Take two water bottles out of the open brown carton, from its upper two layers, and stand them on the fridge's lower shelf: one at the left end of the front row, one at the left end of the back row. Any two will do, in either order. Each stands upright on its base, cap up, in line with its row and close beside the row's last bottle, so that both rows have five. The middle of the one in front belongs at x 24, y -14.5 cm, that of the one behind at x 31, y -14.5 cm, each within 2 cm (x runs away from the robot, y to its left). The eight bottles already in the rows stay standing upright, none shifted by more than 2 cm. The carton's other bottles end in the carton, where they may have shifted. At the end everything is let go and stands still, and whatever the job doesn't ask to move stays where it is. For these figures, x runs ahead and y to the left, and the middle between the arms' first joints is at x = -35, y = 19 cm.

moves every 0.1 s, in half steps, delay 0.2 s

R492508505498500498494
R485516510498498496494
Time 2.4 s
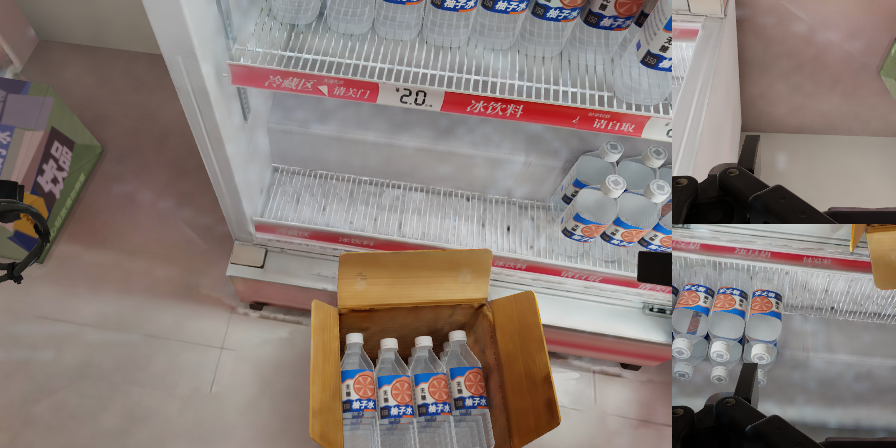C561 R585618299505589545400502507089e557572152 L410617319504588548401499510089e407572169

R466536520495496492490
R449554529493494489494
R449554531493496491500
R445560536493496489494
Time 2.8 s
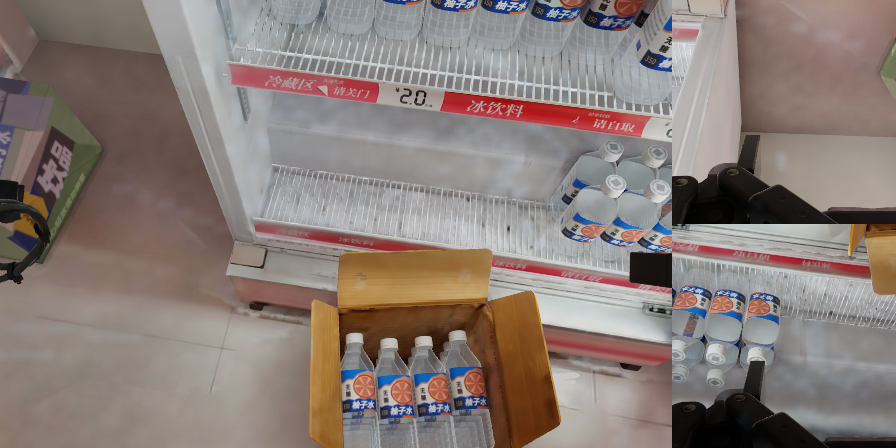C561 R582621300506590543400505504077e557570154 L410617319504588548401499510089e407572169

R444562538493496489494
R440566540493496487500
R455550529495498490500
R455550531493498491494
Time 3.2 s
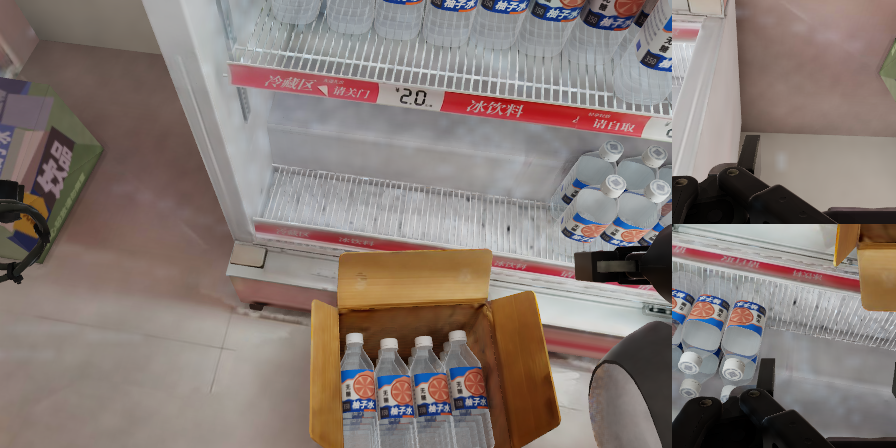C561 R573630305510591540401510501071e557565160 L410617319504588548401499510089e407572169

R453552533493498489494
R446558538493496487495
R459544530495498488500
R457546532495498488494
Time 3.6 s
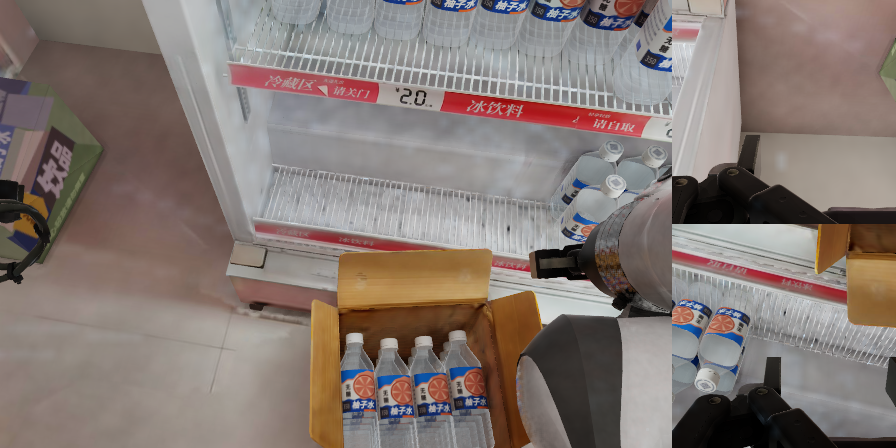C561 R566638308513592536401515498065e557560167 L410617319504588548401499510089e407572169

R453548537495498488494
R444554544494496484494
R457540536495498488500
R458544538495498488494
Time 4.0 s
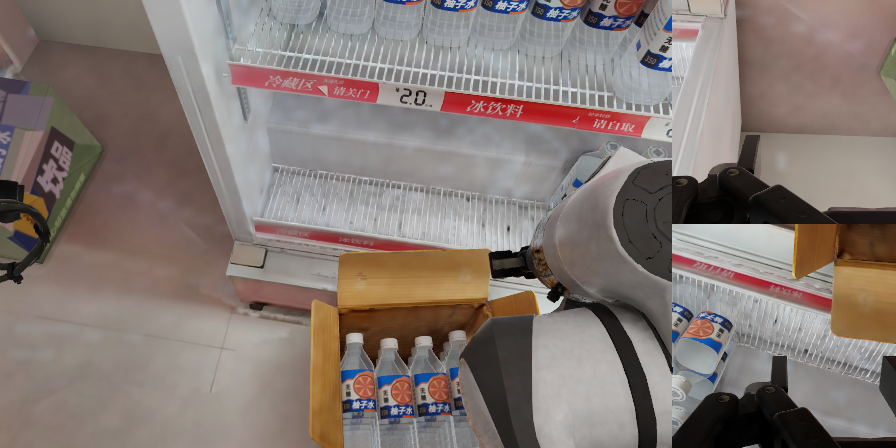C561 R559646312518593534402520496058e555555176 L410617319504588548401499510089e407572169

R460548542495498488494
R454556545495498486500
R466544538495500488500
R463550536495500490500
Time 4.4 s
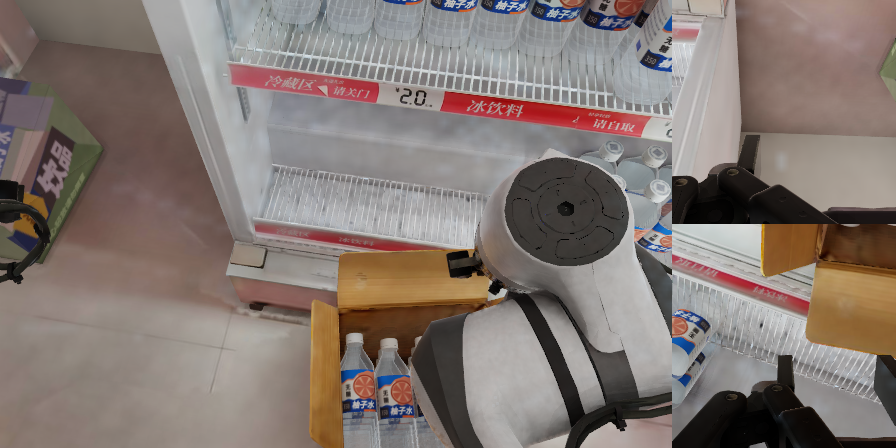C561 R551654315522592531404525493052e553551186 L410617319504588548401499510089e407572169

R461554536495500492500
R453564537497500492500
R447574532495500494500
R447582528
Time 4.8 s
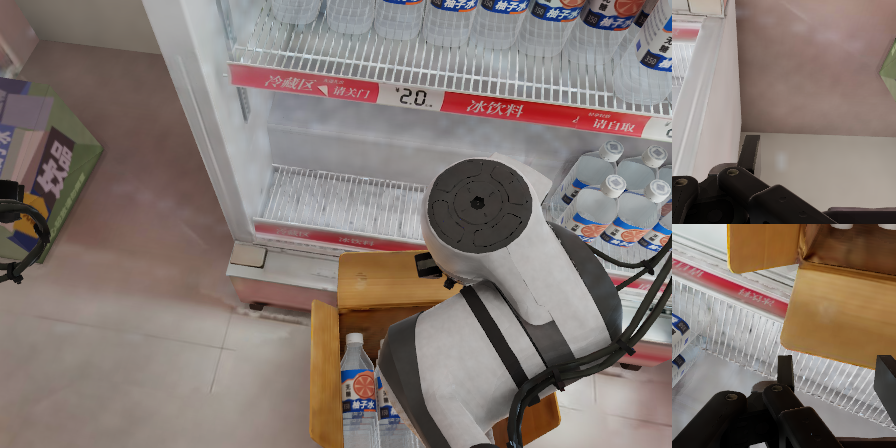C561 R545662319526592528405530491052e551549198 L410617319504588548401499510089e407572169

R446584524496500498500
R449586515496500504500
R453588509497502508500
R454590503497502510500
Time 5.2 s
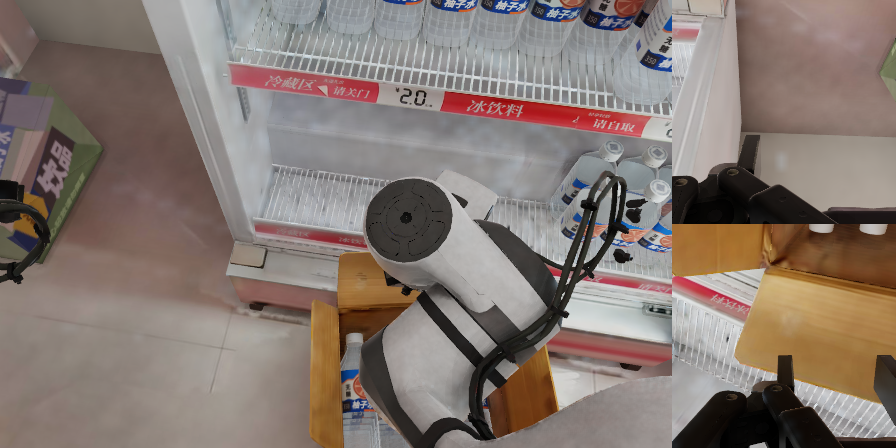C561 R537674320528592526406532489052e551548212 L410617319504588548401499510089e407572169

R461590494499504514500
R462590486500506516500
R466590479500506520500
R471588469500506522500
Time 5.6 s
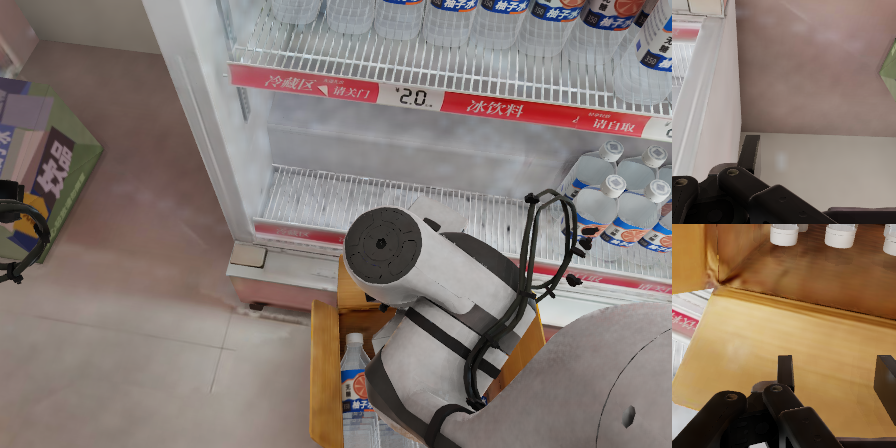C561 R531687318524594525404527490052e555548225 L410617319504588548401499510089e407572169

R476582462500506524500
R484572461502506522500
R491554469502506518500
R493542473502506516500
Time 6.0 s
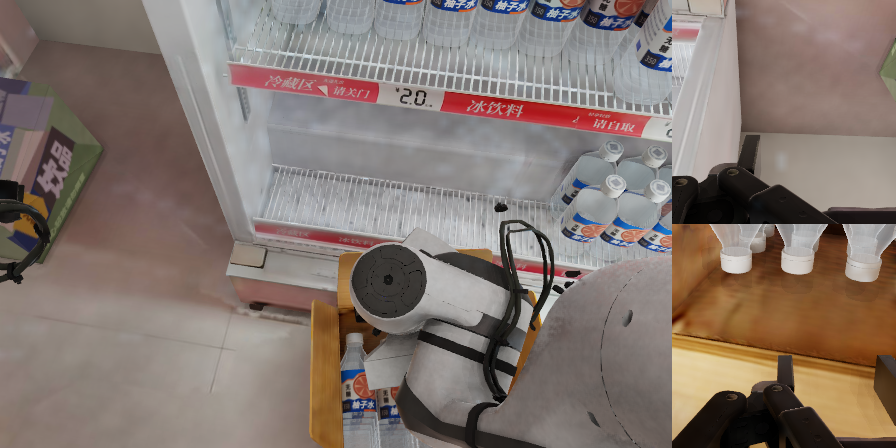C561 R528700313515596525402518492052e560551237 L410617319504588548401499510089e407572169

R494532479501506514500
R494526481503504512500
R494520482503504510500
R494518482503504510500
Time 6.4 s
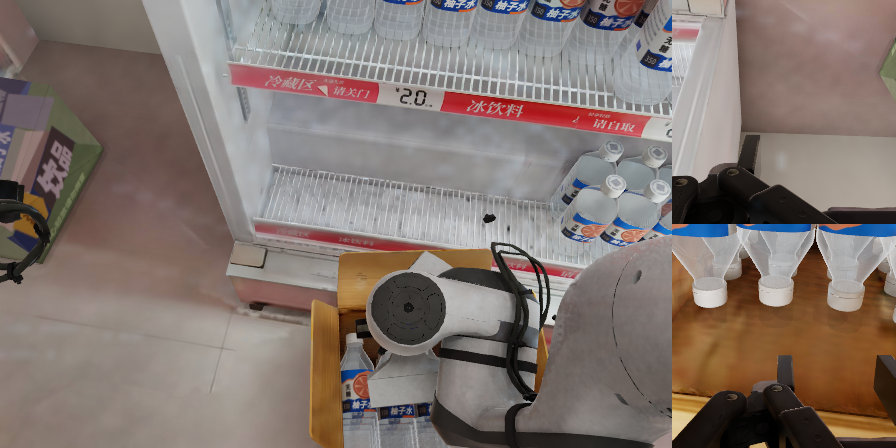C561 R527706310510596525401511494052e563553243 L410617319504588548401499510089e407572169

R493512487503504508500
R493512489503502508500
R493512489503502508500
R493510491503502506500
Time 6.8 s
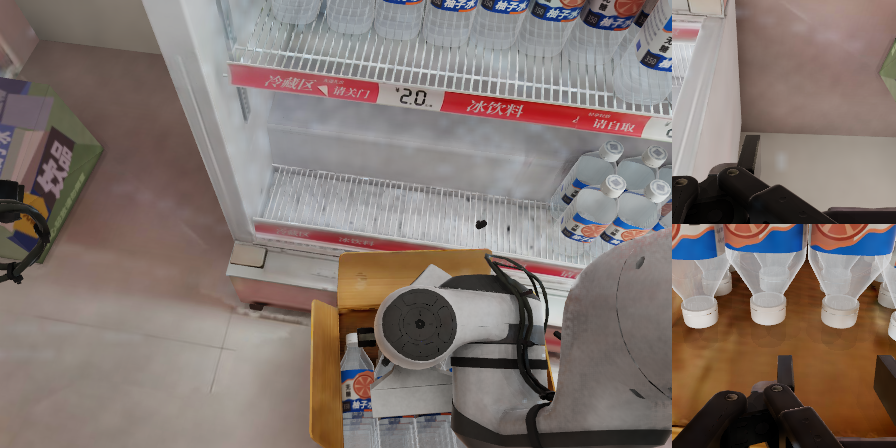C561 R527709307507597525400508495052e565554246 L410617319504588548401499510089e407572169

R494506497
R494500501
R494496505
R494494505
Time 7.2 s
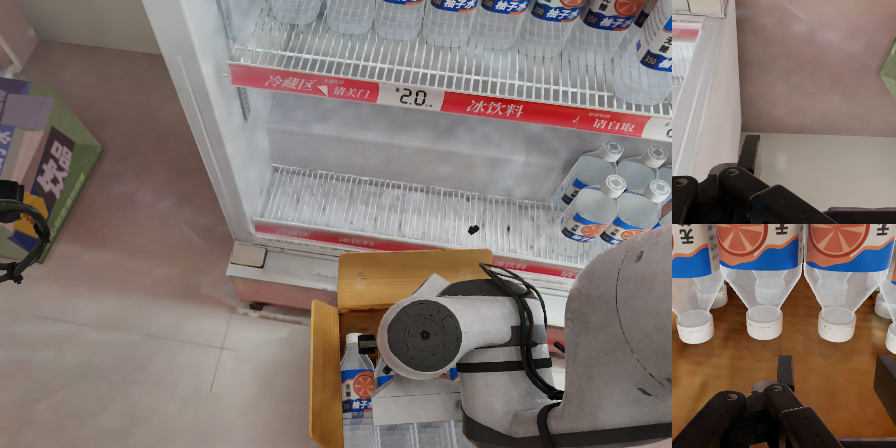C561 R527711306505597525400507496052e566555248 L410617319504588548401499510089e407572169

R494494505
R496494504
R496494504
R496494504
R496494504
R496494504
R496496504
R498496502
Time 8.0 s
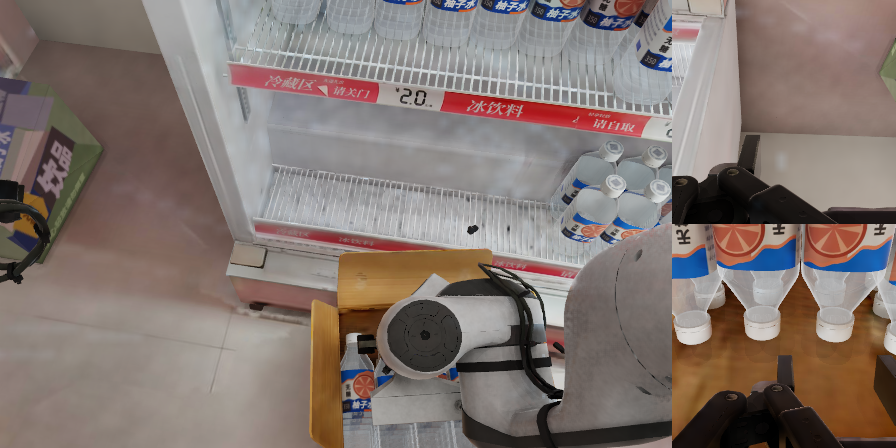C561 R526710306505597525400506496052e566555248 L410617319504588548401499510089e407572169

hold
hold
hold
hold
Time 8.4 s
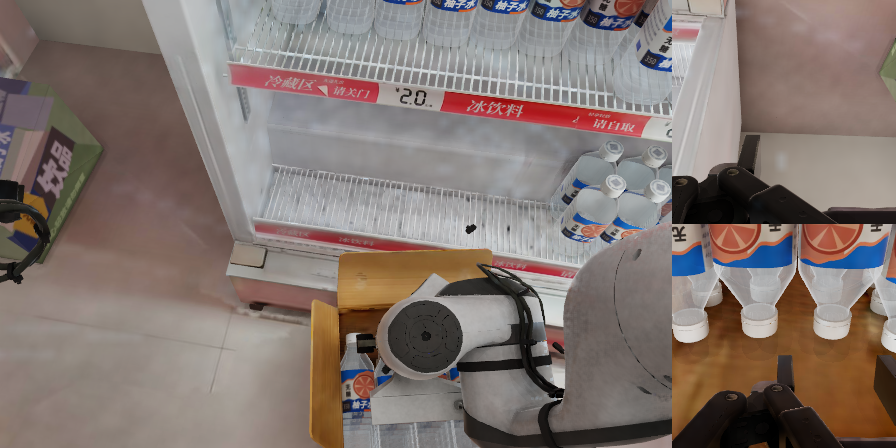C561 R526710306504596526400506496052e565555248 L410617319504588548401499510089e407572169

hold
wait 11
R500510498
R498520500
R492546505
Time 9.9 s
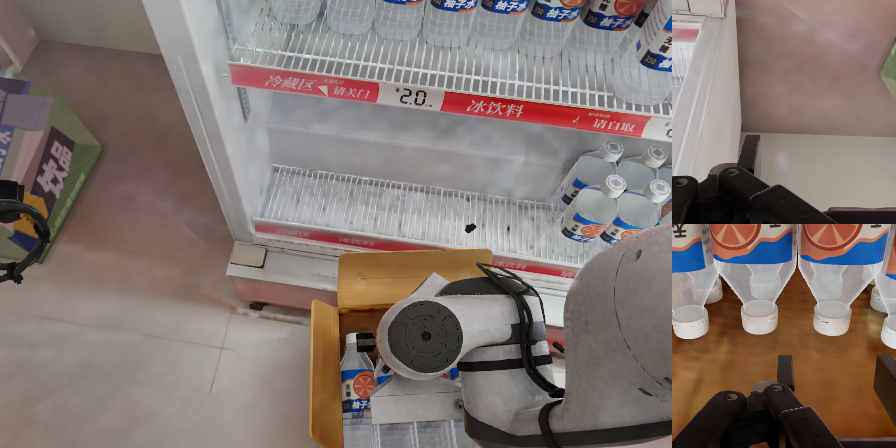C561 R526710307504596527400506496052e565555248 L410617319504588548401499510089e407572169

R485572512
R482594518
R480602522
R482588520
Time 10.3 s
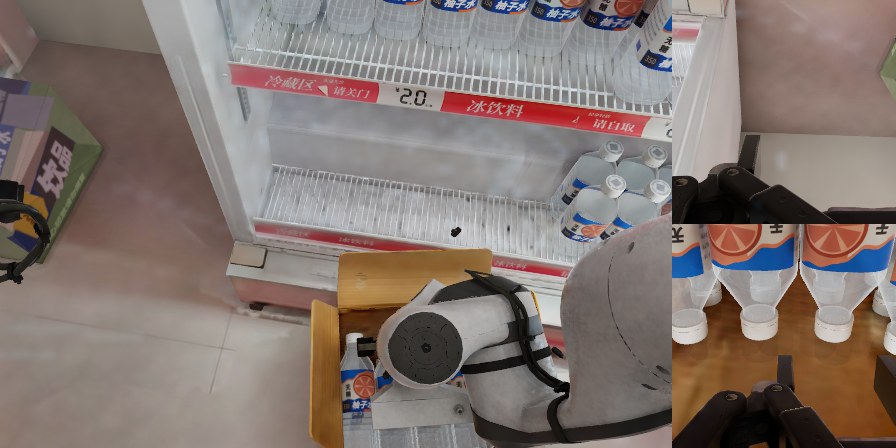C561 R526714306505596528400506495052e566558253 L410617319504588548401499510089e407572169

R486580520
R490572521
R492560519
R494556517
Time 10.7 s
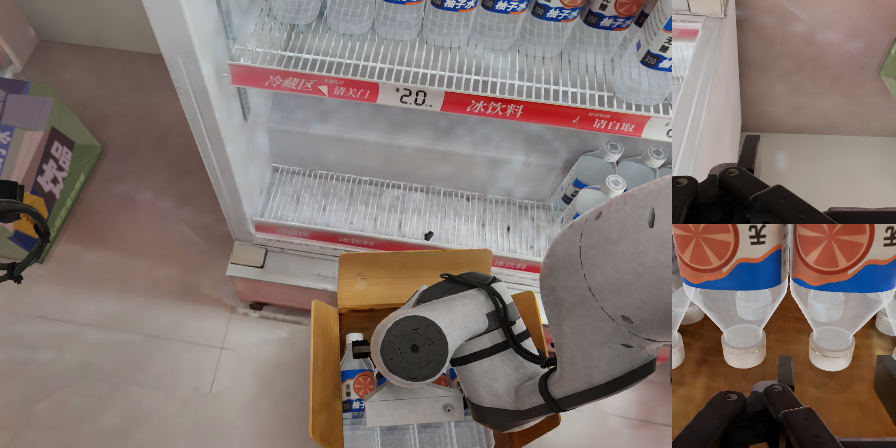C561 R525724308504596527400505495052e568565263 L410617319504588548401499510089e407572169

R493550515
R495546513
R495542513
R495538511
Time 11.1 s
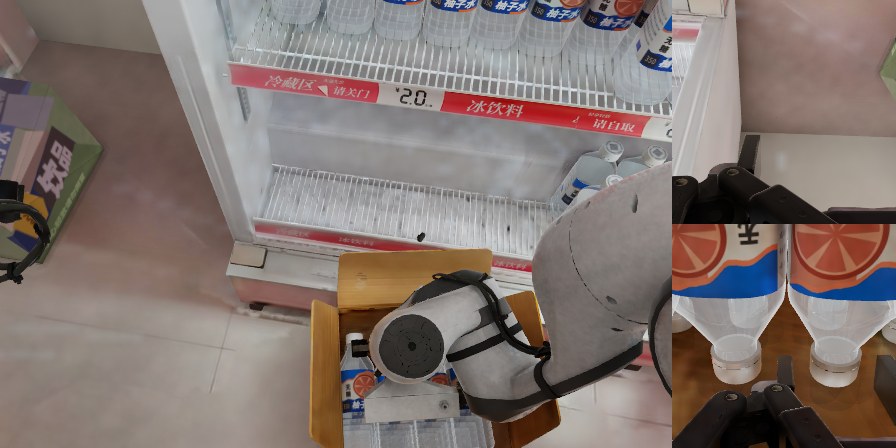C561 R524729310504596527400505496052e570570268 L410617319504588548401499510089e407572169

R495538511
R497538508
R497534506
R496530504
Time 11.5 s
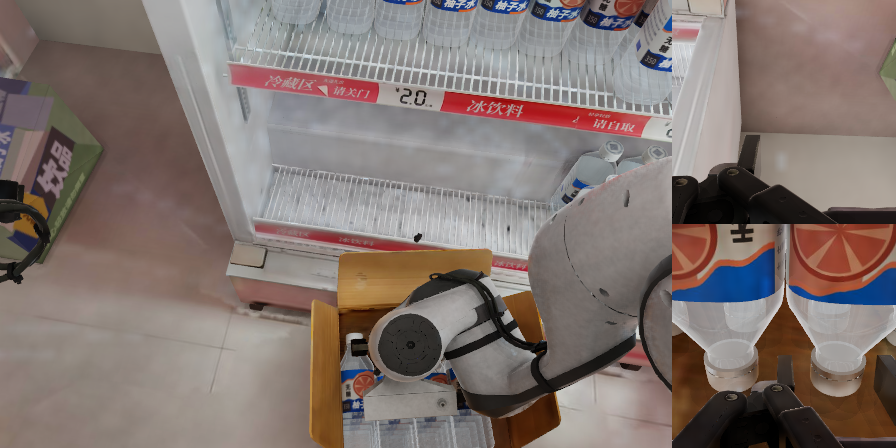C561 R524732311504596527400505496052e570572270 L410617319504588548401499510089e407572169

R496524504
R496522504
R498520504
R498520504
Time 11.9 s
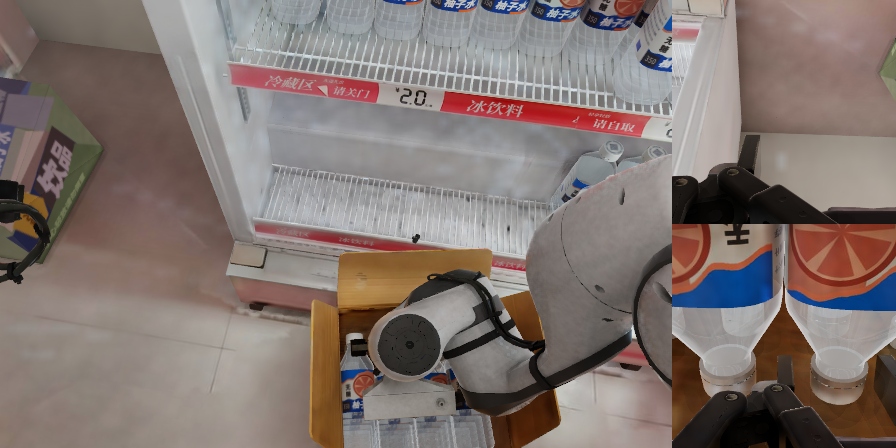C561 R524733311503596526400505496052e570574272 L410617319504588548401499510089e407572169

R498520502
R498520502
R498520502
R498520502
R498520502
R496518502
R496512500
R496506500
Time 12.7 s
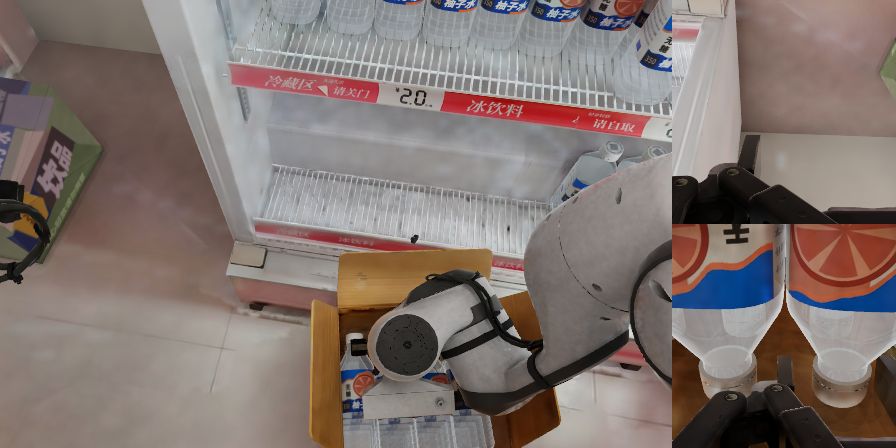C561 R524734311505596526400506496052e570574273 L410617319504588548401499510089e407572169

hold
hold
hold
hold
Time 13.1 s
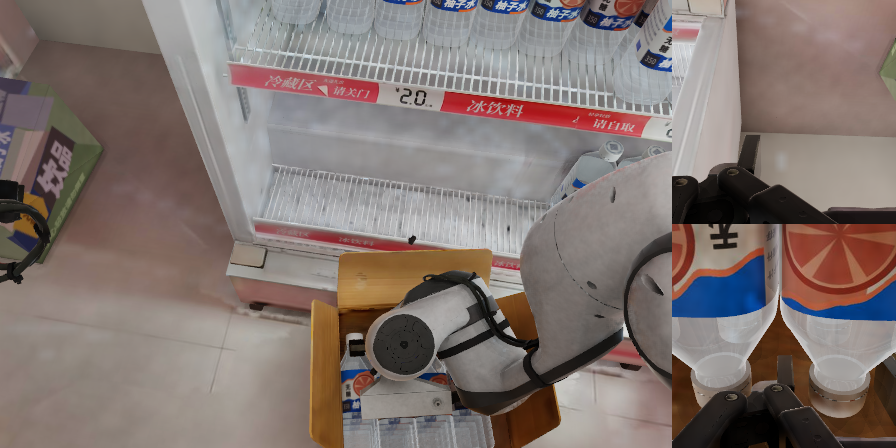C561 R524735311504596526400506496052e571576274 L410617319504588548401499510089e407572169

R500498500500498500460
R500498500500498500460
R500498500500498500460
R500500498500500500462
R500500498500500500468
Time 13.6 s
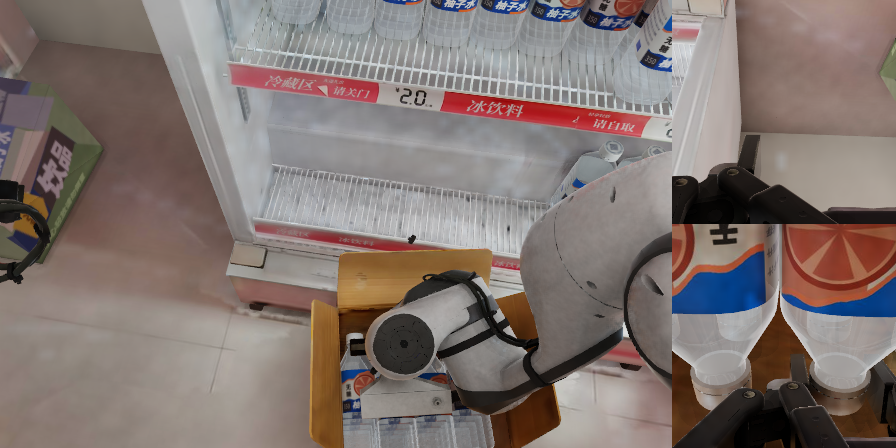C561 R524735312504596526400506496032e570576274 L410617319504588548401499510089e407572169

R500500498500500500469
R500500498500500500469
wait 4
R500488496504500502490
R501476494508498501490
R501448492517498504490
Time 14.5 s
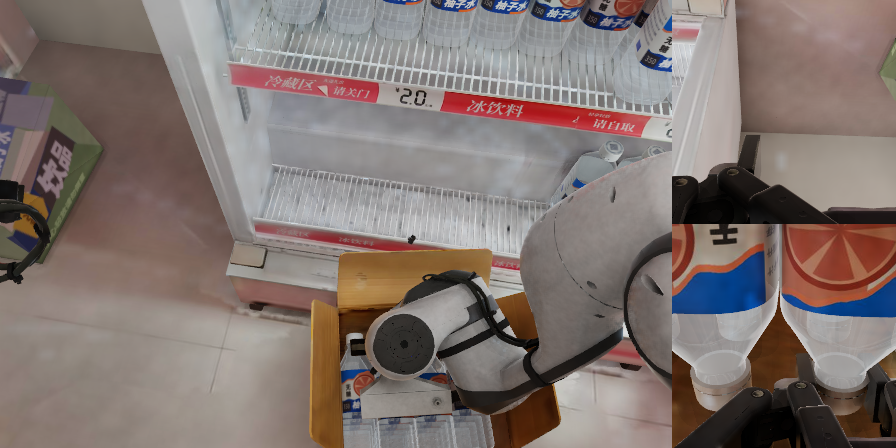C561 R524735312504596527400506496031e571575273 L410617319504588548401499510089e407572169

R505420487523500506490
R506392483529502505490
R508374481533502505490
R508362481537504504490
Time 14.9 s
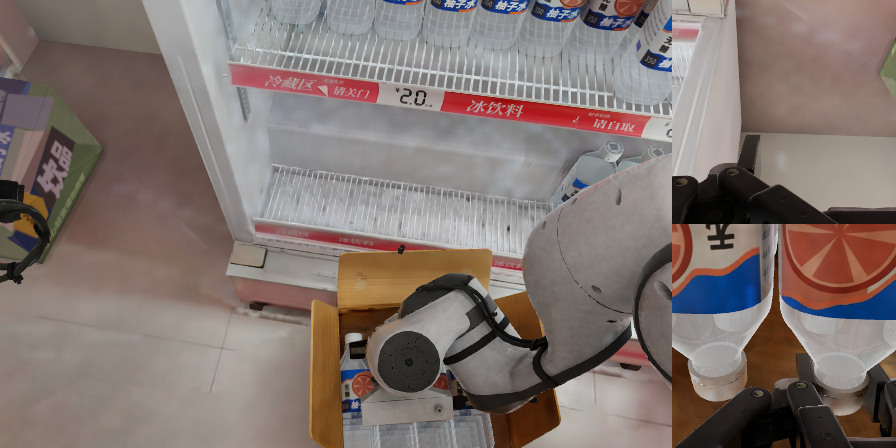C561 R523731311501594535400503495031e570571269 L410617319504588548401499510089e407572169

R508356479537504504490
R510352479536508500490
R510350483536510498490
R509344491538514496490
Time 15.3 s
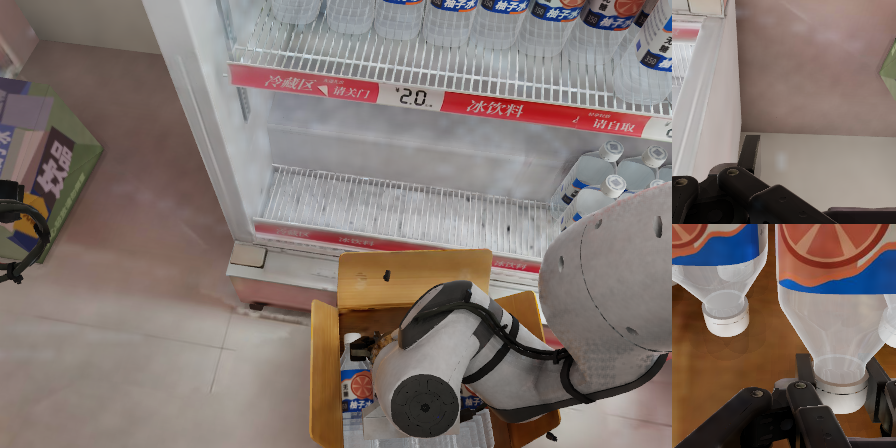C561 R522715310499587549400500497032e566560255 L410617319504588548401499510089e407572169

R506338499538518494490
R502332504535524492490
R495324509533528491490
R491318511533528489490
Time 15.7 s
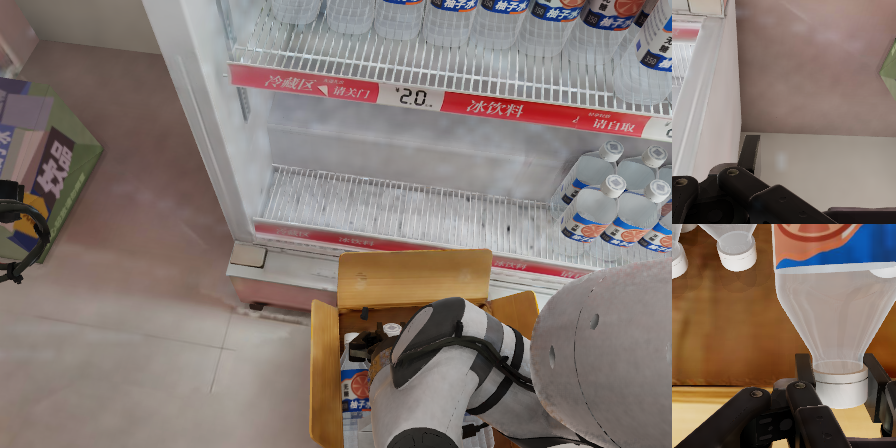C561 R522698310505579562400502505032e556550232 L410617319504588548401499510089e407572169

R491356511527518491490
R491354513527516491490
R502350516527518491490
R504338520529522491490
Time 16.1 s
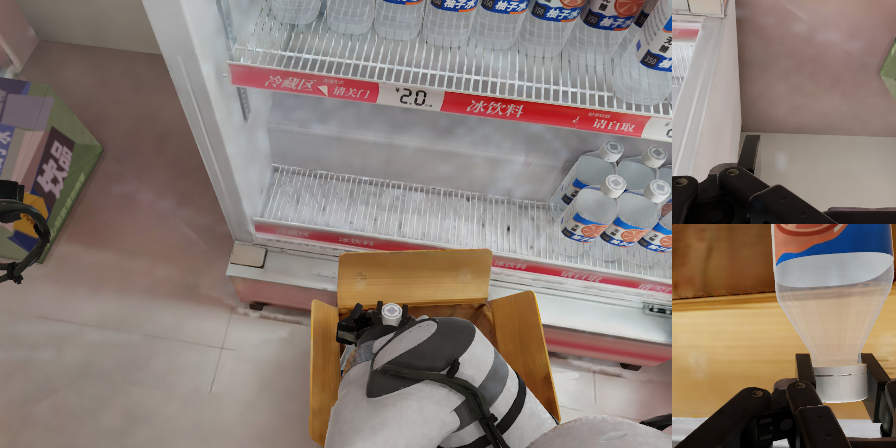C561 R520680311518570569402505520032e547549205 L410617319504588548401499510089e407572169

R509320525535522490490
R508356519527512493490
R514356517527512493490
R524352518528516495490
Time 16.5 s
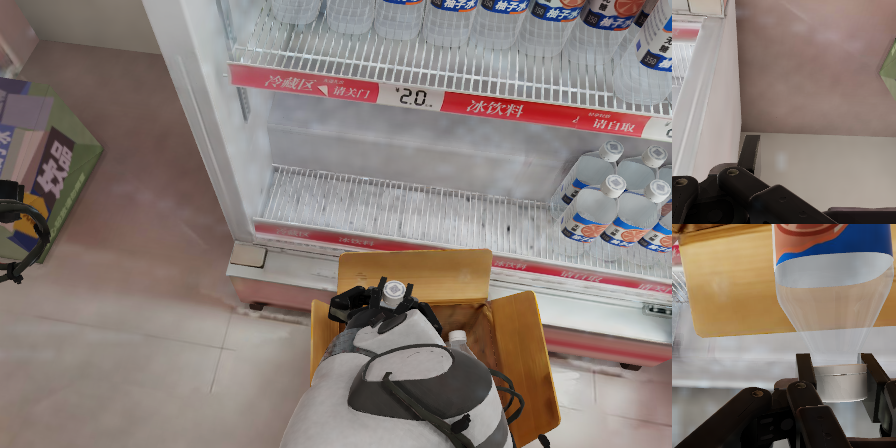C561 R520661313529561574406506532031e547552187 L410617319504588548401499510089e407572169

R528334521529520493490
R524332522532518495490
R518334520530514495490
R512366515524510496490e512530444
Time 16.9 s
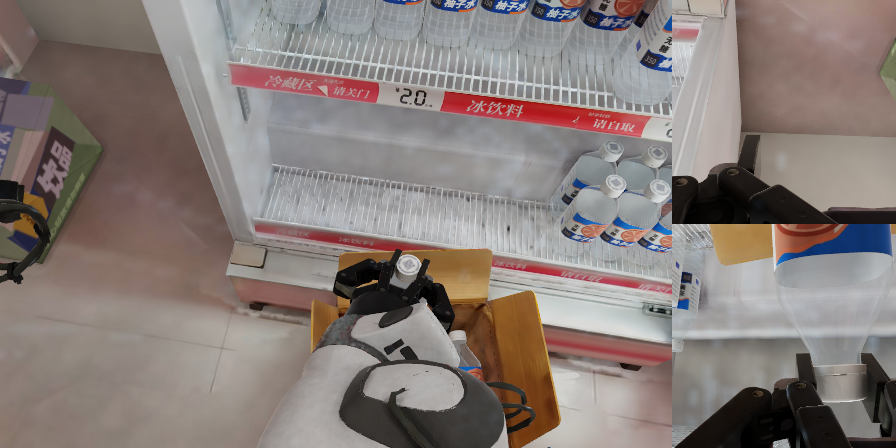C561 R525645315538551577410503543031e549556176 L410617319504588548401499510089e407572169

R507392511516508494490e510522461
R501426508508504495490
R497446506
R494458505
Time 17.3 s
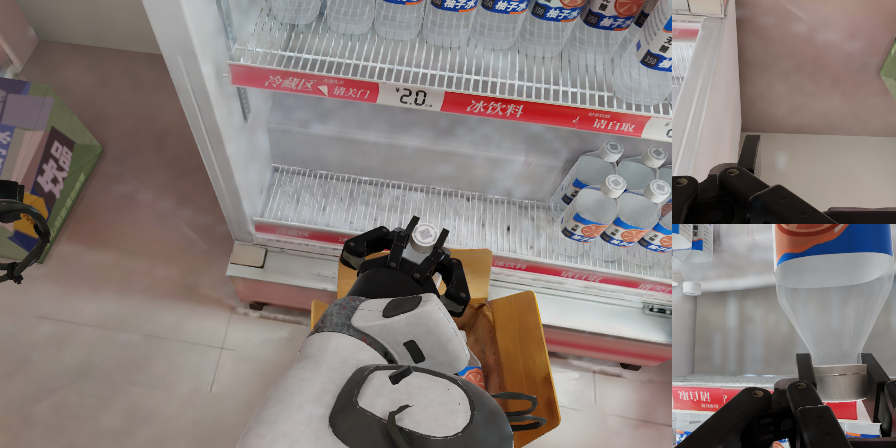C561 R527632317543542580412500548031e550559170 L410617319504588548401499510089e407572169

R494462505
R494462505
R494462505
R494462505
R494462505
R507462507
R519464510502500498490
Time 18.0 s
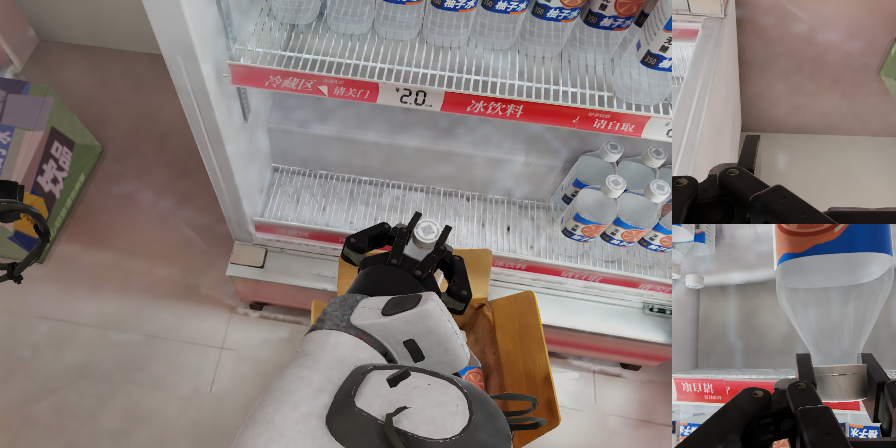C561 R527631317544542580412499548031e550559169 L410617319504588548401499510089e407572169

R548474515504504496490
R572484519503506494490
R581490522503504492490
R591492525503504492490
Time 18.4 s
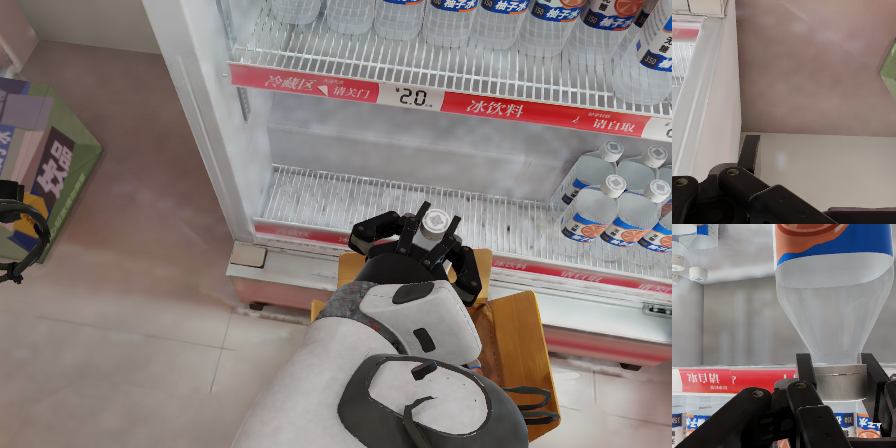C561 R531627319546541579414498551031e550560168 L410617319504588548401499510089e407572169

R591492527503502494490
R595492529505504493490
R570494521506502495490
R570496521506502495490
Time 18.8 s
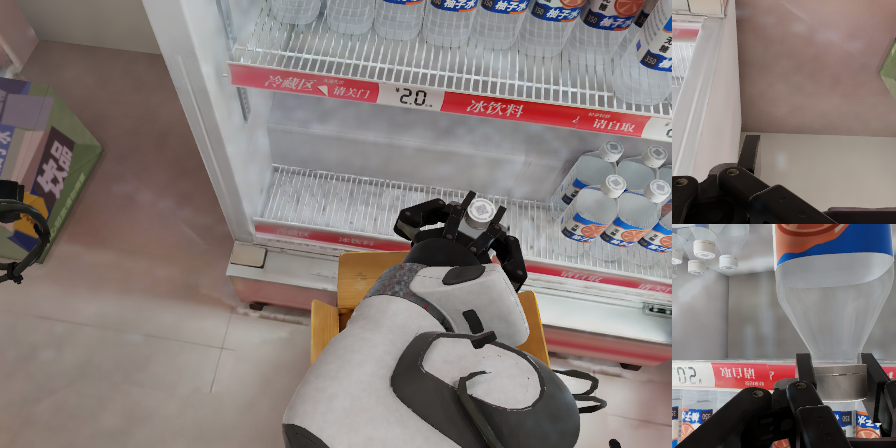C561 R545627322551539577417500555031e548560169 L410617319504588548401499510089e407572169

R573496523506502495490
R585496526506502495490
R566496519
R569504523504502498490
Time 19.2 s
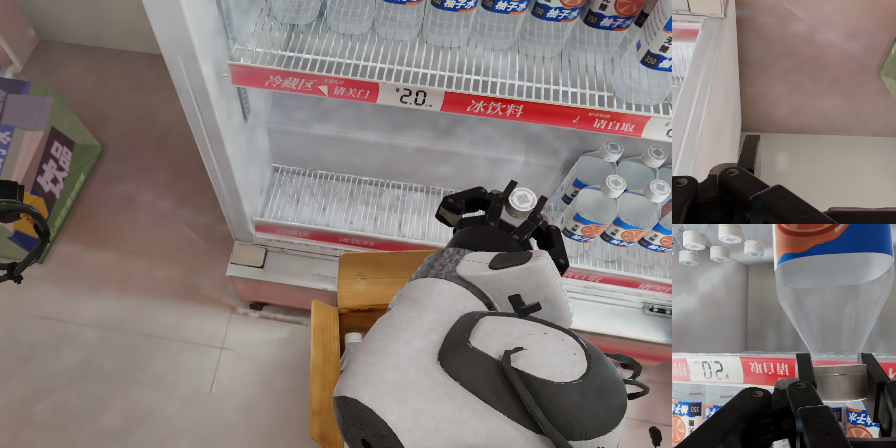C561 R557626325555536575419501559031e544560170 L410617319504588548401499510089e407572169

R569510527
R580518532504502500490e476478559
R561518528e485478554
R552534535
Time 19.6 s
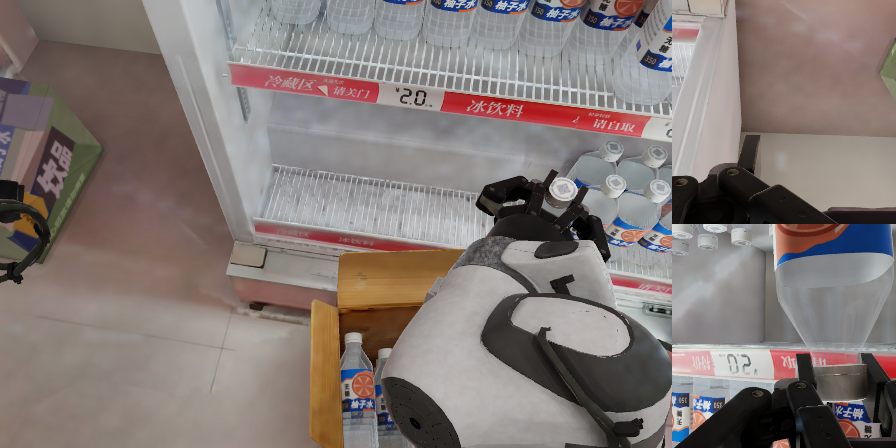C561 R568626327558533575421501561031e540559174 L410617319504588548401499510089e407572169

R543546546496498504490
R546556556495496507490
R540574562493496507490
R529588565491494509490
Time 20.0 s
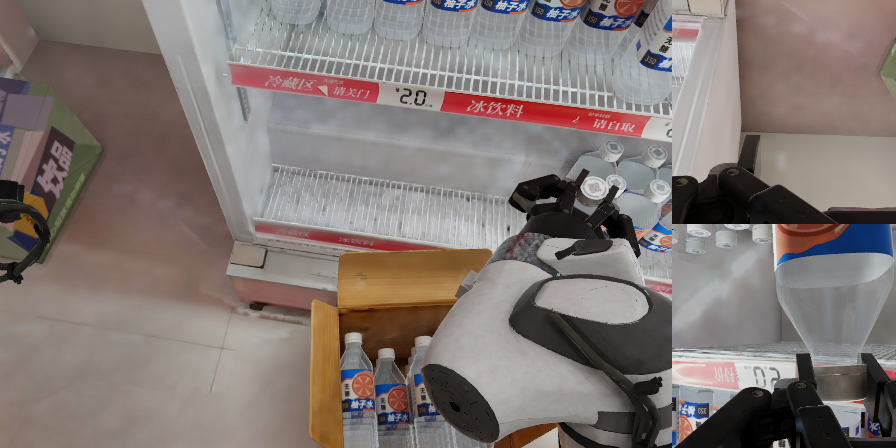C561 R578630330560532573423501563031e540556183 L410617319504588548401499510089e407572169

R519594566491494509490
R509598567491494509490
R503598570491494509490
R501596568493492511490
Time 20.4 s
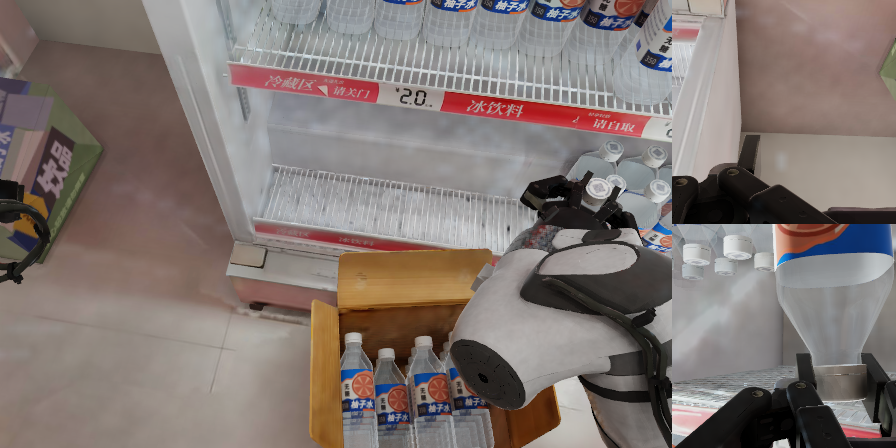C561 R583642337559536573422501563031e545550199 L410617319504588548401499510089e407572169

R503592574493492511490
R506588582495492511490
R506576578495492509490
R509566586497490508490
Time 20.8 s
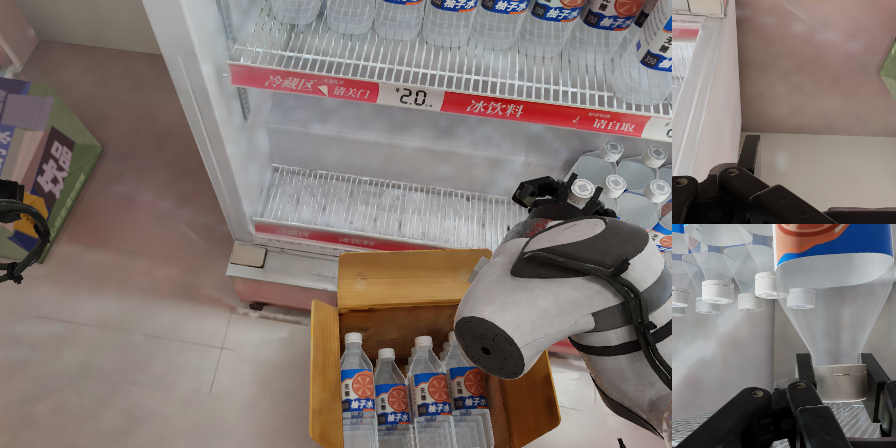C561 R585653345556540573421501561031e553548216 L410617319504588548401499510089e407572169

R509558594499490510490
R508544580501490508490
R511538585501490508490
R515532589503490508490
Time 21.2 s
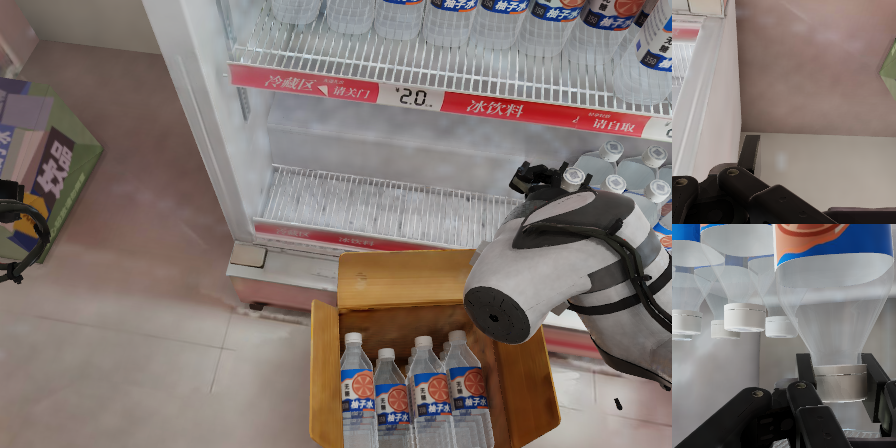C561 R587660356553541574419500558031e563549230 L410617319504588548401499510089e407572169

R511526571503492508490
R513524569503492508490
R510524563501492508490
R508522559503492506490
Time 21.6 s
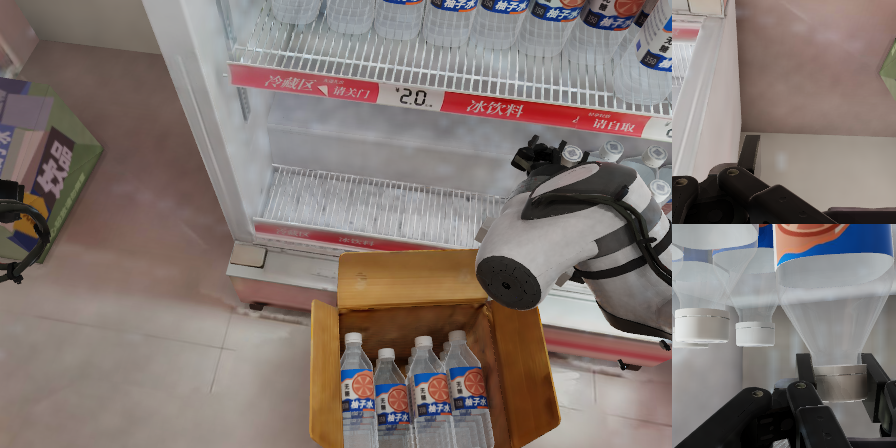C561 R590662367551540576417498556031e570552239 L410617319504588548401499510089e407572169

R505520548501492506490
R502528538501492506490
R499532530499492506490
R498534522499494506490
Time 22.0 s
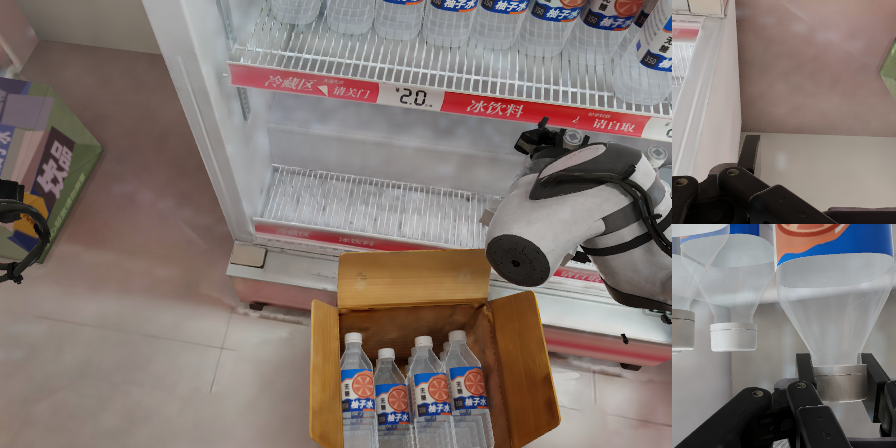C561 R592663374549539578416496555031e574554245 L410617319504588548401499510089e407572169

R498534518499494506490
R498532516500494504490
R497530510500496504490
R497532506
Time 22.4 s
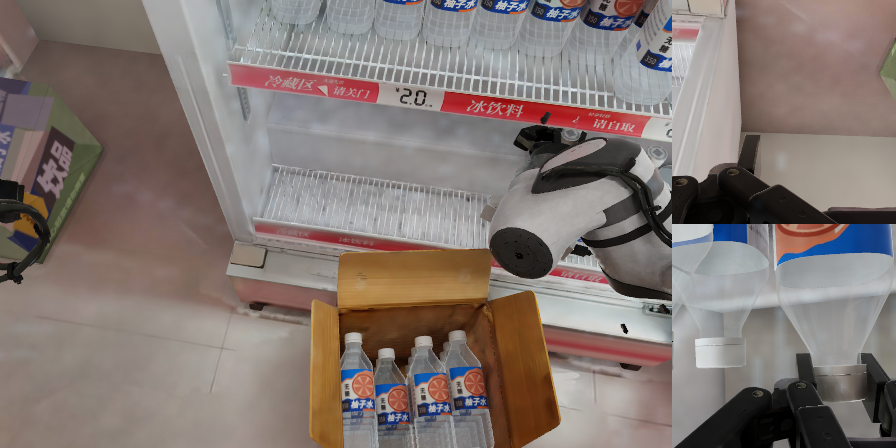C561 R592666377548540578416496554031e577556248 L410617319504588548401499510089e407572169

R495528507
R492524505500496504490
R492518505500496504490
R490514505500494504490
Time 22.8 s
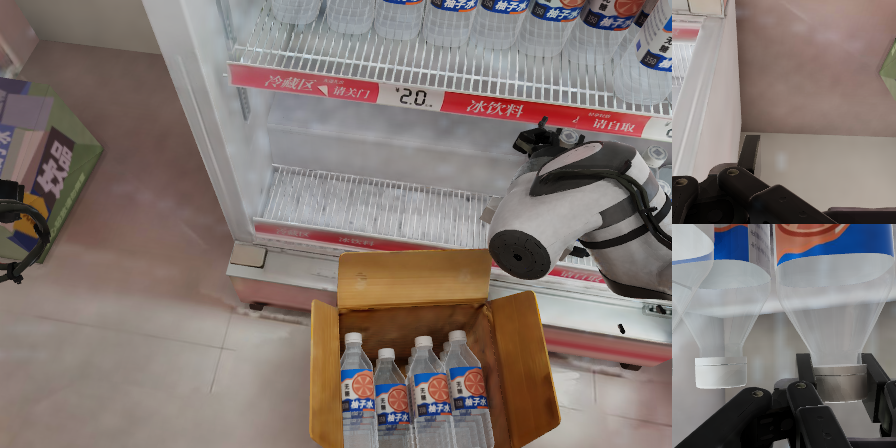C561 R593668377548540578416496554031e578557250 L410617319504588548401499510089e407572169

R490510505500494504490
R490510503500496504490
R490510503500496504490
R490510503500496504490
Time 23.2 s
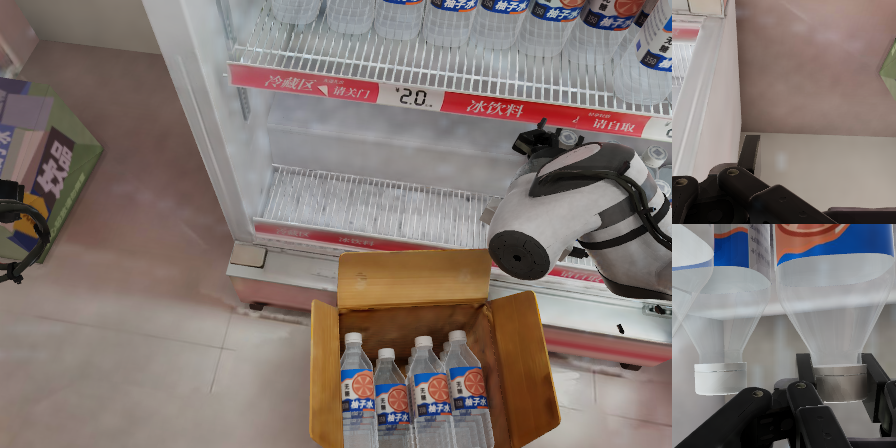C561 R593669377548540578416496554031e578558250 L410617319504588548401499510089e407572169

R490510503500496504490
R490510503500496504518
R490510503500496504518
R490510503500496504518
R492514499498496504510
R491524491496498504500
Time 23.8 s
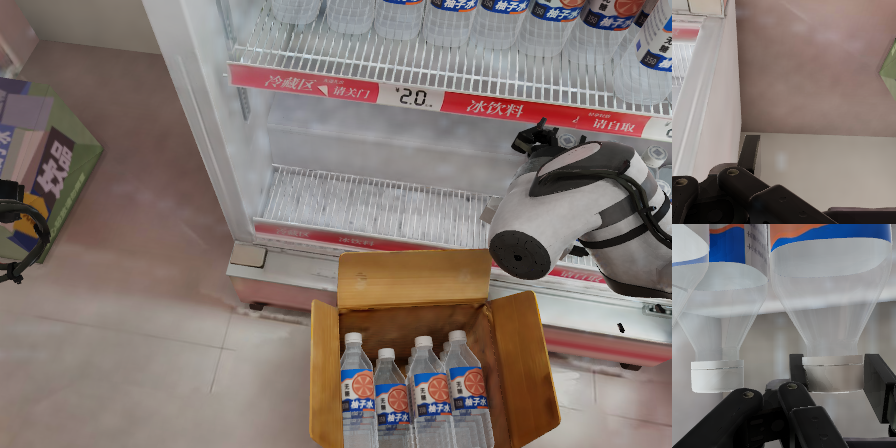C561 R593667379547539579415495553048e579558250 L410617319504588548401499510089e407572169

R493526489496498504500
R493526489494498505500
R495524488494498505500
R495522488494500503500
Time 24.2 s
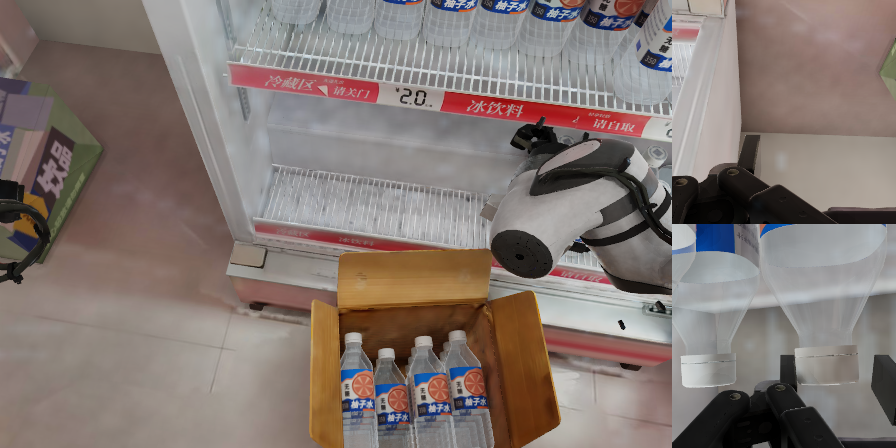C561 R593667379546538580415494552049e579558250 L410617319504588548401499510089e407572169

R495522488494500503500
R495522488494500503500
R495522488494500503500
R495522488494500503500
R495520488494500503500
R497516488
R499510490
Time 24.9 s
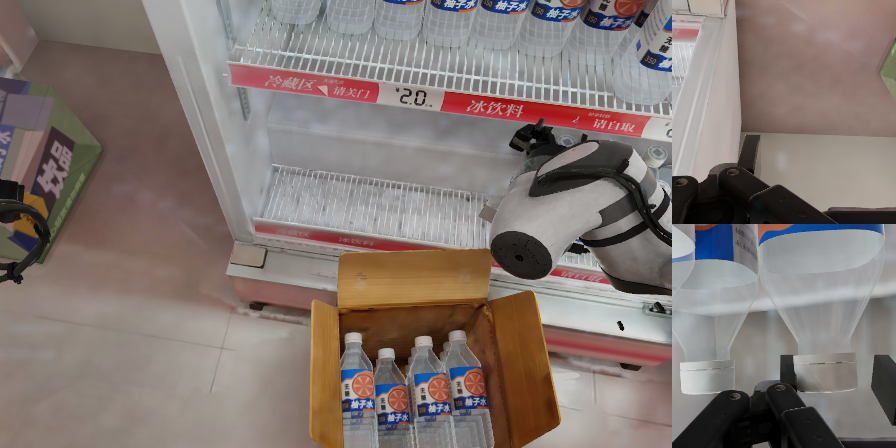C561 R592669379546539580415494552049e579558251 L410617319504588548401499510089e407572169

R499506490
R499504492
R499504492
R499504492
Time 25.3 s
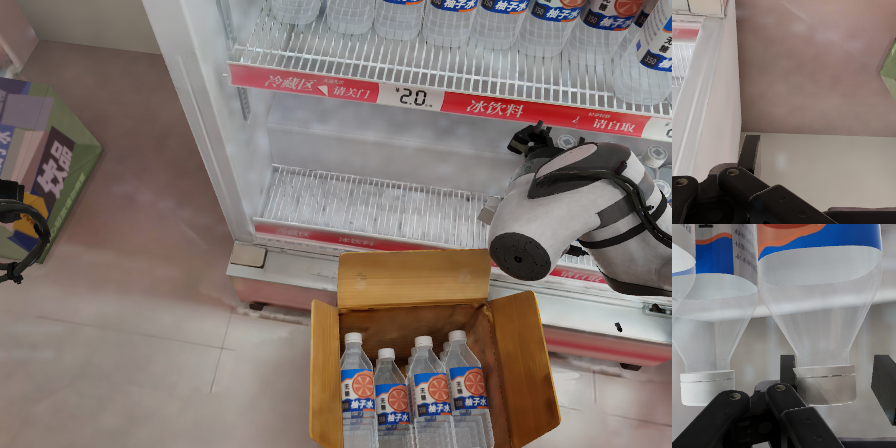C561 R592670379546540579415494552049e579558251 L410617319504588548401499510089e407572169

R499504492
R499504492
R499504492
R501502492
R501500494
R503498494
R504498496
R504498496
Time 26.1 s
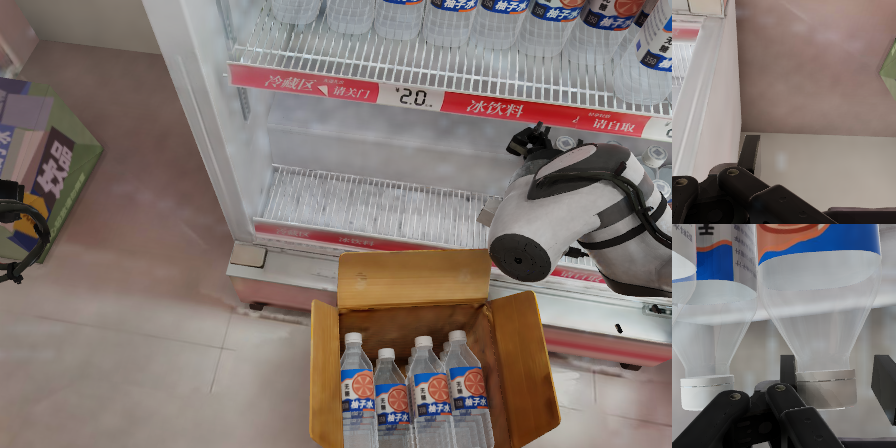C561 R592670378545541579415494552049e579558251 L410617319504588548401499510089e407572169

R504498496
R504498496
R504498496
R504496496
R504496496
R502496498
R502494498
R502494498
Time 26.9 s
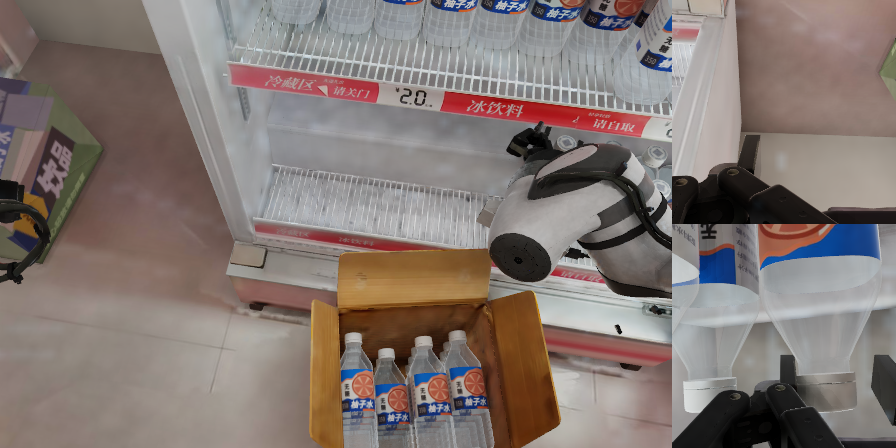C561 R592671378546541579415494552049e579558251 L410617319504588548401499510089e407572169

R497488486
R490484477
R477472454
R467458433
R464452427
R459448418498500500500
R459450412496502500500
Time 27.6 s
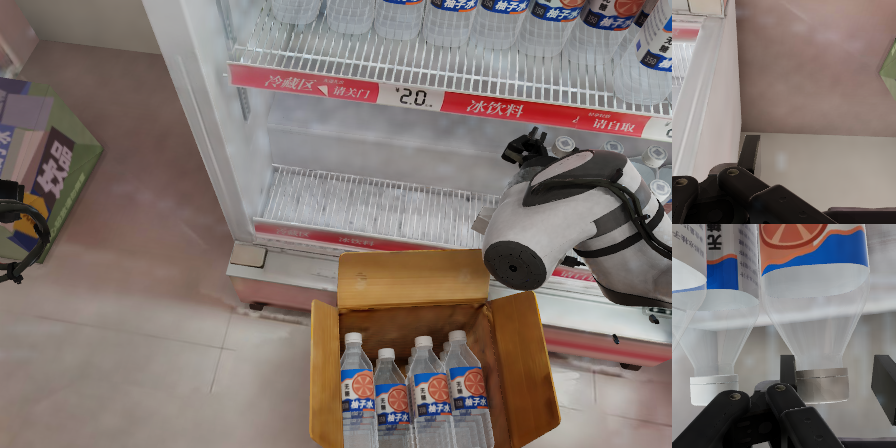C561 R587669372545543578415495552049e575555246 L410617319504588548401499510089e407572169

R456452408494504503500
R470458427
R468458427494502499500
R464462425490502499500
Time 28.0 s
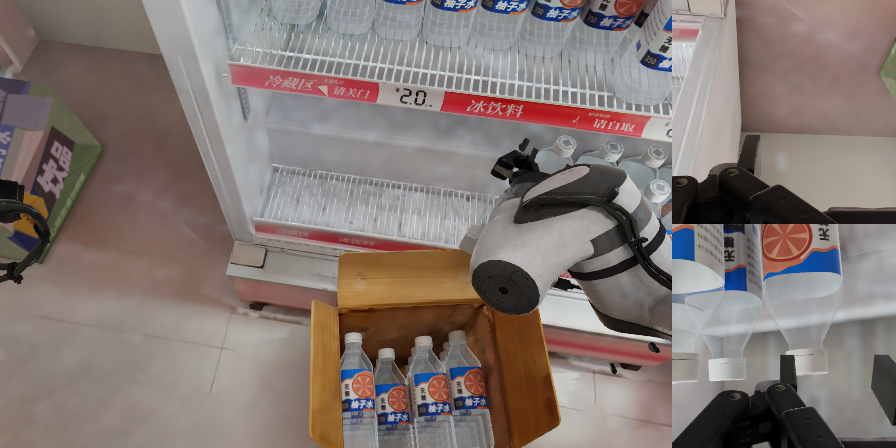C561 R580665361544548576416494553049e567550236 L410617319504588548401499510089e407572169

R456462418488502499500
R463462435492502499500
R459466434492498497500
R457472430490496497500
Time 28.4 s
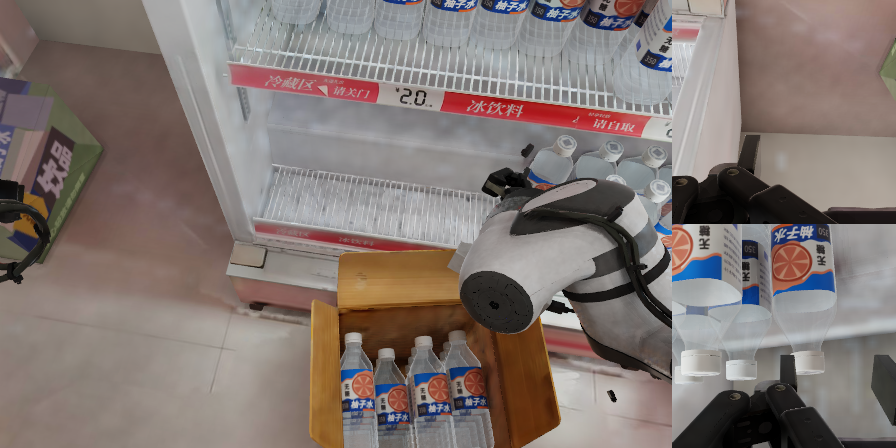C561 R575663351544554571416496555049e560548226 L410617319504588548401499510089e407572169

R450478423486496499500
R462478438492496497500
R458482440492492497500
R451492437488488497500
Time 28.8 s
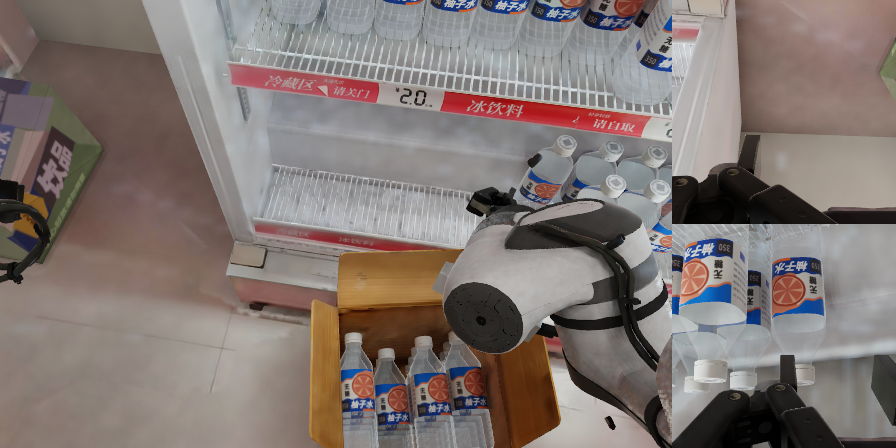C561 R567663341542561567416499554049e553547217 L410617319504588548401499510089e407572169

R443500431484486498500
R456496446490490497500
R453500449489486495500
R449508449485484495500
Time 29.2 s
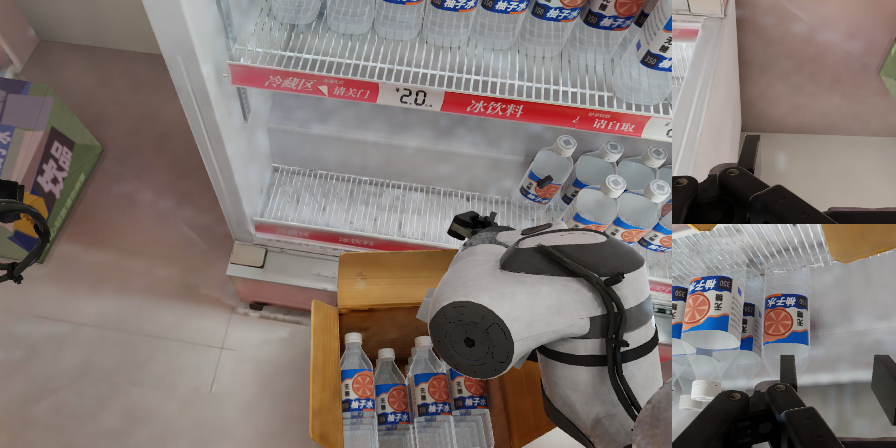C561 R559664332537567564413502549049e548548208 L410617319504588548401499510089e407572169

R438518444481480496500
R453512456488484497500
R453518456488482497500
R453526456484480498500
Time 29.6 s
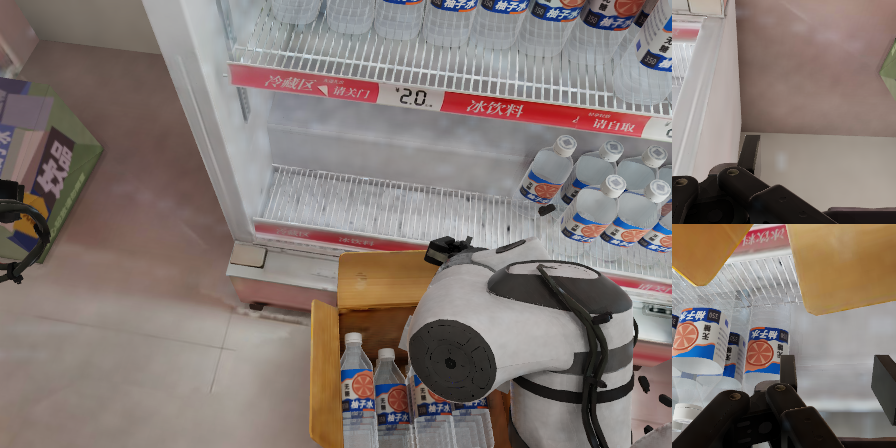C561 R551668325533573560409507541049e547549203 L410617319504588548401499510089e407572169

R445536451479476496500
R458526464486482497500
R460538466484482498500
R460550466478480498500
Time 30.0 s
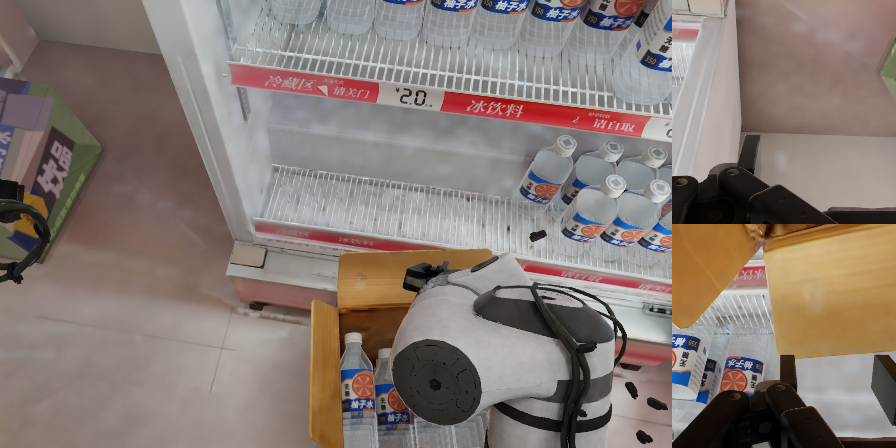C561 R543673318528577557406511532049e548549202 L410617319504588548401499510089e407572169

R458562462474478501500
R460576462470478501500
R466586463470478501500
R471592467468478501500
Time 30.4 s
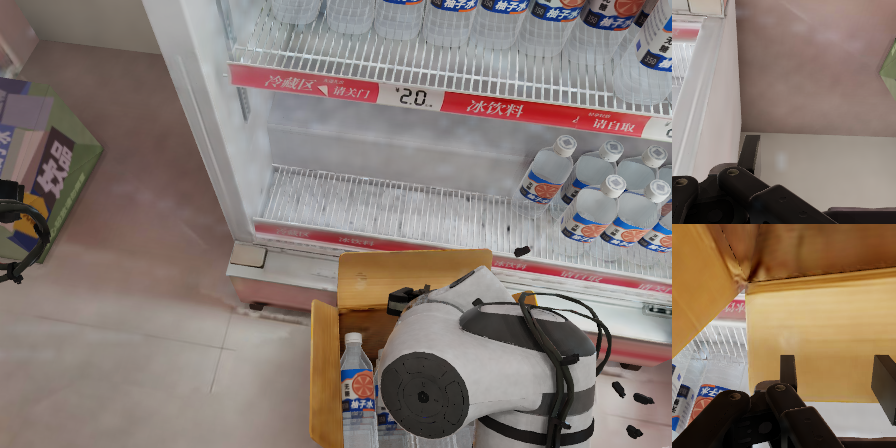C561 R538680312524582552403515521049e550548206 L410617319504588548401499510089e407572169

R477596474468478501500
R484594485470478503500
R491586495474482503500
R494572505480486502500
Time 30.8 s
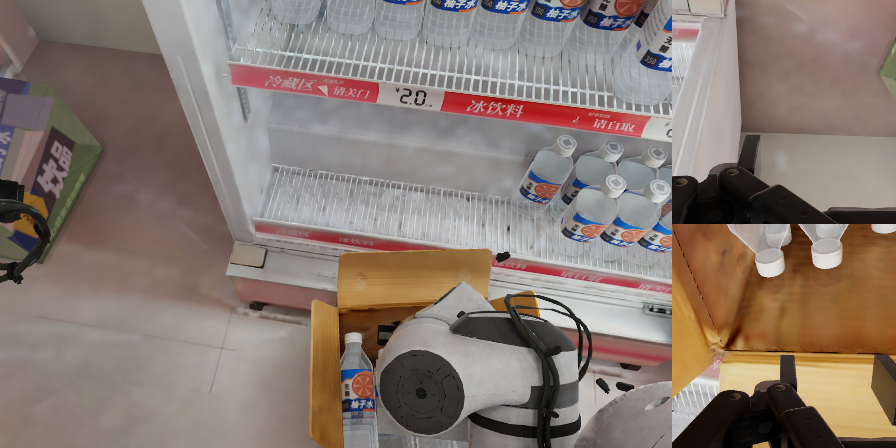C561 R535693305519589541402517509049e554548218 L410617319504588548401499510089e407572169

R499562508484488502500
R503552512488490499500
R507544513490494499500
R510538515492494497500
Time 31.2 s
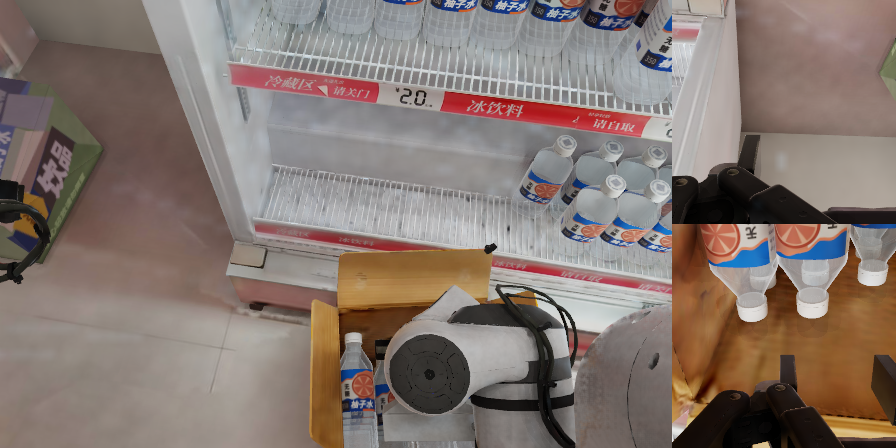C561 R534702303514594532401515501049e559549232 L410617319504588548401499510089e407572169

R512532515494494497500
R514526515495494494500
R514526515495494494500
R516524515495494494500
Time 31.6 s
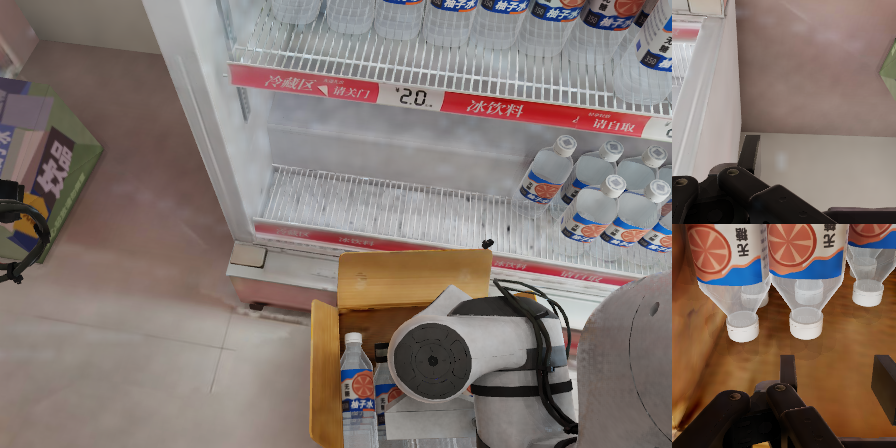C561 R534707302513595528401513499049e562551238 L410617319504588548401499510089e407572169

R516524515497494494500
R516520515499496494500
R516514515499496494500
R514510517501498494500
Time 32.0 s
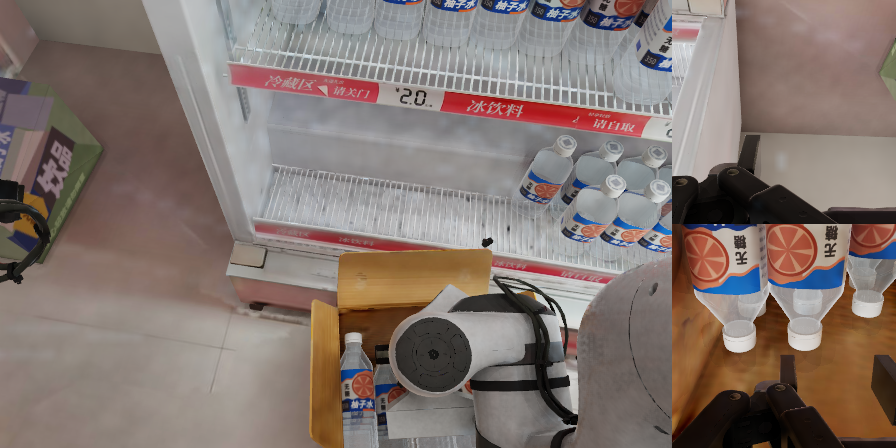C561 R534709302512596526401513497049e564552242 L410617319504588548401499510089e407572169

R514506517501498494500
R514506517501498494500
R516504516501498494500
R516504515501498494500
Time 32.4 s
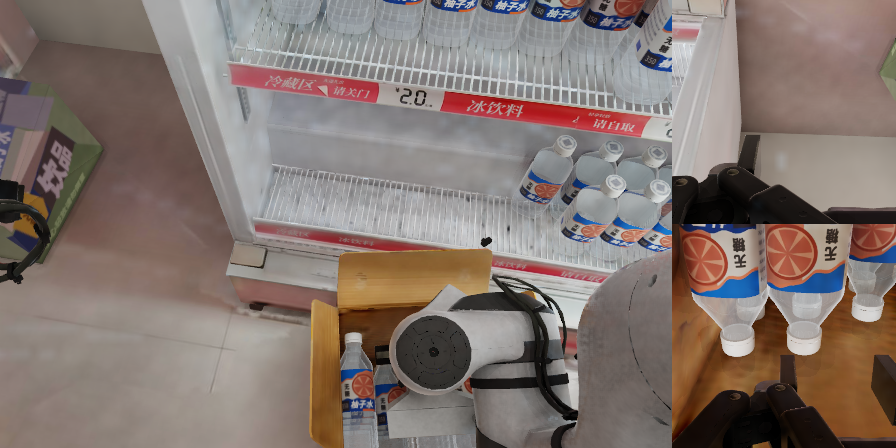C561 R534710302512596525401513497049e564553243 L410617319504588548401499510089e407572169

R516504515501498494500
R516506515501498494500
R516506515501498494500
R516506515501498494500
R516504515501498494500
R516504515501498494500
R511504513
R509504511
R509504509
R509504509
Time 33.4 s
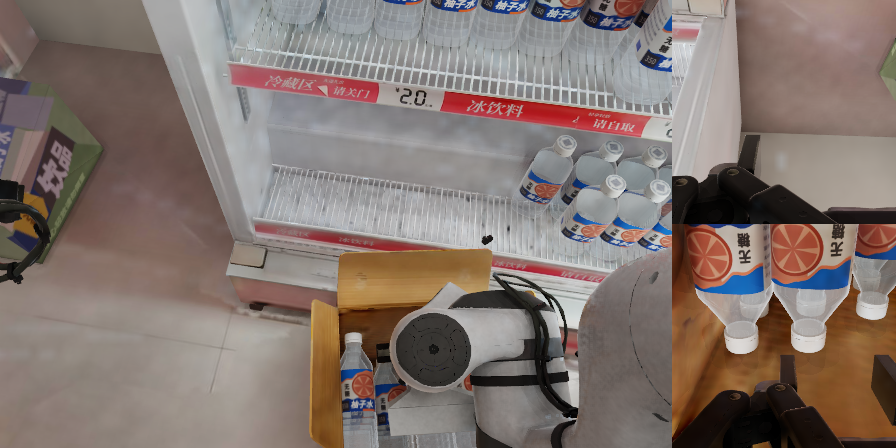C561 R535710303513596525401514497049e565553243 L410617319504588548401499510089e407572169

R509504509
R509504509
R509502509
R507502507
R505502506
R505502506
R505502506
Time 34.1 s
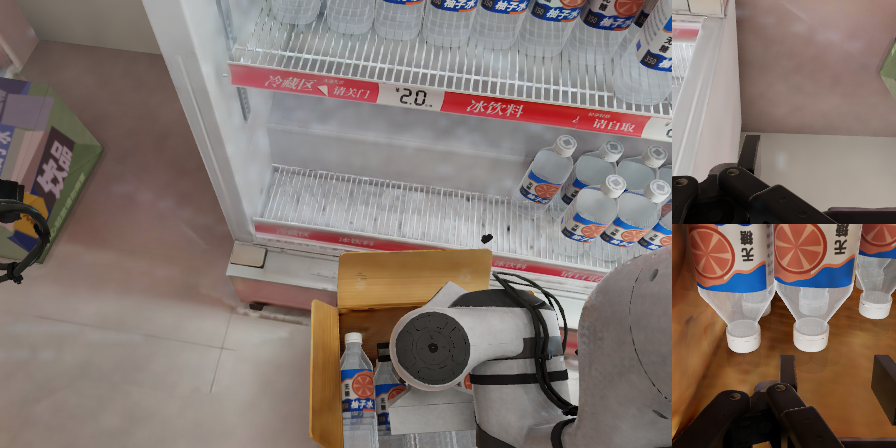C561 R535710303513596525401515497049e565553244 L410617319504588548401499510089e407572169

R505502506
R507512509
R507520513
R508546519
R505566528
R503584530
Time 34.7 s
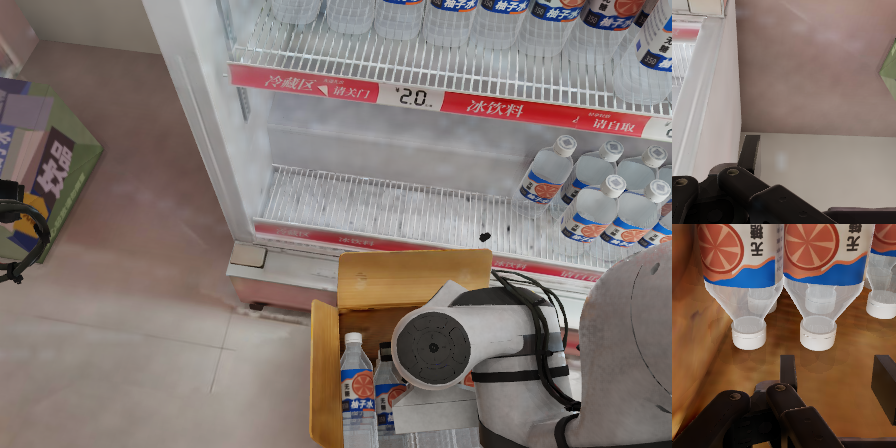C561 R537712305515595526402517494049e567555248 L410617319504588548401499510089e407572169

R497590530
R492574523
R490566519
R489554515
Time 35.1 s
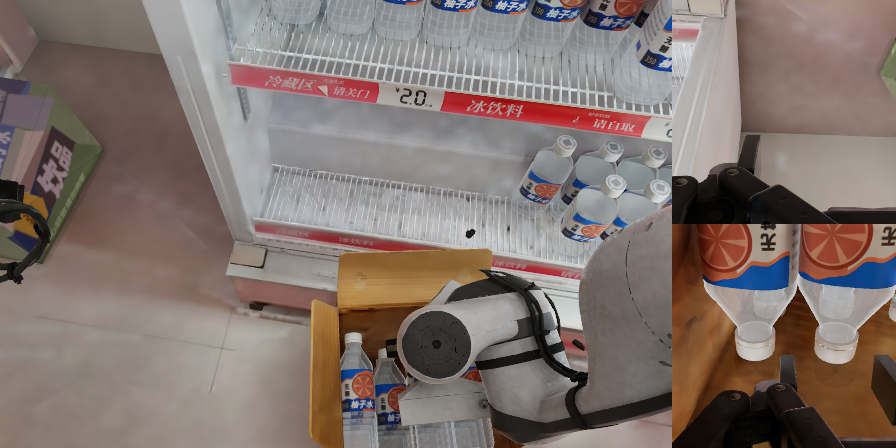C561 R540722309515595526402517494049e571562258 L410617319504588548401499510089e407572169

R489544513
R491538511
R491532509
R493528507
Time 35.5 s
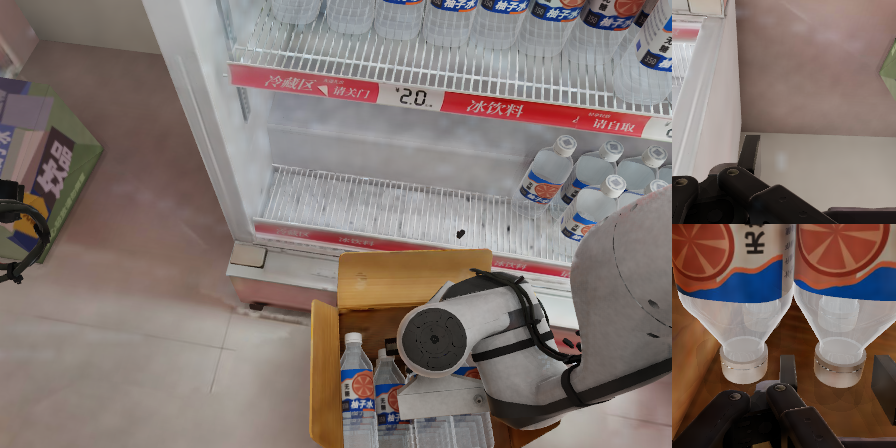C561 R540729311514596525401516495049e575568266 L410617319504588548401499510089e407572169

R492524505
R494522505
R494520503
R494520503
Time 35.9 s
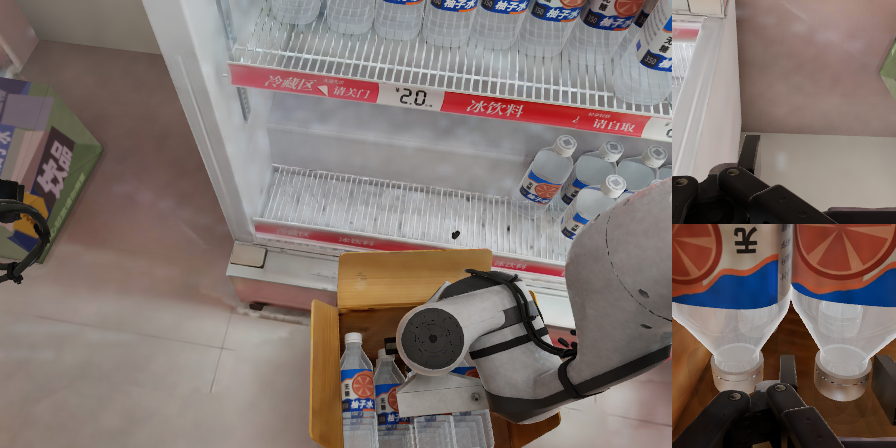C561 R540733312514596525401516495049e576571269 L410617319504588548401499510089e407572169

R492516503
R492512501
R492506499
R492504497
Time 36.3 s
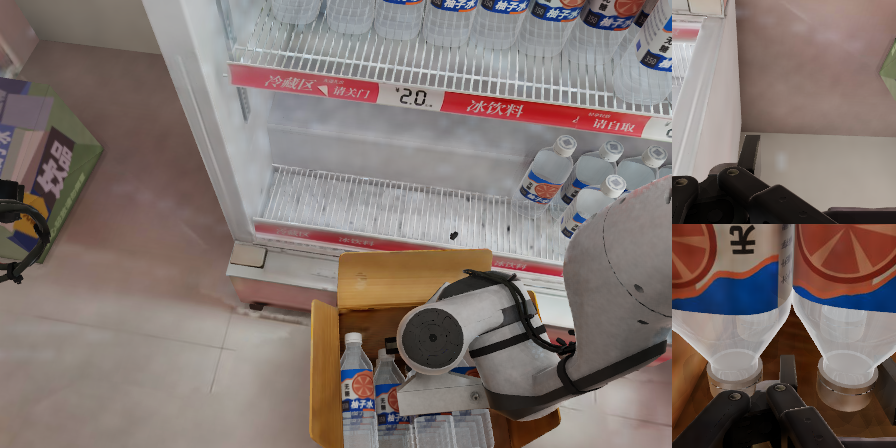C561 R541735313514596525401516495049e577573271 L410617319504588548401499510089e407572169

R492502497
R494502497
R494502497
R494502497
R494502497
R494502497
R494500497
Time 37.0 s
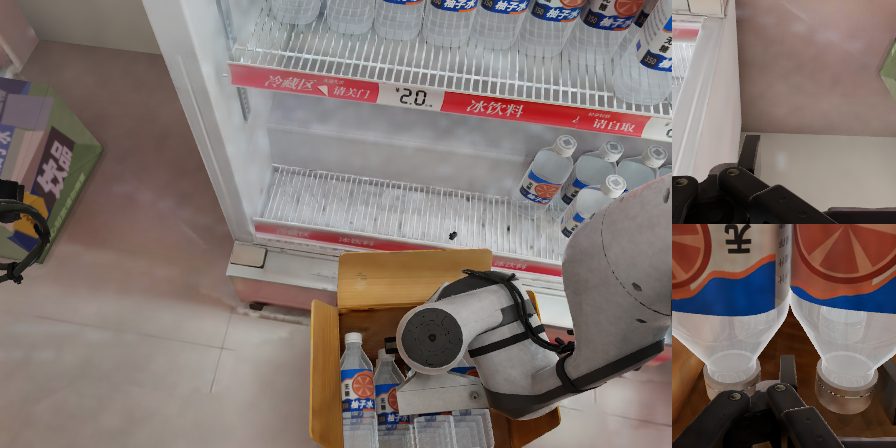C561 R541735313514596525401516495049e576574271 L410617319504588548401499510089e407572169

R494500499
hold
hold
hold
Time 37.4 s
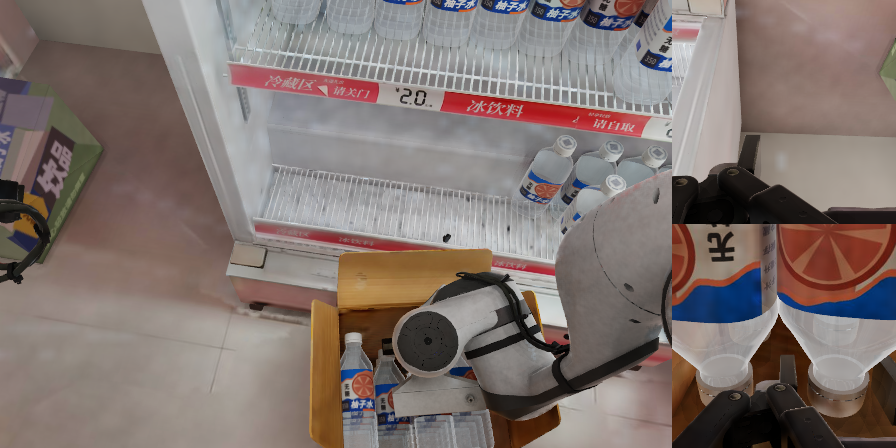C561 R539736312514596526401516496049e575574271 L410617319504588548401499510089e407572169

hold
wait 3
R500498500500498500460
R500498500500498500460
R500498500500498500460
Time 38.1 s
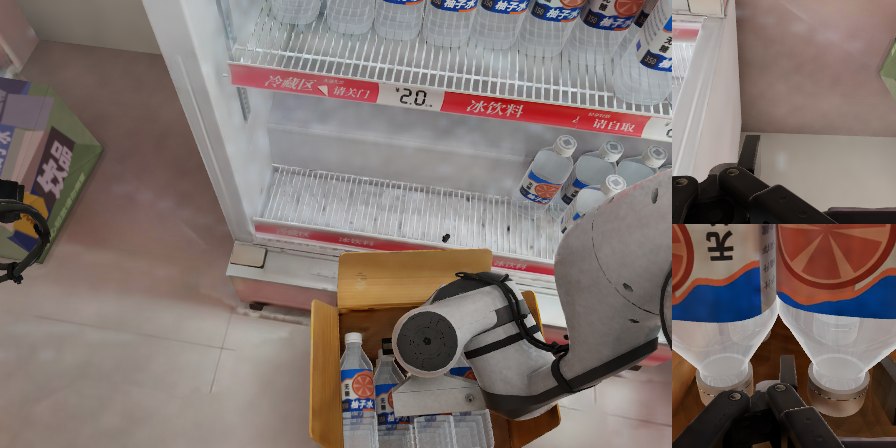C561 R540736313514596526401516496046e575574271 L410617319504588548401499510089e407572169

R500498500500498500465
R500498498500498500473
R502498498500498500475
R502498498500500500475
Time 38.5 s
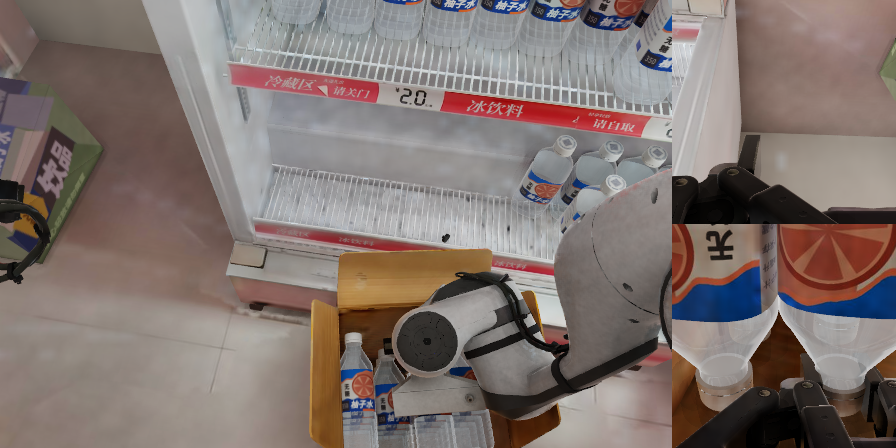C561 R540736313514595526401516496026e575574271 L410617319504588548401499510089e407572169

R502498498500500500475
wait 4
R500486496504500502490
R499472494508498503490
R497442490517498504490
R495414486523496508490
R494388482527498509490
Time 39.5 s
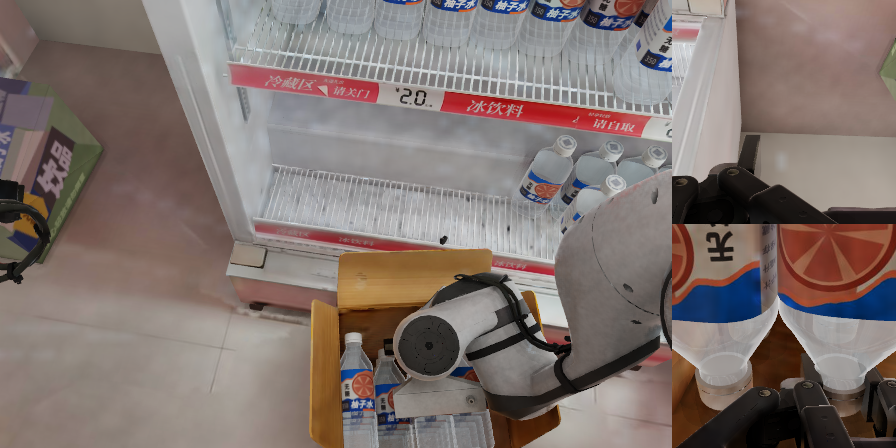C561 R539735313513595529401515496025e575572269 L410617319504588548401499510089e407572169

R498370480529498509490
R500360480531502507490
R500354478533506505490
R500350480532510503490
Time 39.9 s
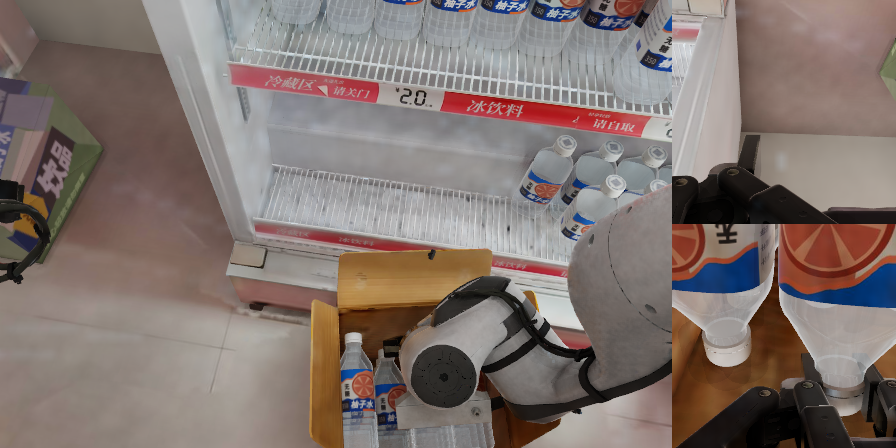C561 R537722312508591542401511496026e572563260 L410617319504588548401499510089e407572169

R499348486534514501490
R499344494536520496490
R500342500537528492490
R496344504535534488490
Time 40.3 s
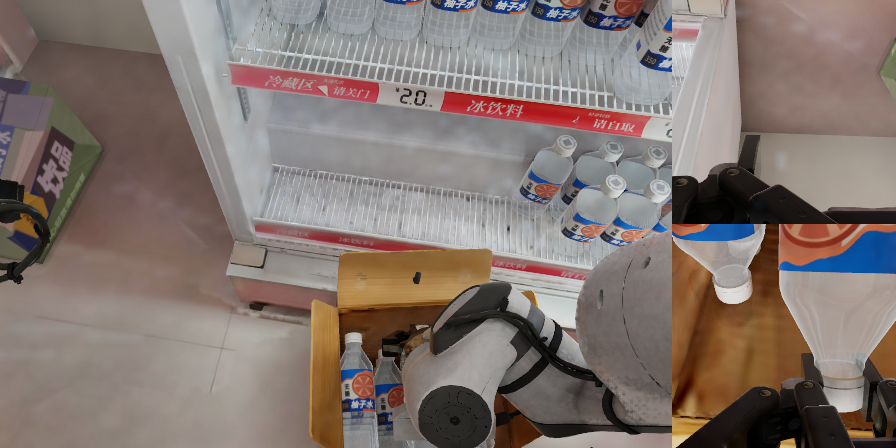C561 R535705311509584553400508503025e563553240 L410617319504588548401499510089e407572169

R493346509535536486490
R493344513534534482490
R495344515534534480490
R504334518536532480490
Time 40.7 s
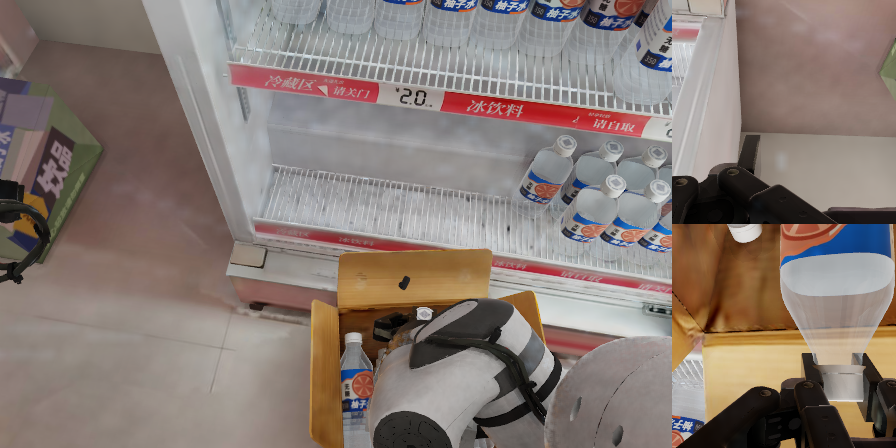C561 R532687312523576561404510524025e551548216 L410617319504588548401499510089e407572169

R508328517536532480490
R515322513538528482490
R519318508537524484490
R524316504537520488490
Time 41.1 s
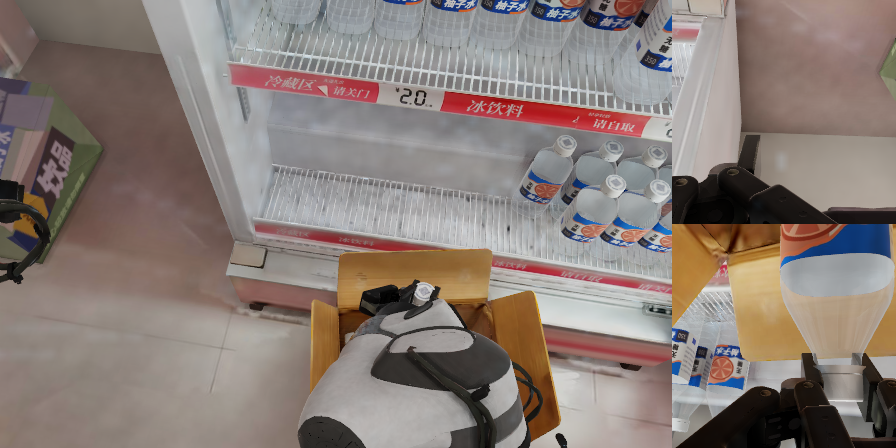C561 R532666314540564566410511543025e547551193 L410617319504588548401499510089e407572169

R528314501537516490490
R528326499535514492490
R528340495531512493490
R523374494523510494490
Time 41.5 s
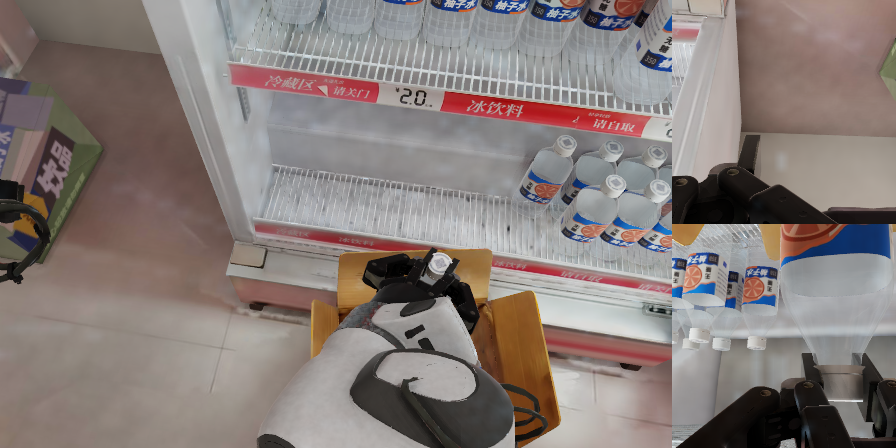C561 R534644315548550572416504553025e549556176 L410617319504588548401499510089e407572169

R519404494515506492490
R514436495507504493490
R510460495501502494490
R508472495499502494490
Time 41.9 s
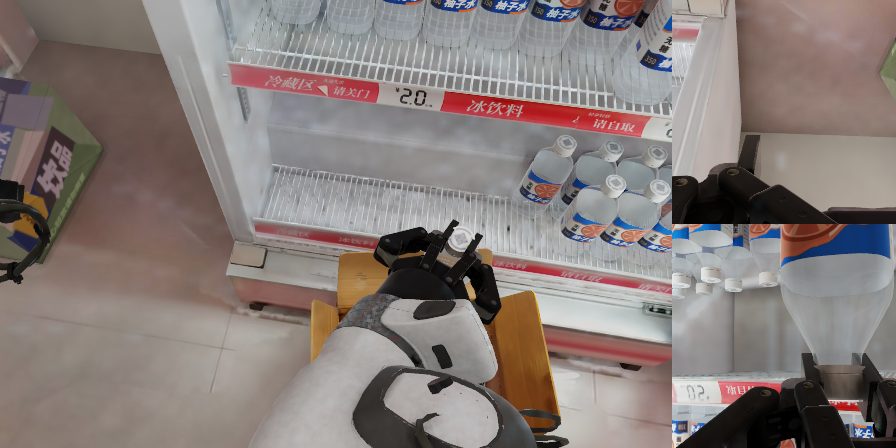C561 R537630315551541576418498557025e551561166 L410617319504588548401499510089e407572169

R506478495497502494490
R506478495497502494490
R506478497497502494490
R504478498497502494490
R504478498497502494490
R516476500497502494490
R527476505497502494490
R554474515495504494490
R575470525495504494490
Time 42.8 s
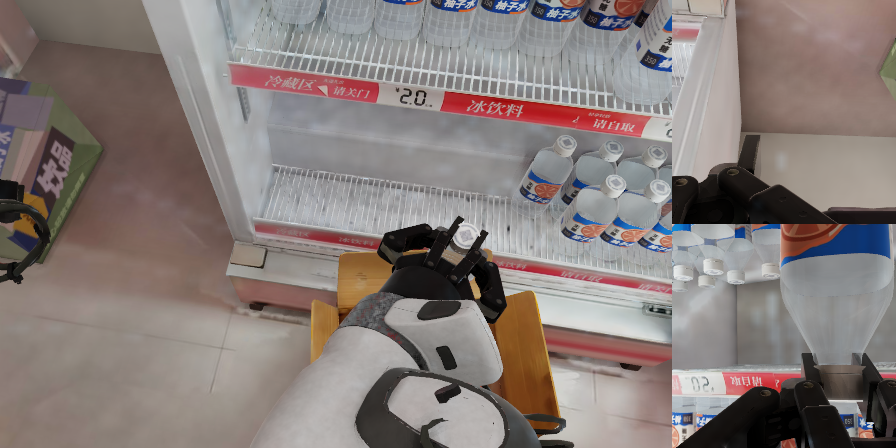C561 R538629315552541575418497558025e551562165 L410617319504588548401499510089e407572169

R573468529495502494490
R580468536497502494490
R582468538497500494490
R589466541497500494490
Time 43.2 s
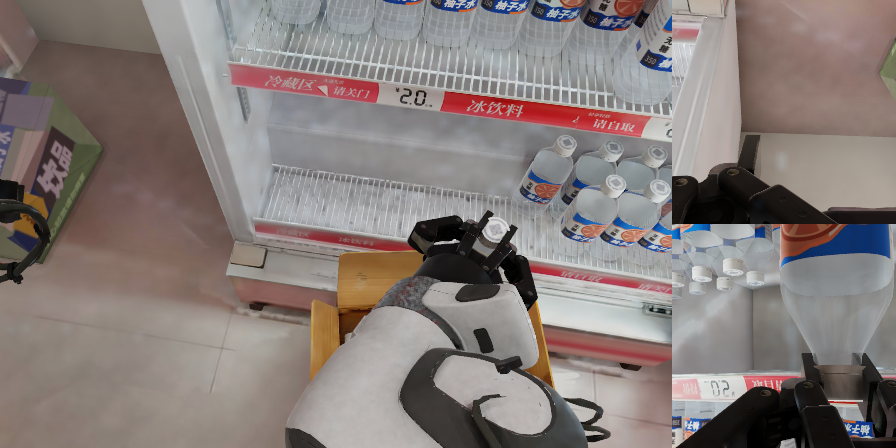C561 R548629317554543572421497561025e551561166 L410617319504588548401499510089e407572169

R593472545495500494490
R595476547495502494490
R591482549493502495490
R584500556494500497490
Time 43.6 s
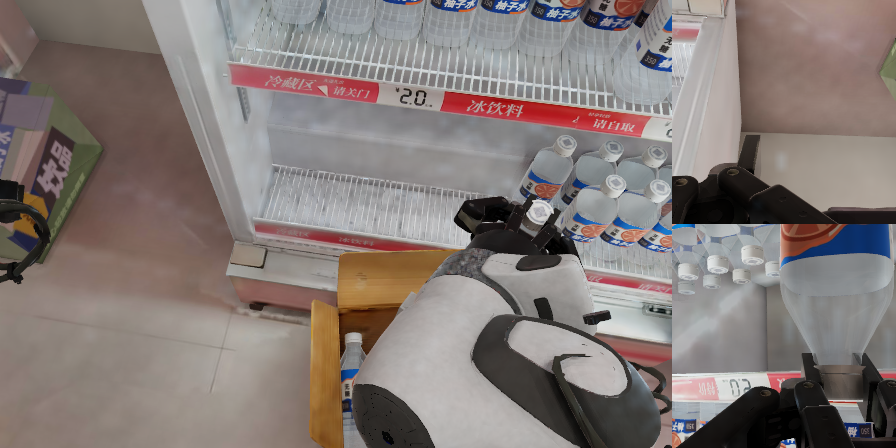C561 R561628322556544571422497563025e548560169 L410617319504588548401499510089e407572169

R575514565494498497490
R566522572
R552538575
R540548578498498502490e506452634
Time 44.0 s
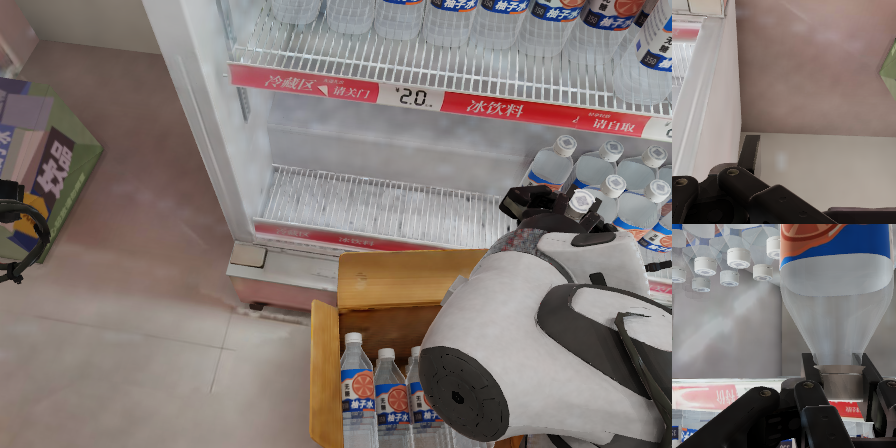C561 R573631326557545569423500564025e545557177 L410617319504588548401499510089e407572169

R528556582e520454641
R521560584
R521562586
R523560586498500500490
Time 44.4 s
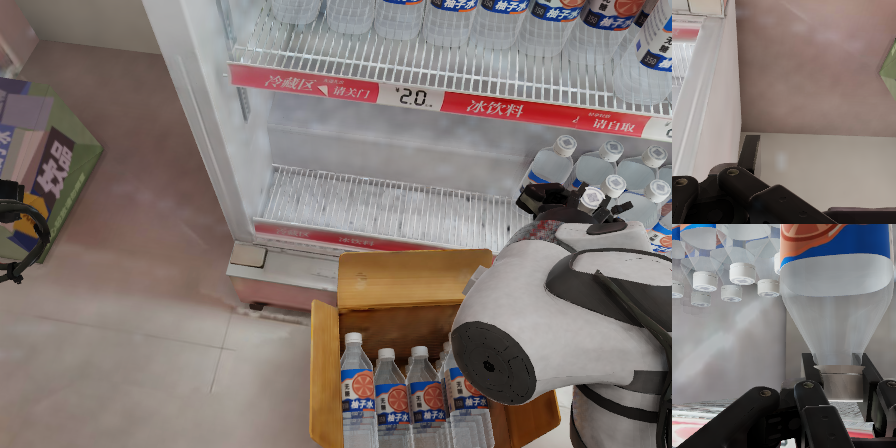C561 R579642333556547569423500563025e545551193 L410617319504588548401499510089e407572169

R525560588
R527558592500498500490
R525550586
R529546590500496500490
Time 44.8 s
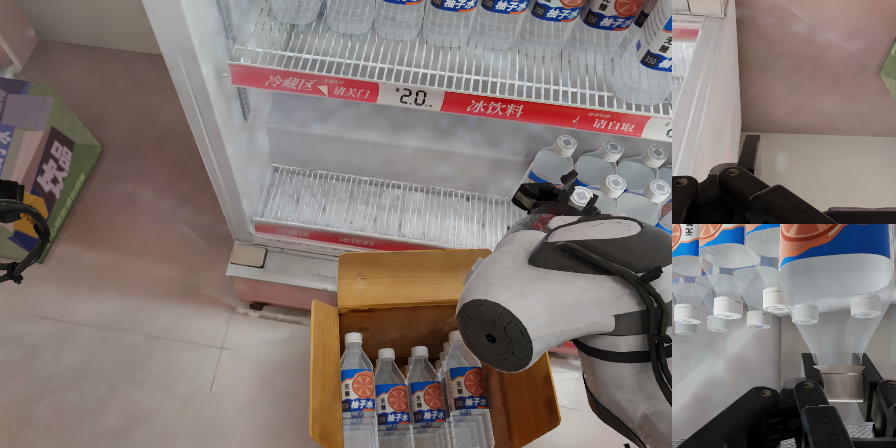C561 R583653341556548568422501563025e552548210 L410617319504588548401499510089e407572169

R531540591
R526526582500496500490
R526524576
R523520568502496500490
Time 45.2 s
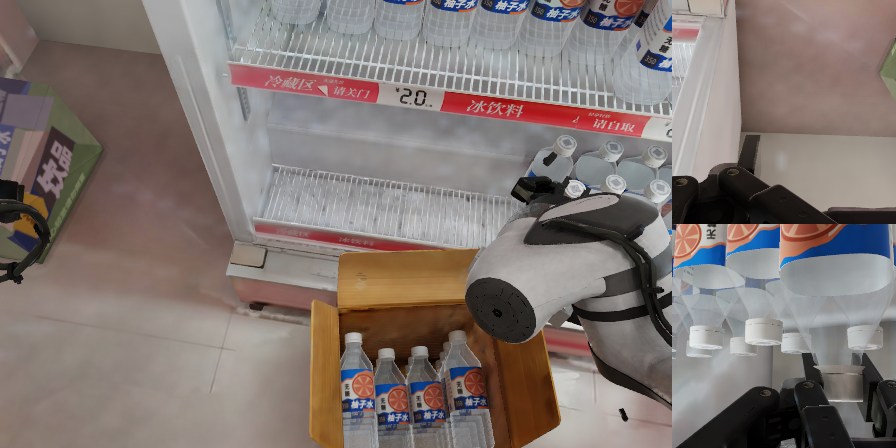C561 R586661350554549568421501561025e560548225 L410617319504588548401499510089e407572169

R522516560
R519508550
R516508541
R513506533
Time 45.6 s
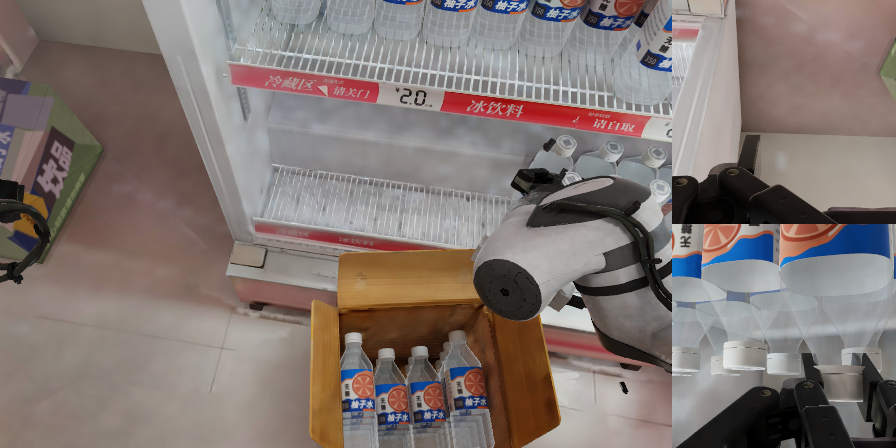C561 R588666356552550569420501560025e566550234 L410617319504588548401499510089e407572169

R513504527502498498490
R512504523
R512498521
R514498519
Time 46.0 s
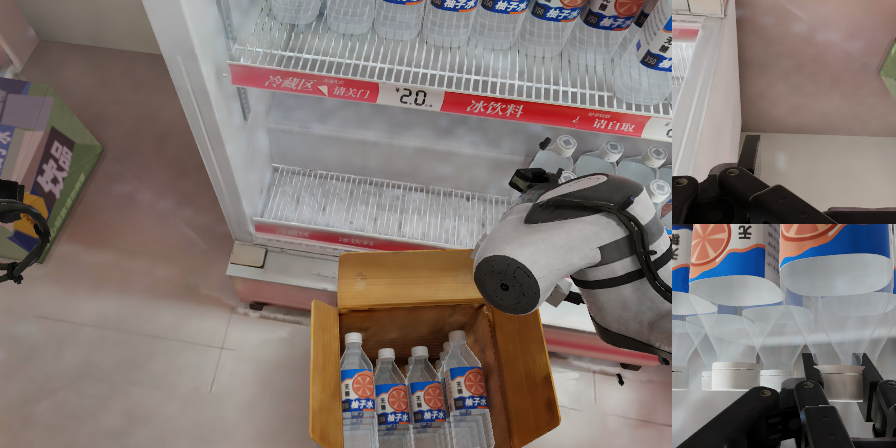C561 R589670358551551569419501559025e568551238 L410617319504588548401499510089e407572169

R514500517
R512502515
R512502515
R511504513
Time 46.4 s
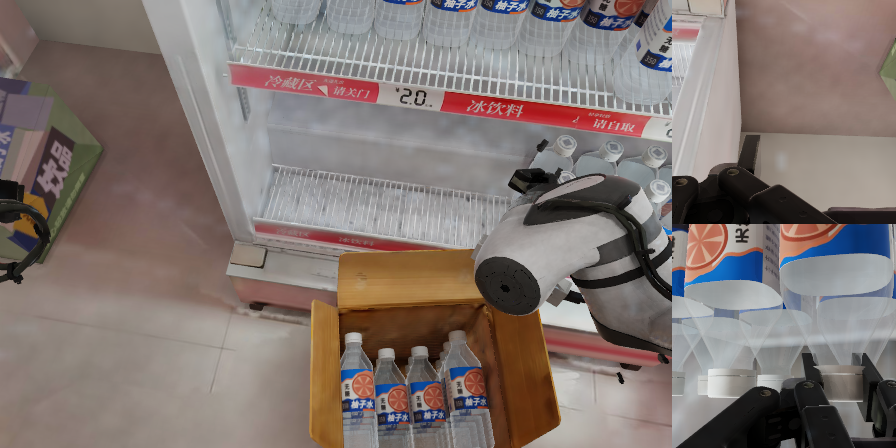C561 R589670358551550570419501559025e569551239 L410617319504588548401499510089e407572169

R509504511
R509504511
R509504511
R509504511
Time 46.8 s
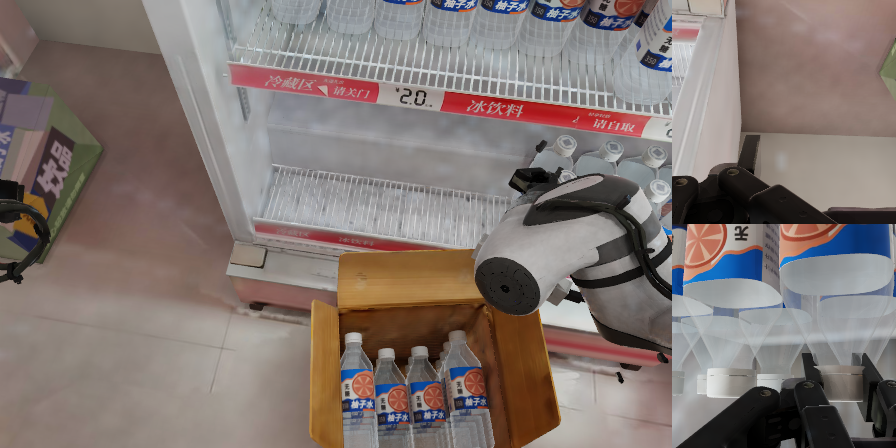C561 R589670359552549570419501559025e570551239 L410617319504588548401499510089e407572169

R509504511
R509504511
R509504509
R507504505
R502504502
R500504498
R500504498
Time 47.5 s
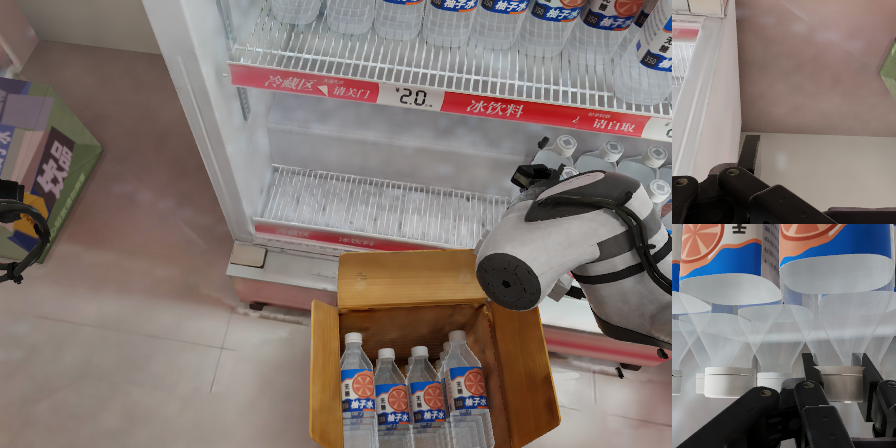C561 R591670360552549570419501559025e570552240 L410617319504588548401499510089e407572169

R498504496
R498504496
R498504496
R498504496
R498504496
R498504496
R498504496
R498504496
R500504496
R500504496
R500504496
R500504496
R500504496500500500525
R500504496500500500525
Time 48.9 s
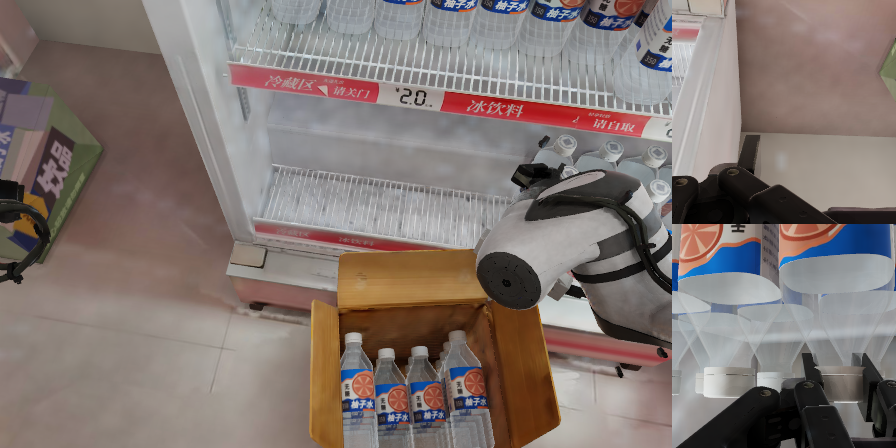C561 R591670360552549570420501559025e571552240 L410617319504588548401499510089e407572169

R500504496500500500525
R500502498500500500516
R500496498500500498506
R500492500
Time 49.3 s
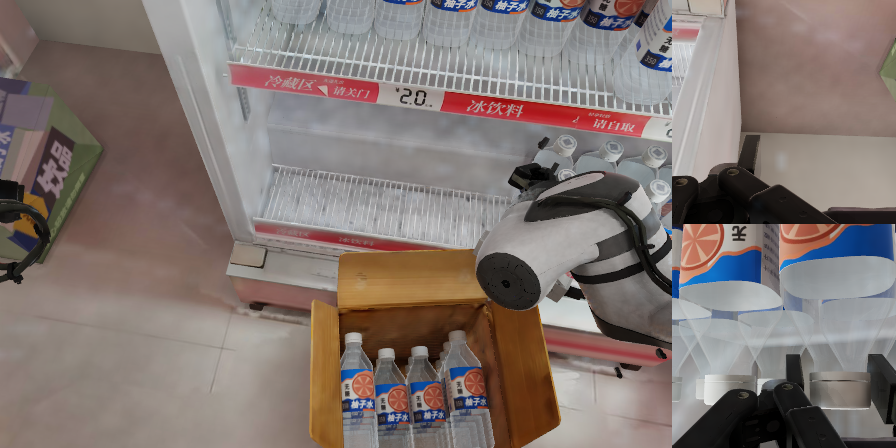C561 R590672360552550570420501559050e571552241 L410617319504588548401499510089e407572169

R500490500
R500490500
R500490500
R500490500
R500490500
R500492500
R495486490
R488482483
R474466462
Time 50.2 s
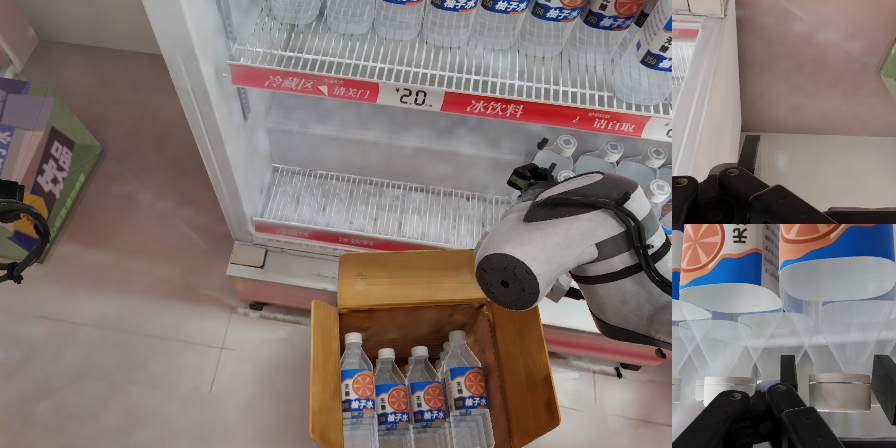C561 R590671360552549570419501559049e571552240 L410617319504588548401499510089e407572169

R462454440
R464454437
R459450430
R461450430
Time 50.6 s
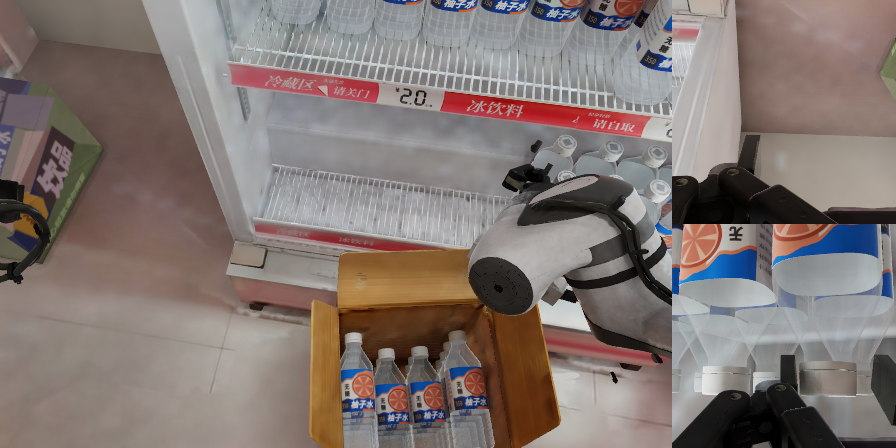C561 R586668357552549570419502559049e567551236 L410617319504588548401499510089e407572169

R461452432
R468458441
R471462449
R475468456
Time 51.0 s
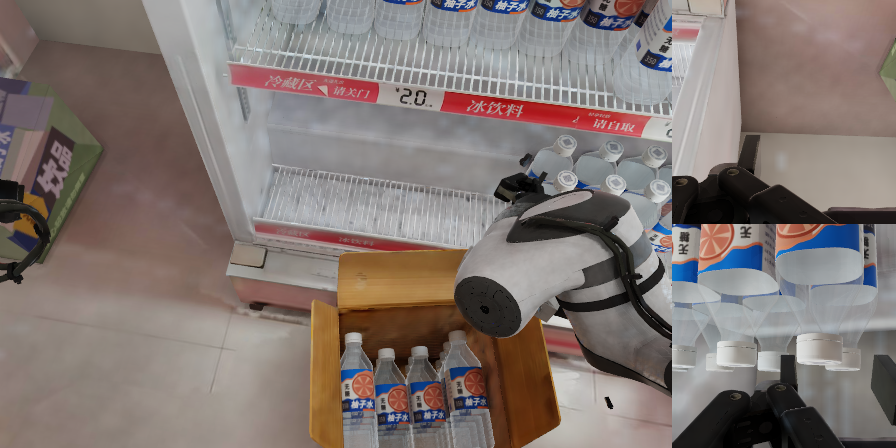C561 R582663350553549570419502559049e561548227 L410617319504588548401499510089e407572169

R478474462
R478478466
R479480470
R481482474
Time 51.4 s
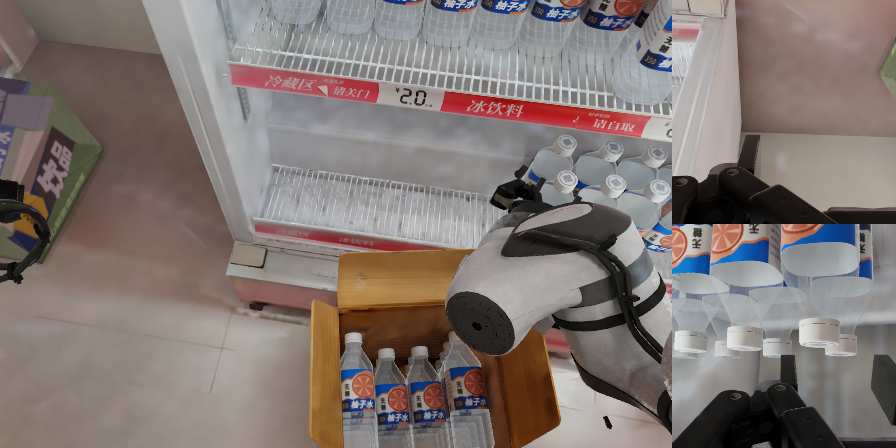C561 R579660345553548570420503559049e556547221 L410617319504588548401499510089e407572169

R479482474
R479480474
R479482476
R484484482
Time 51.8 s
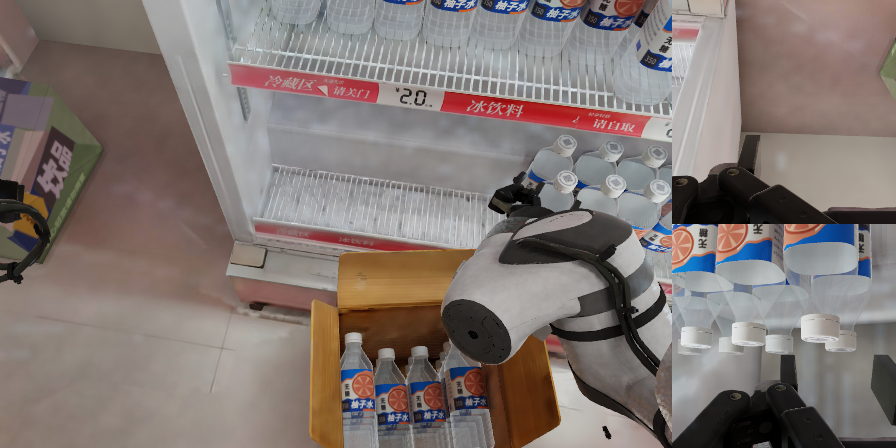C561 R578659343553548570420503559049e554547218 L410617319504588548401499510089e407572169

R486486485
R487490487
R487492489
R487492489
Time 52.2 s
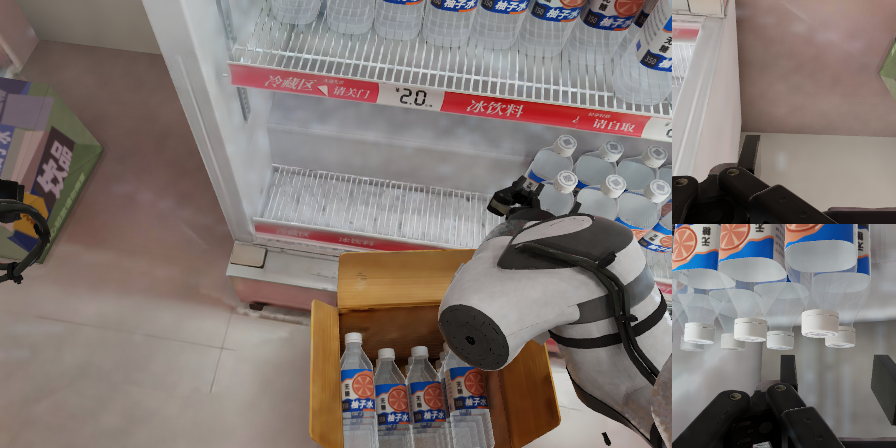C561 R578658342553548570420503559049e553547215 L410617319504588548401499510089e407572169

R487492489
R487492489
R487492489
R487492491
R489492491
R495492494
R497496494
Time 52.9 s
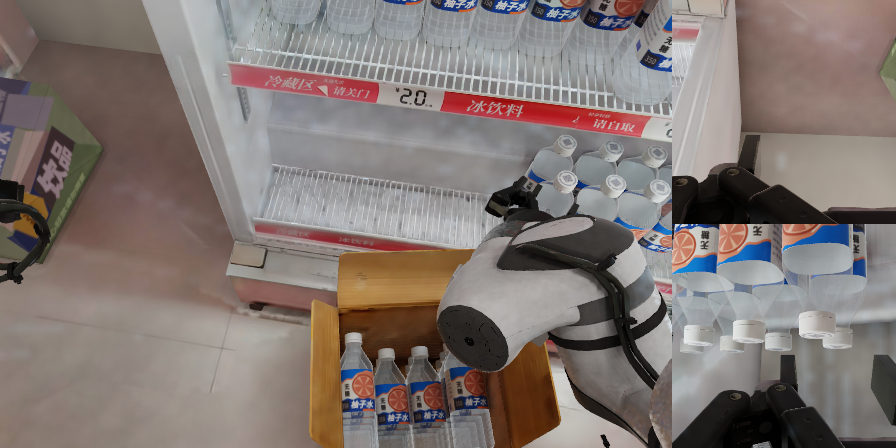C561 R576657341553549570419502559049e552547214 L410617319504588548401499510089e407572169

R500498496
hold
hold
hold
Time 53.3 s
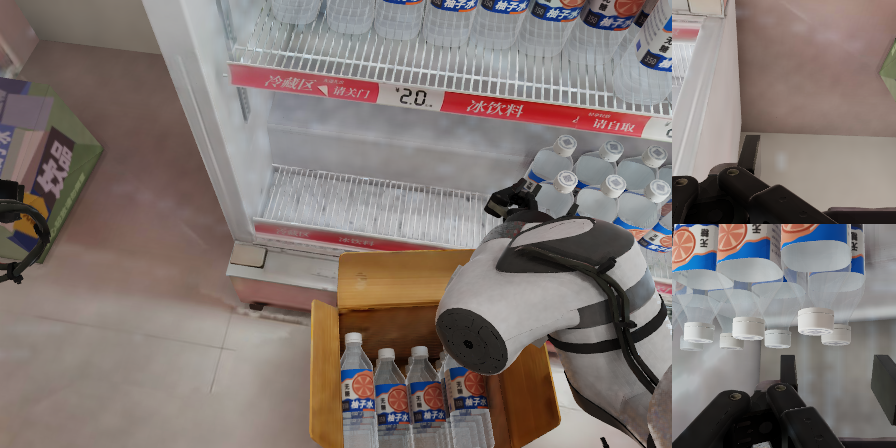C561 R576657341553548570419502559049e552547213 L410617319504588548401499510089e407572169

hold
hold
hold
hold
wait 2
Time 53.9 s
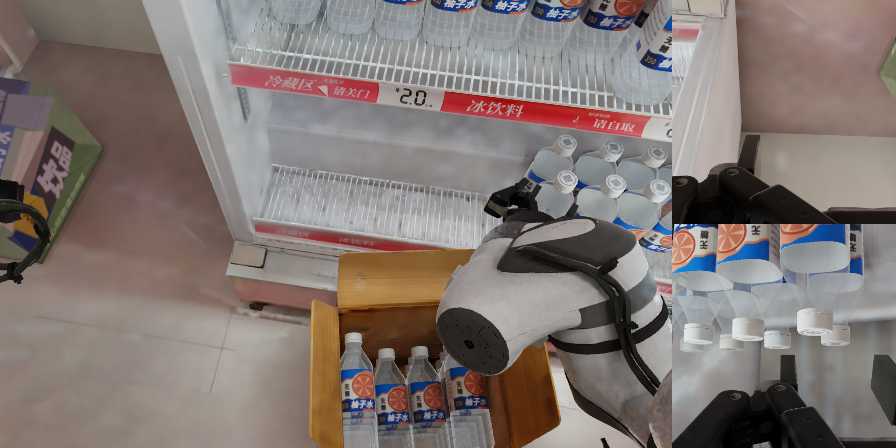C561 R576657341552549570419501559049e552547213 L410617319504588548401499510089e407572169

hold
hold
hold
hold
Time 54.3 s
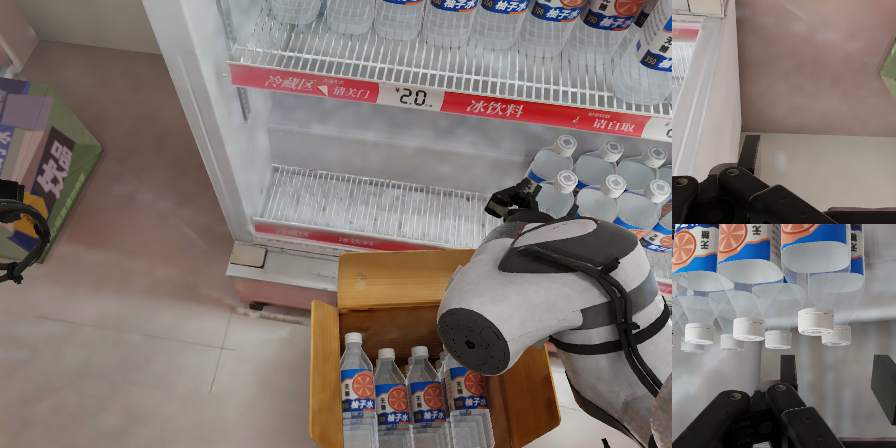C561 R576657341552549570420501559049e552547213 L410617319504588548401499510089e407572169

done
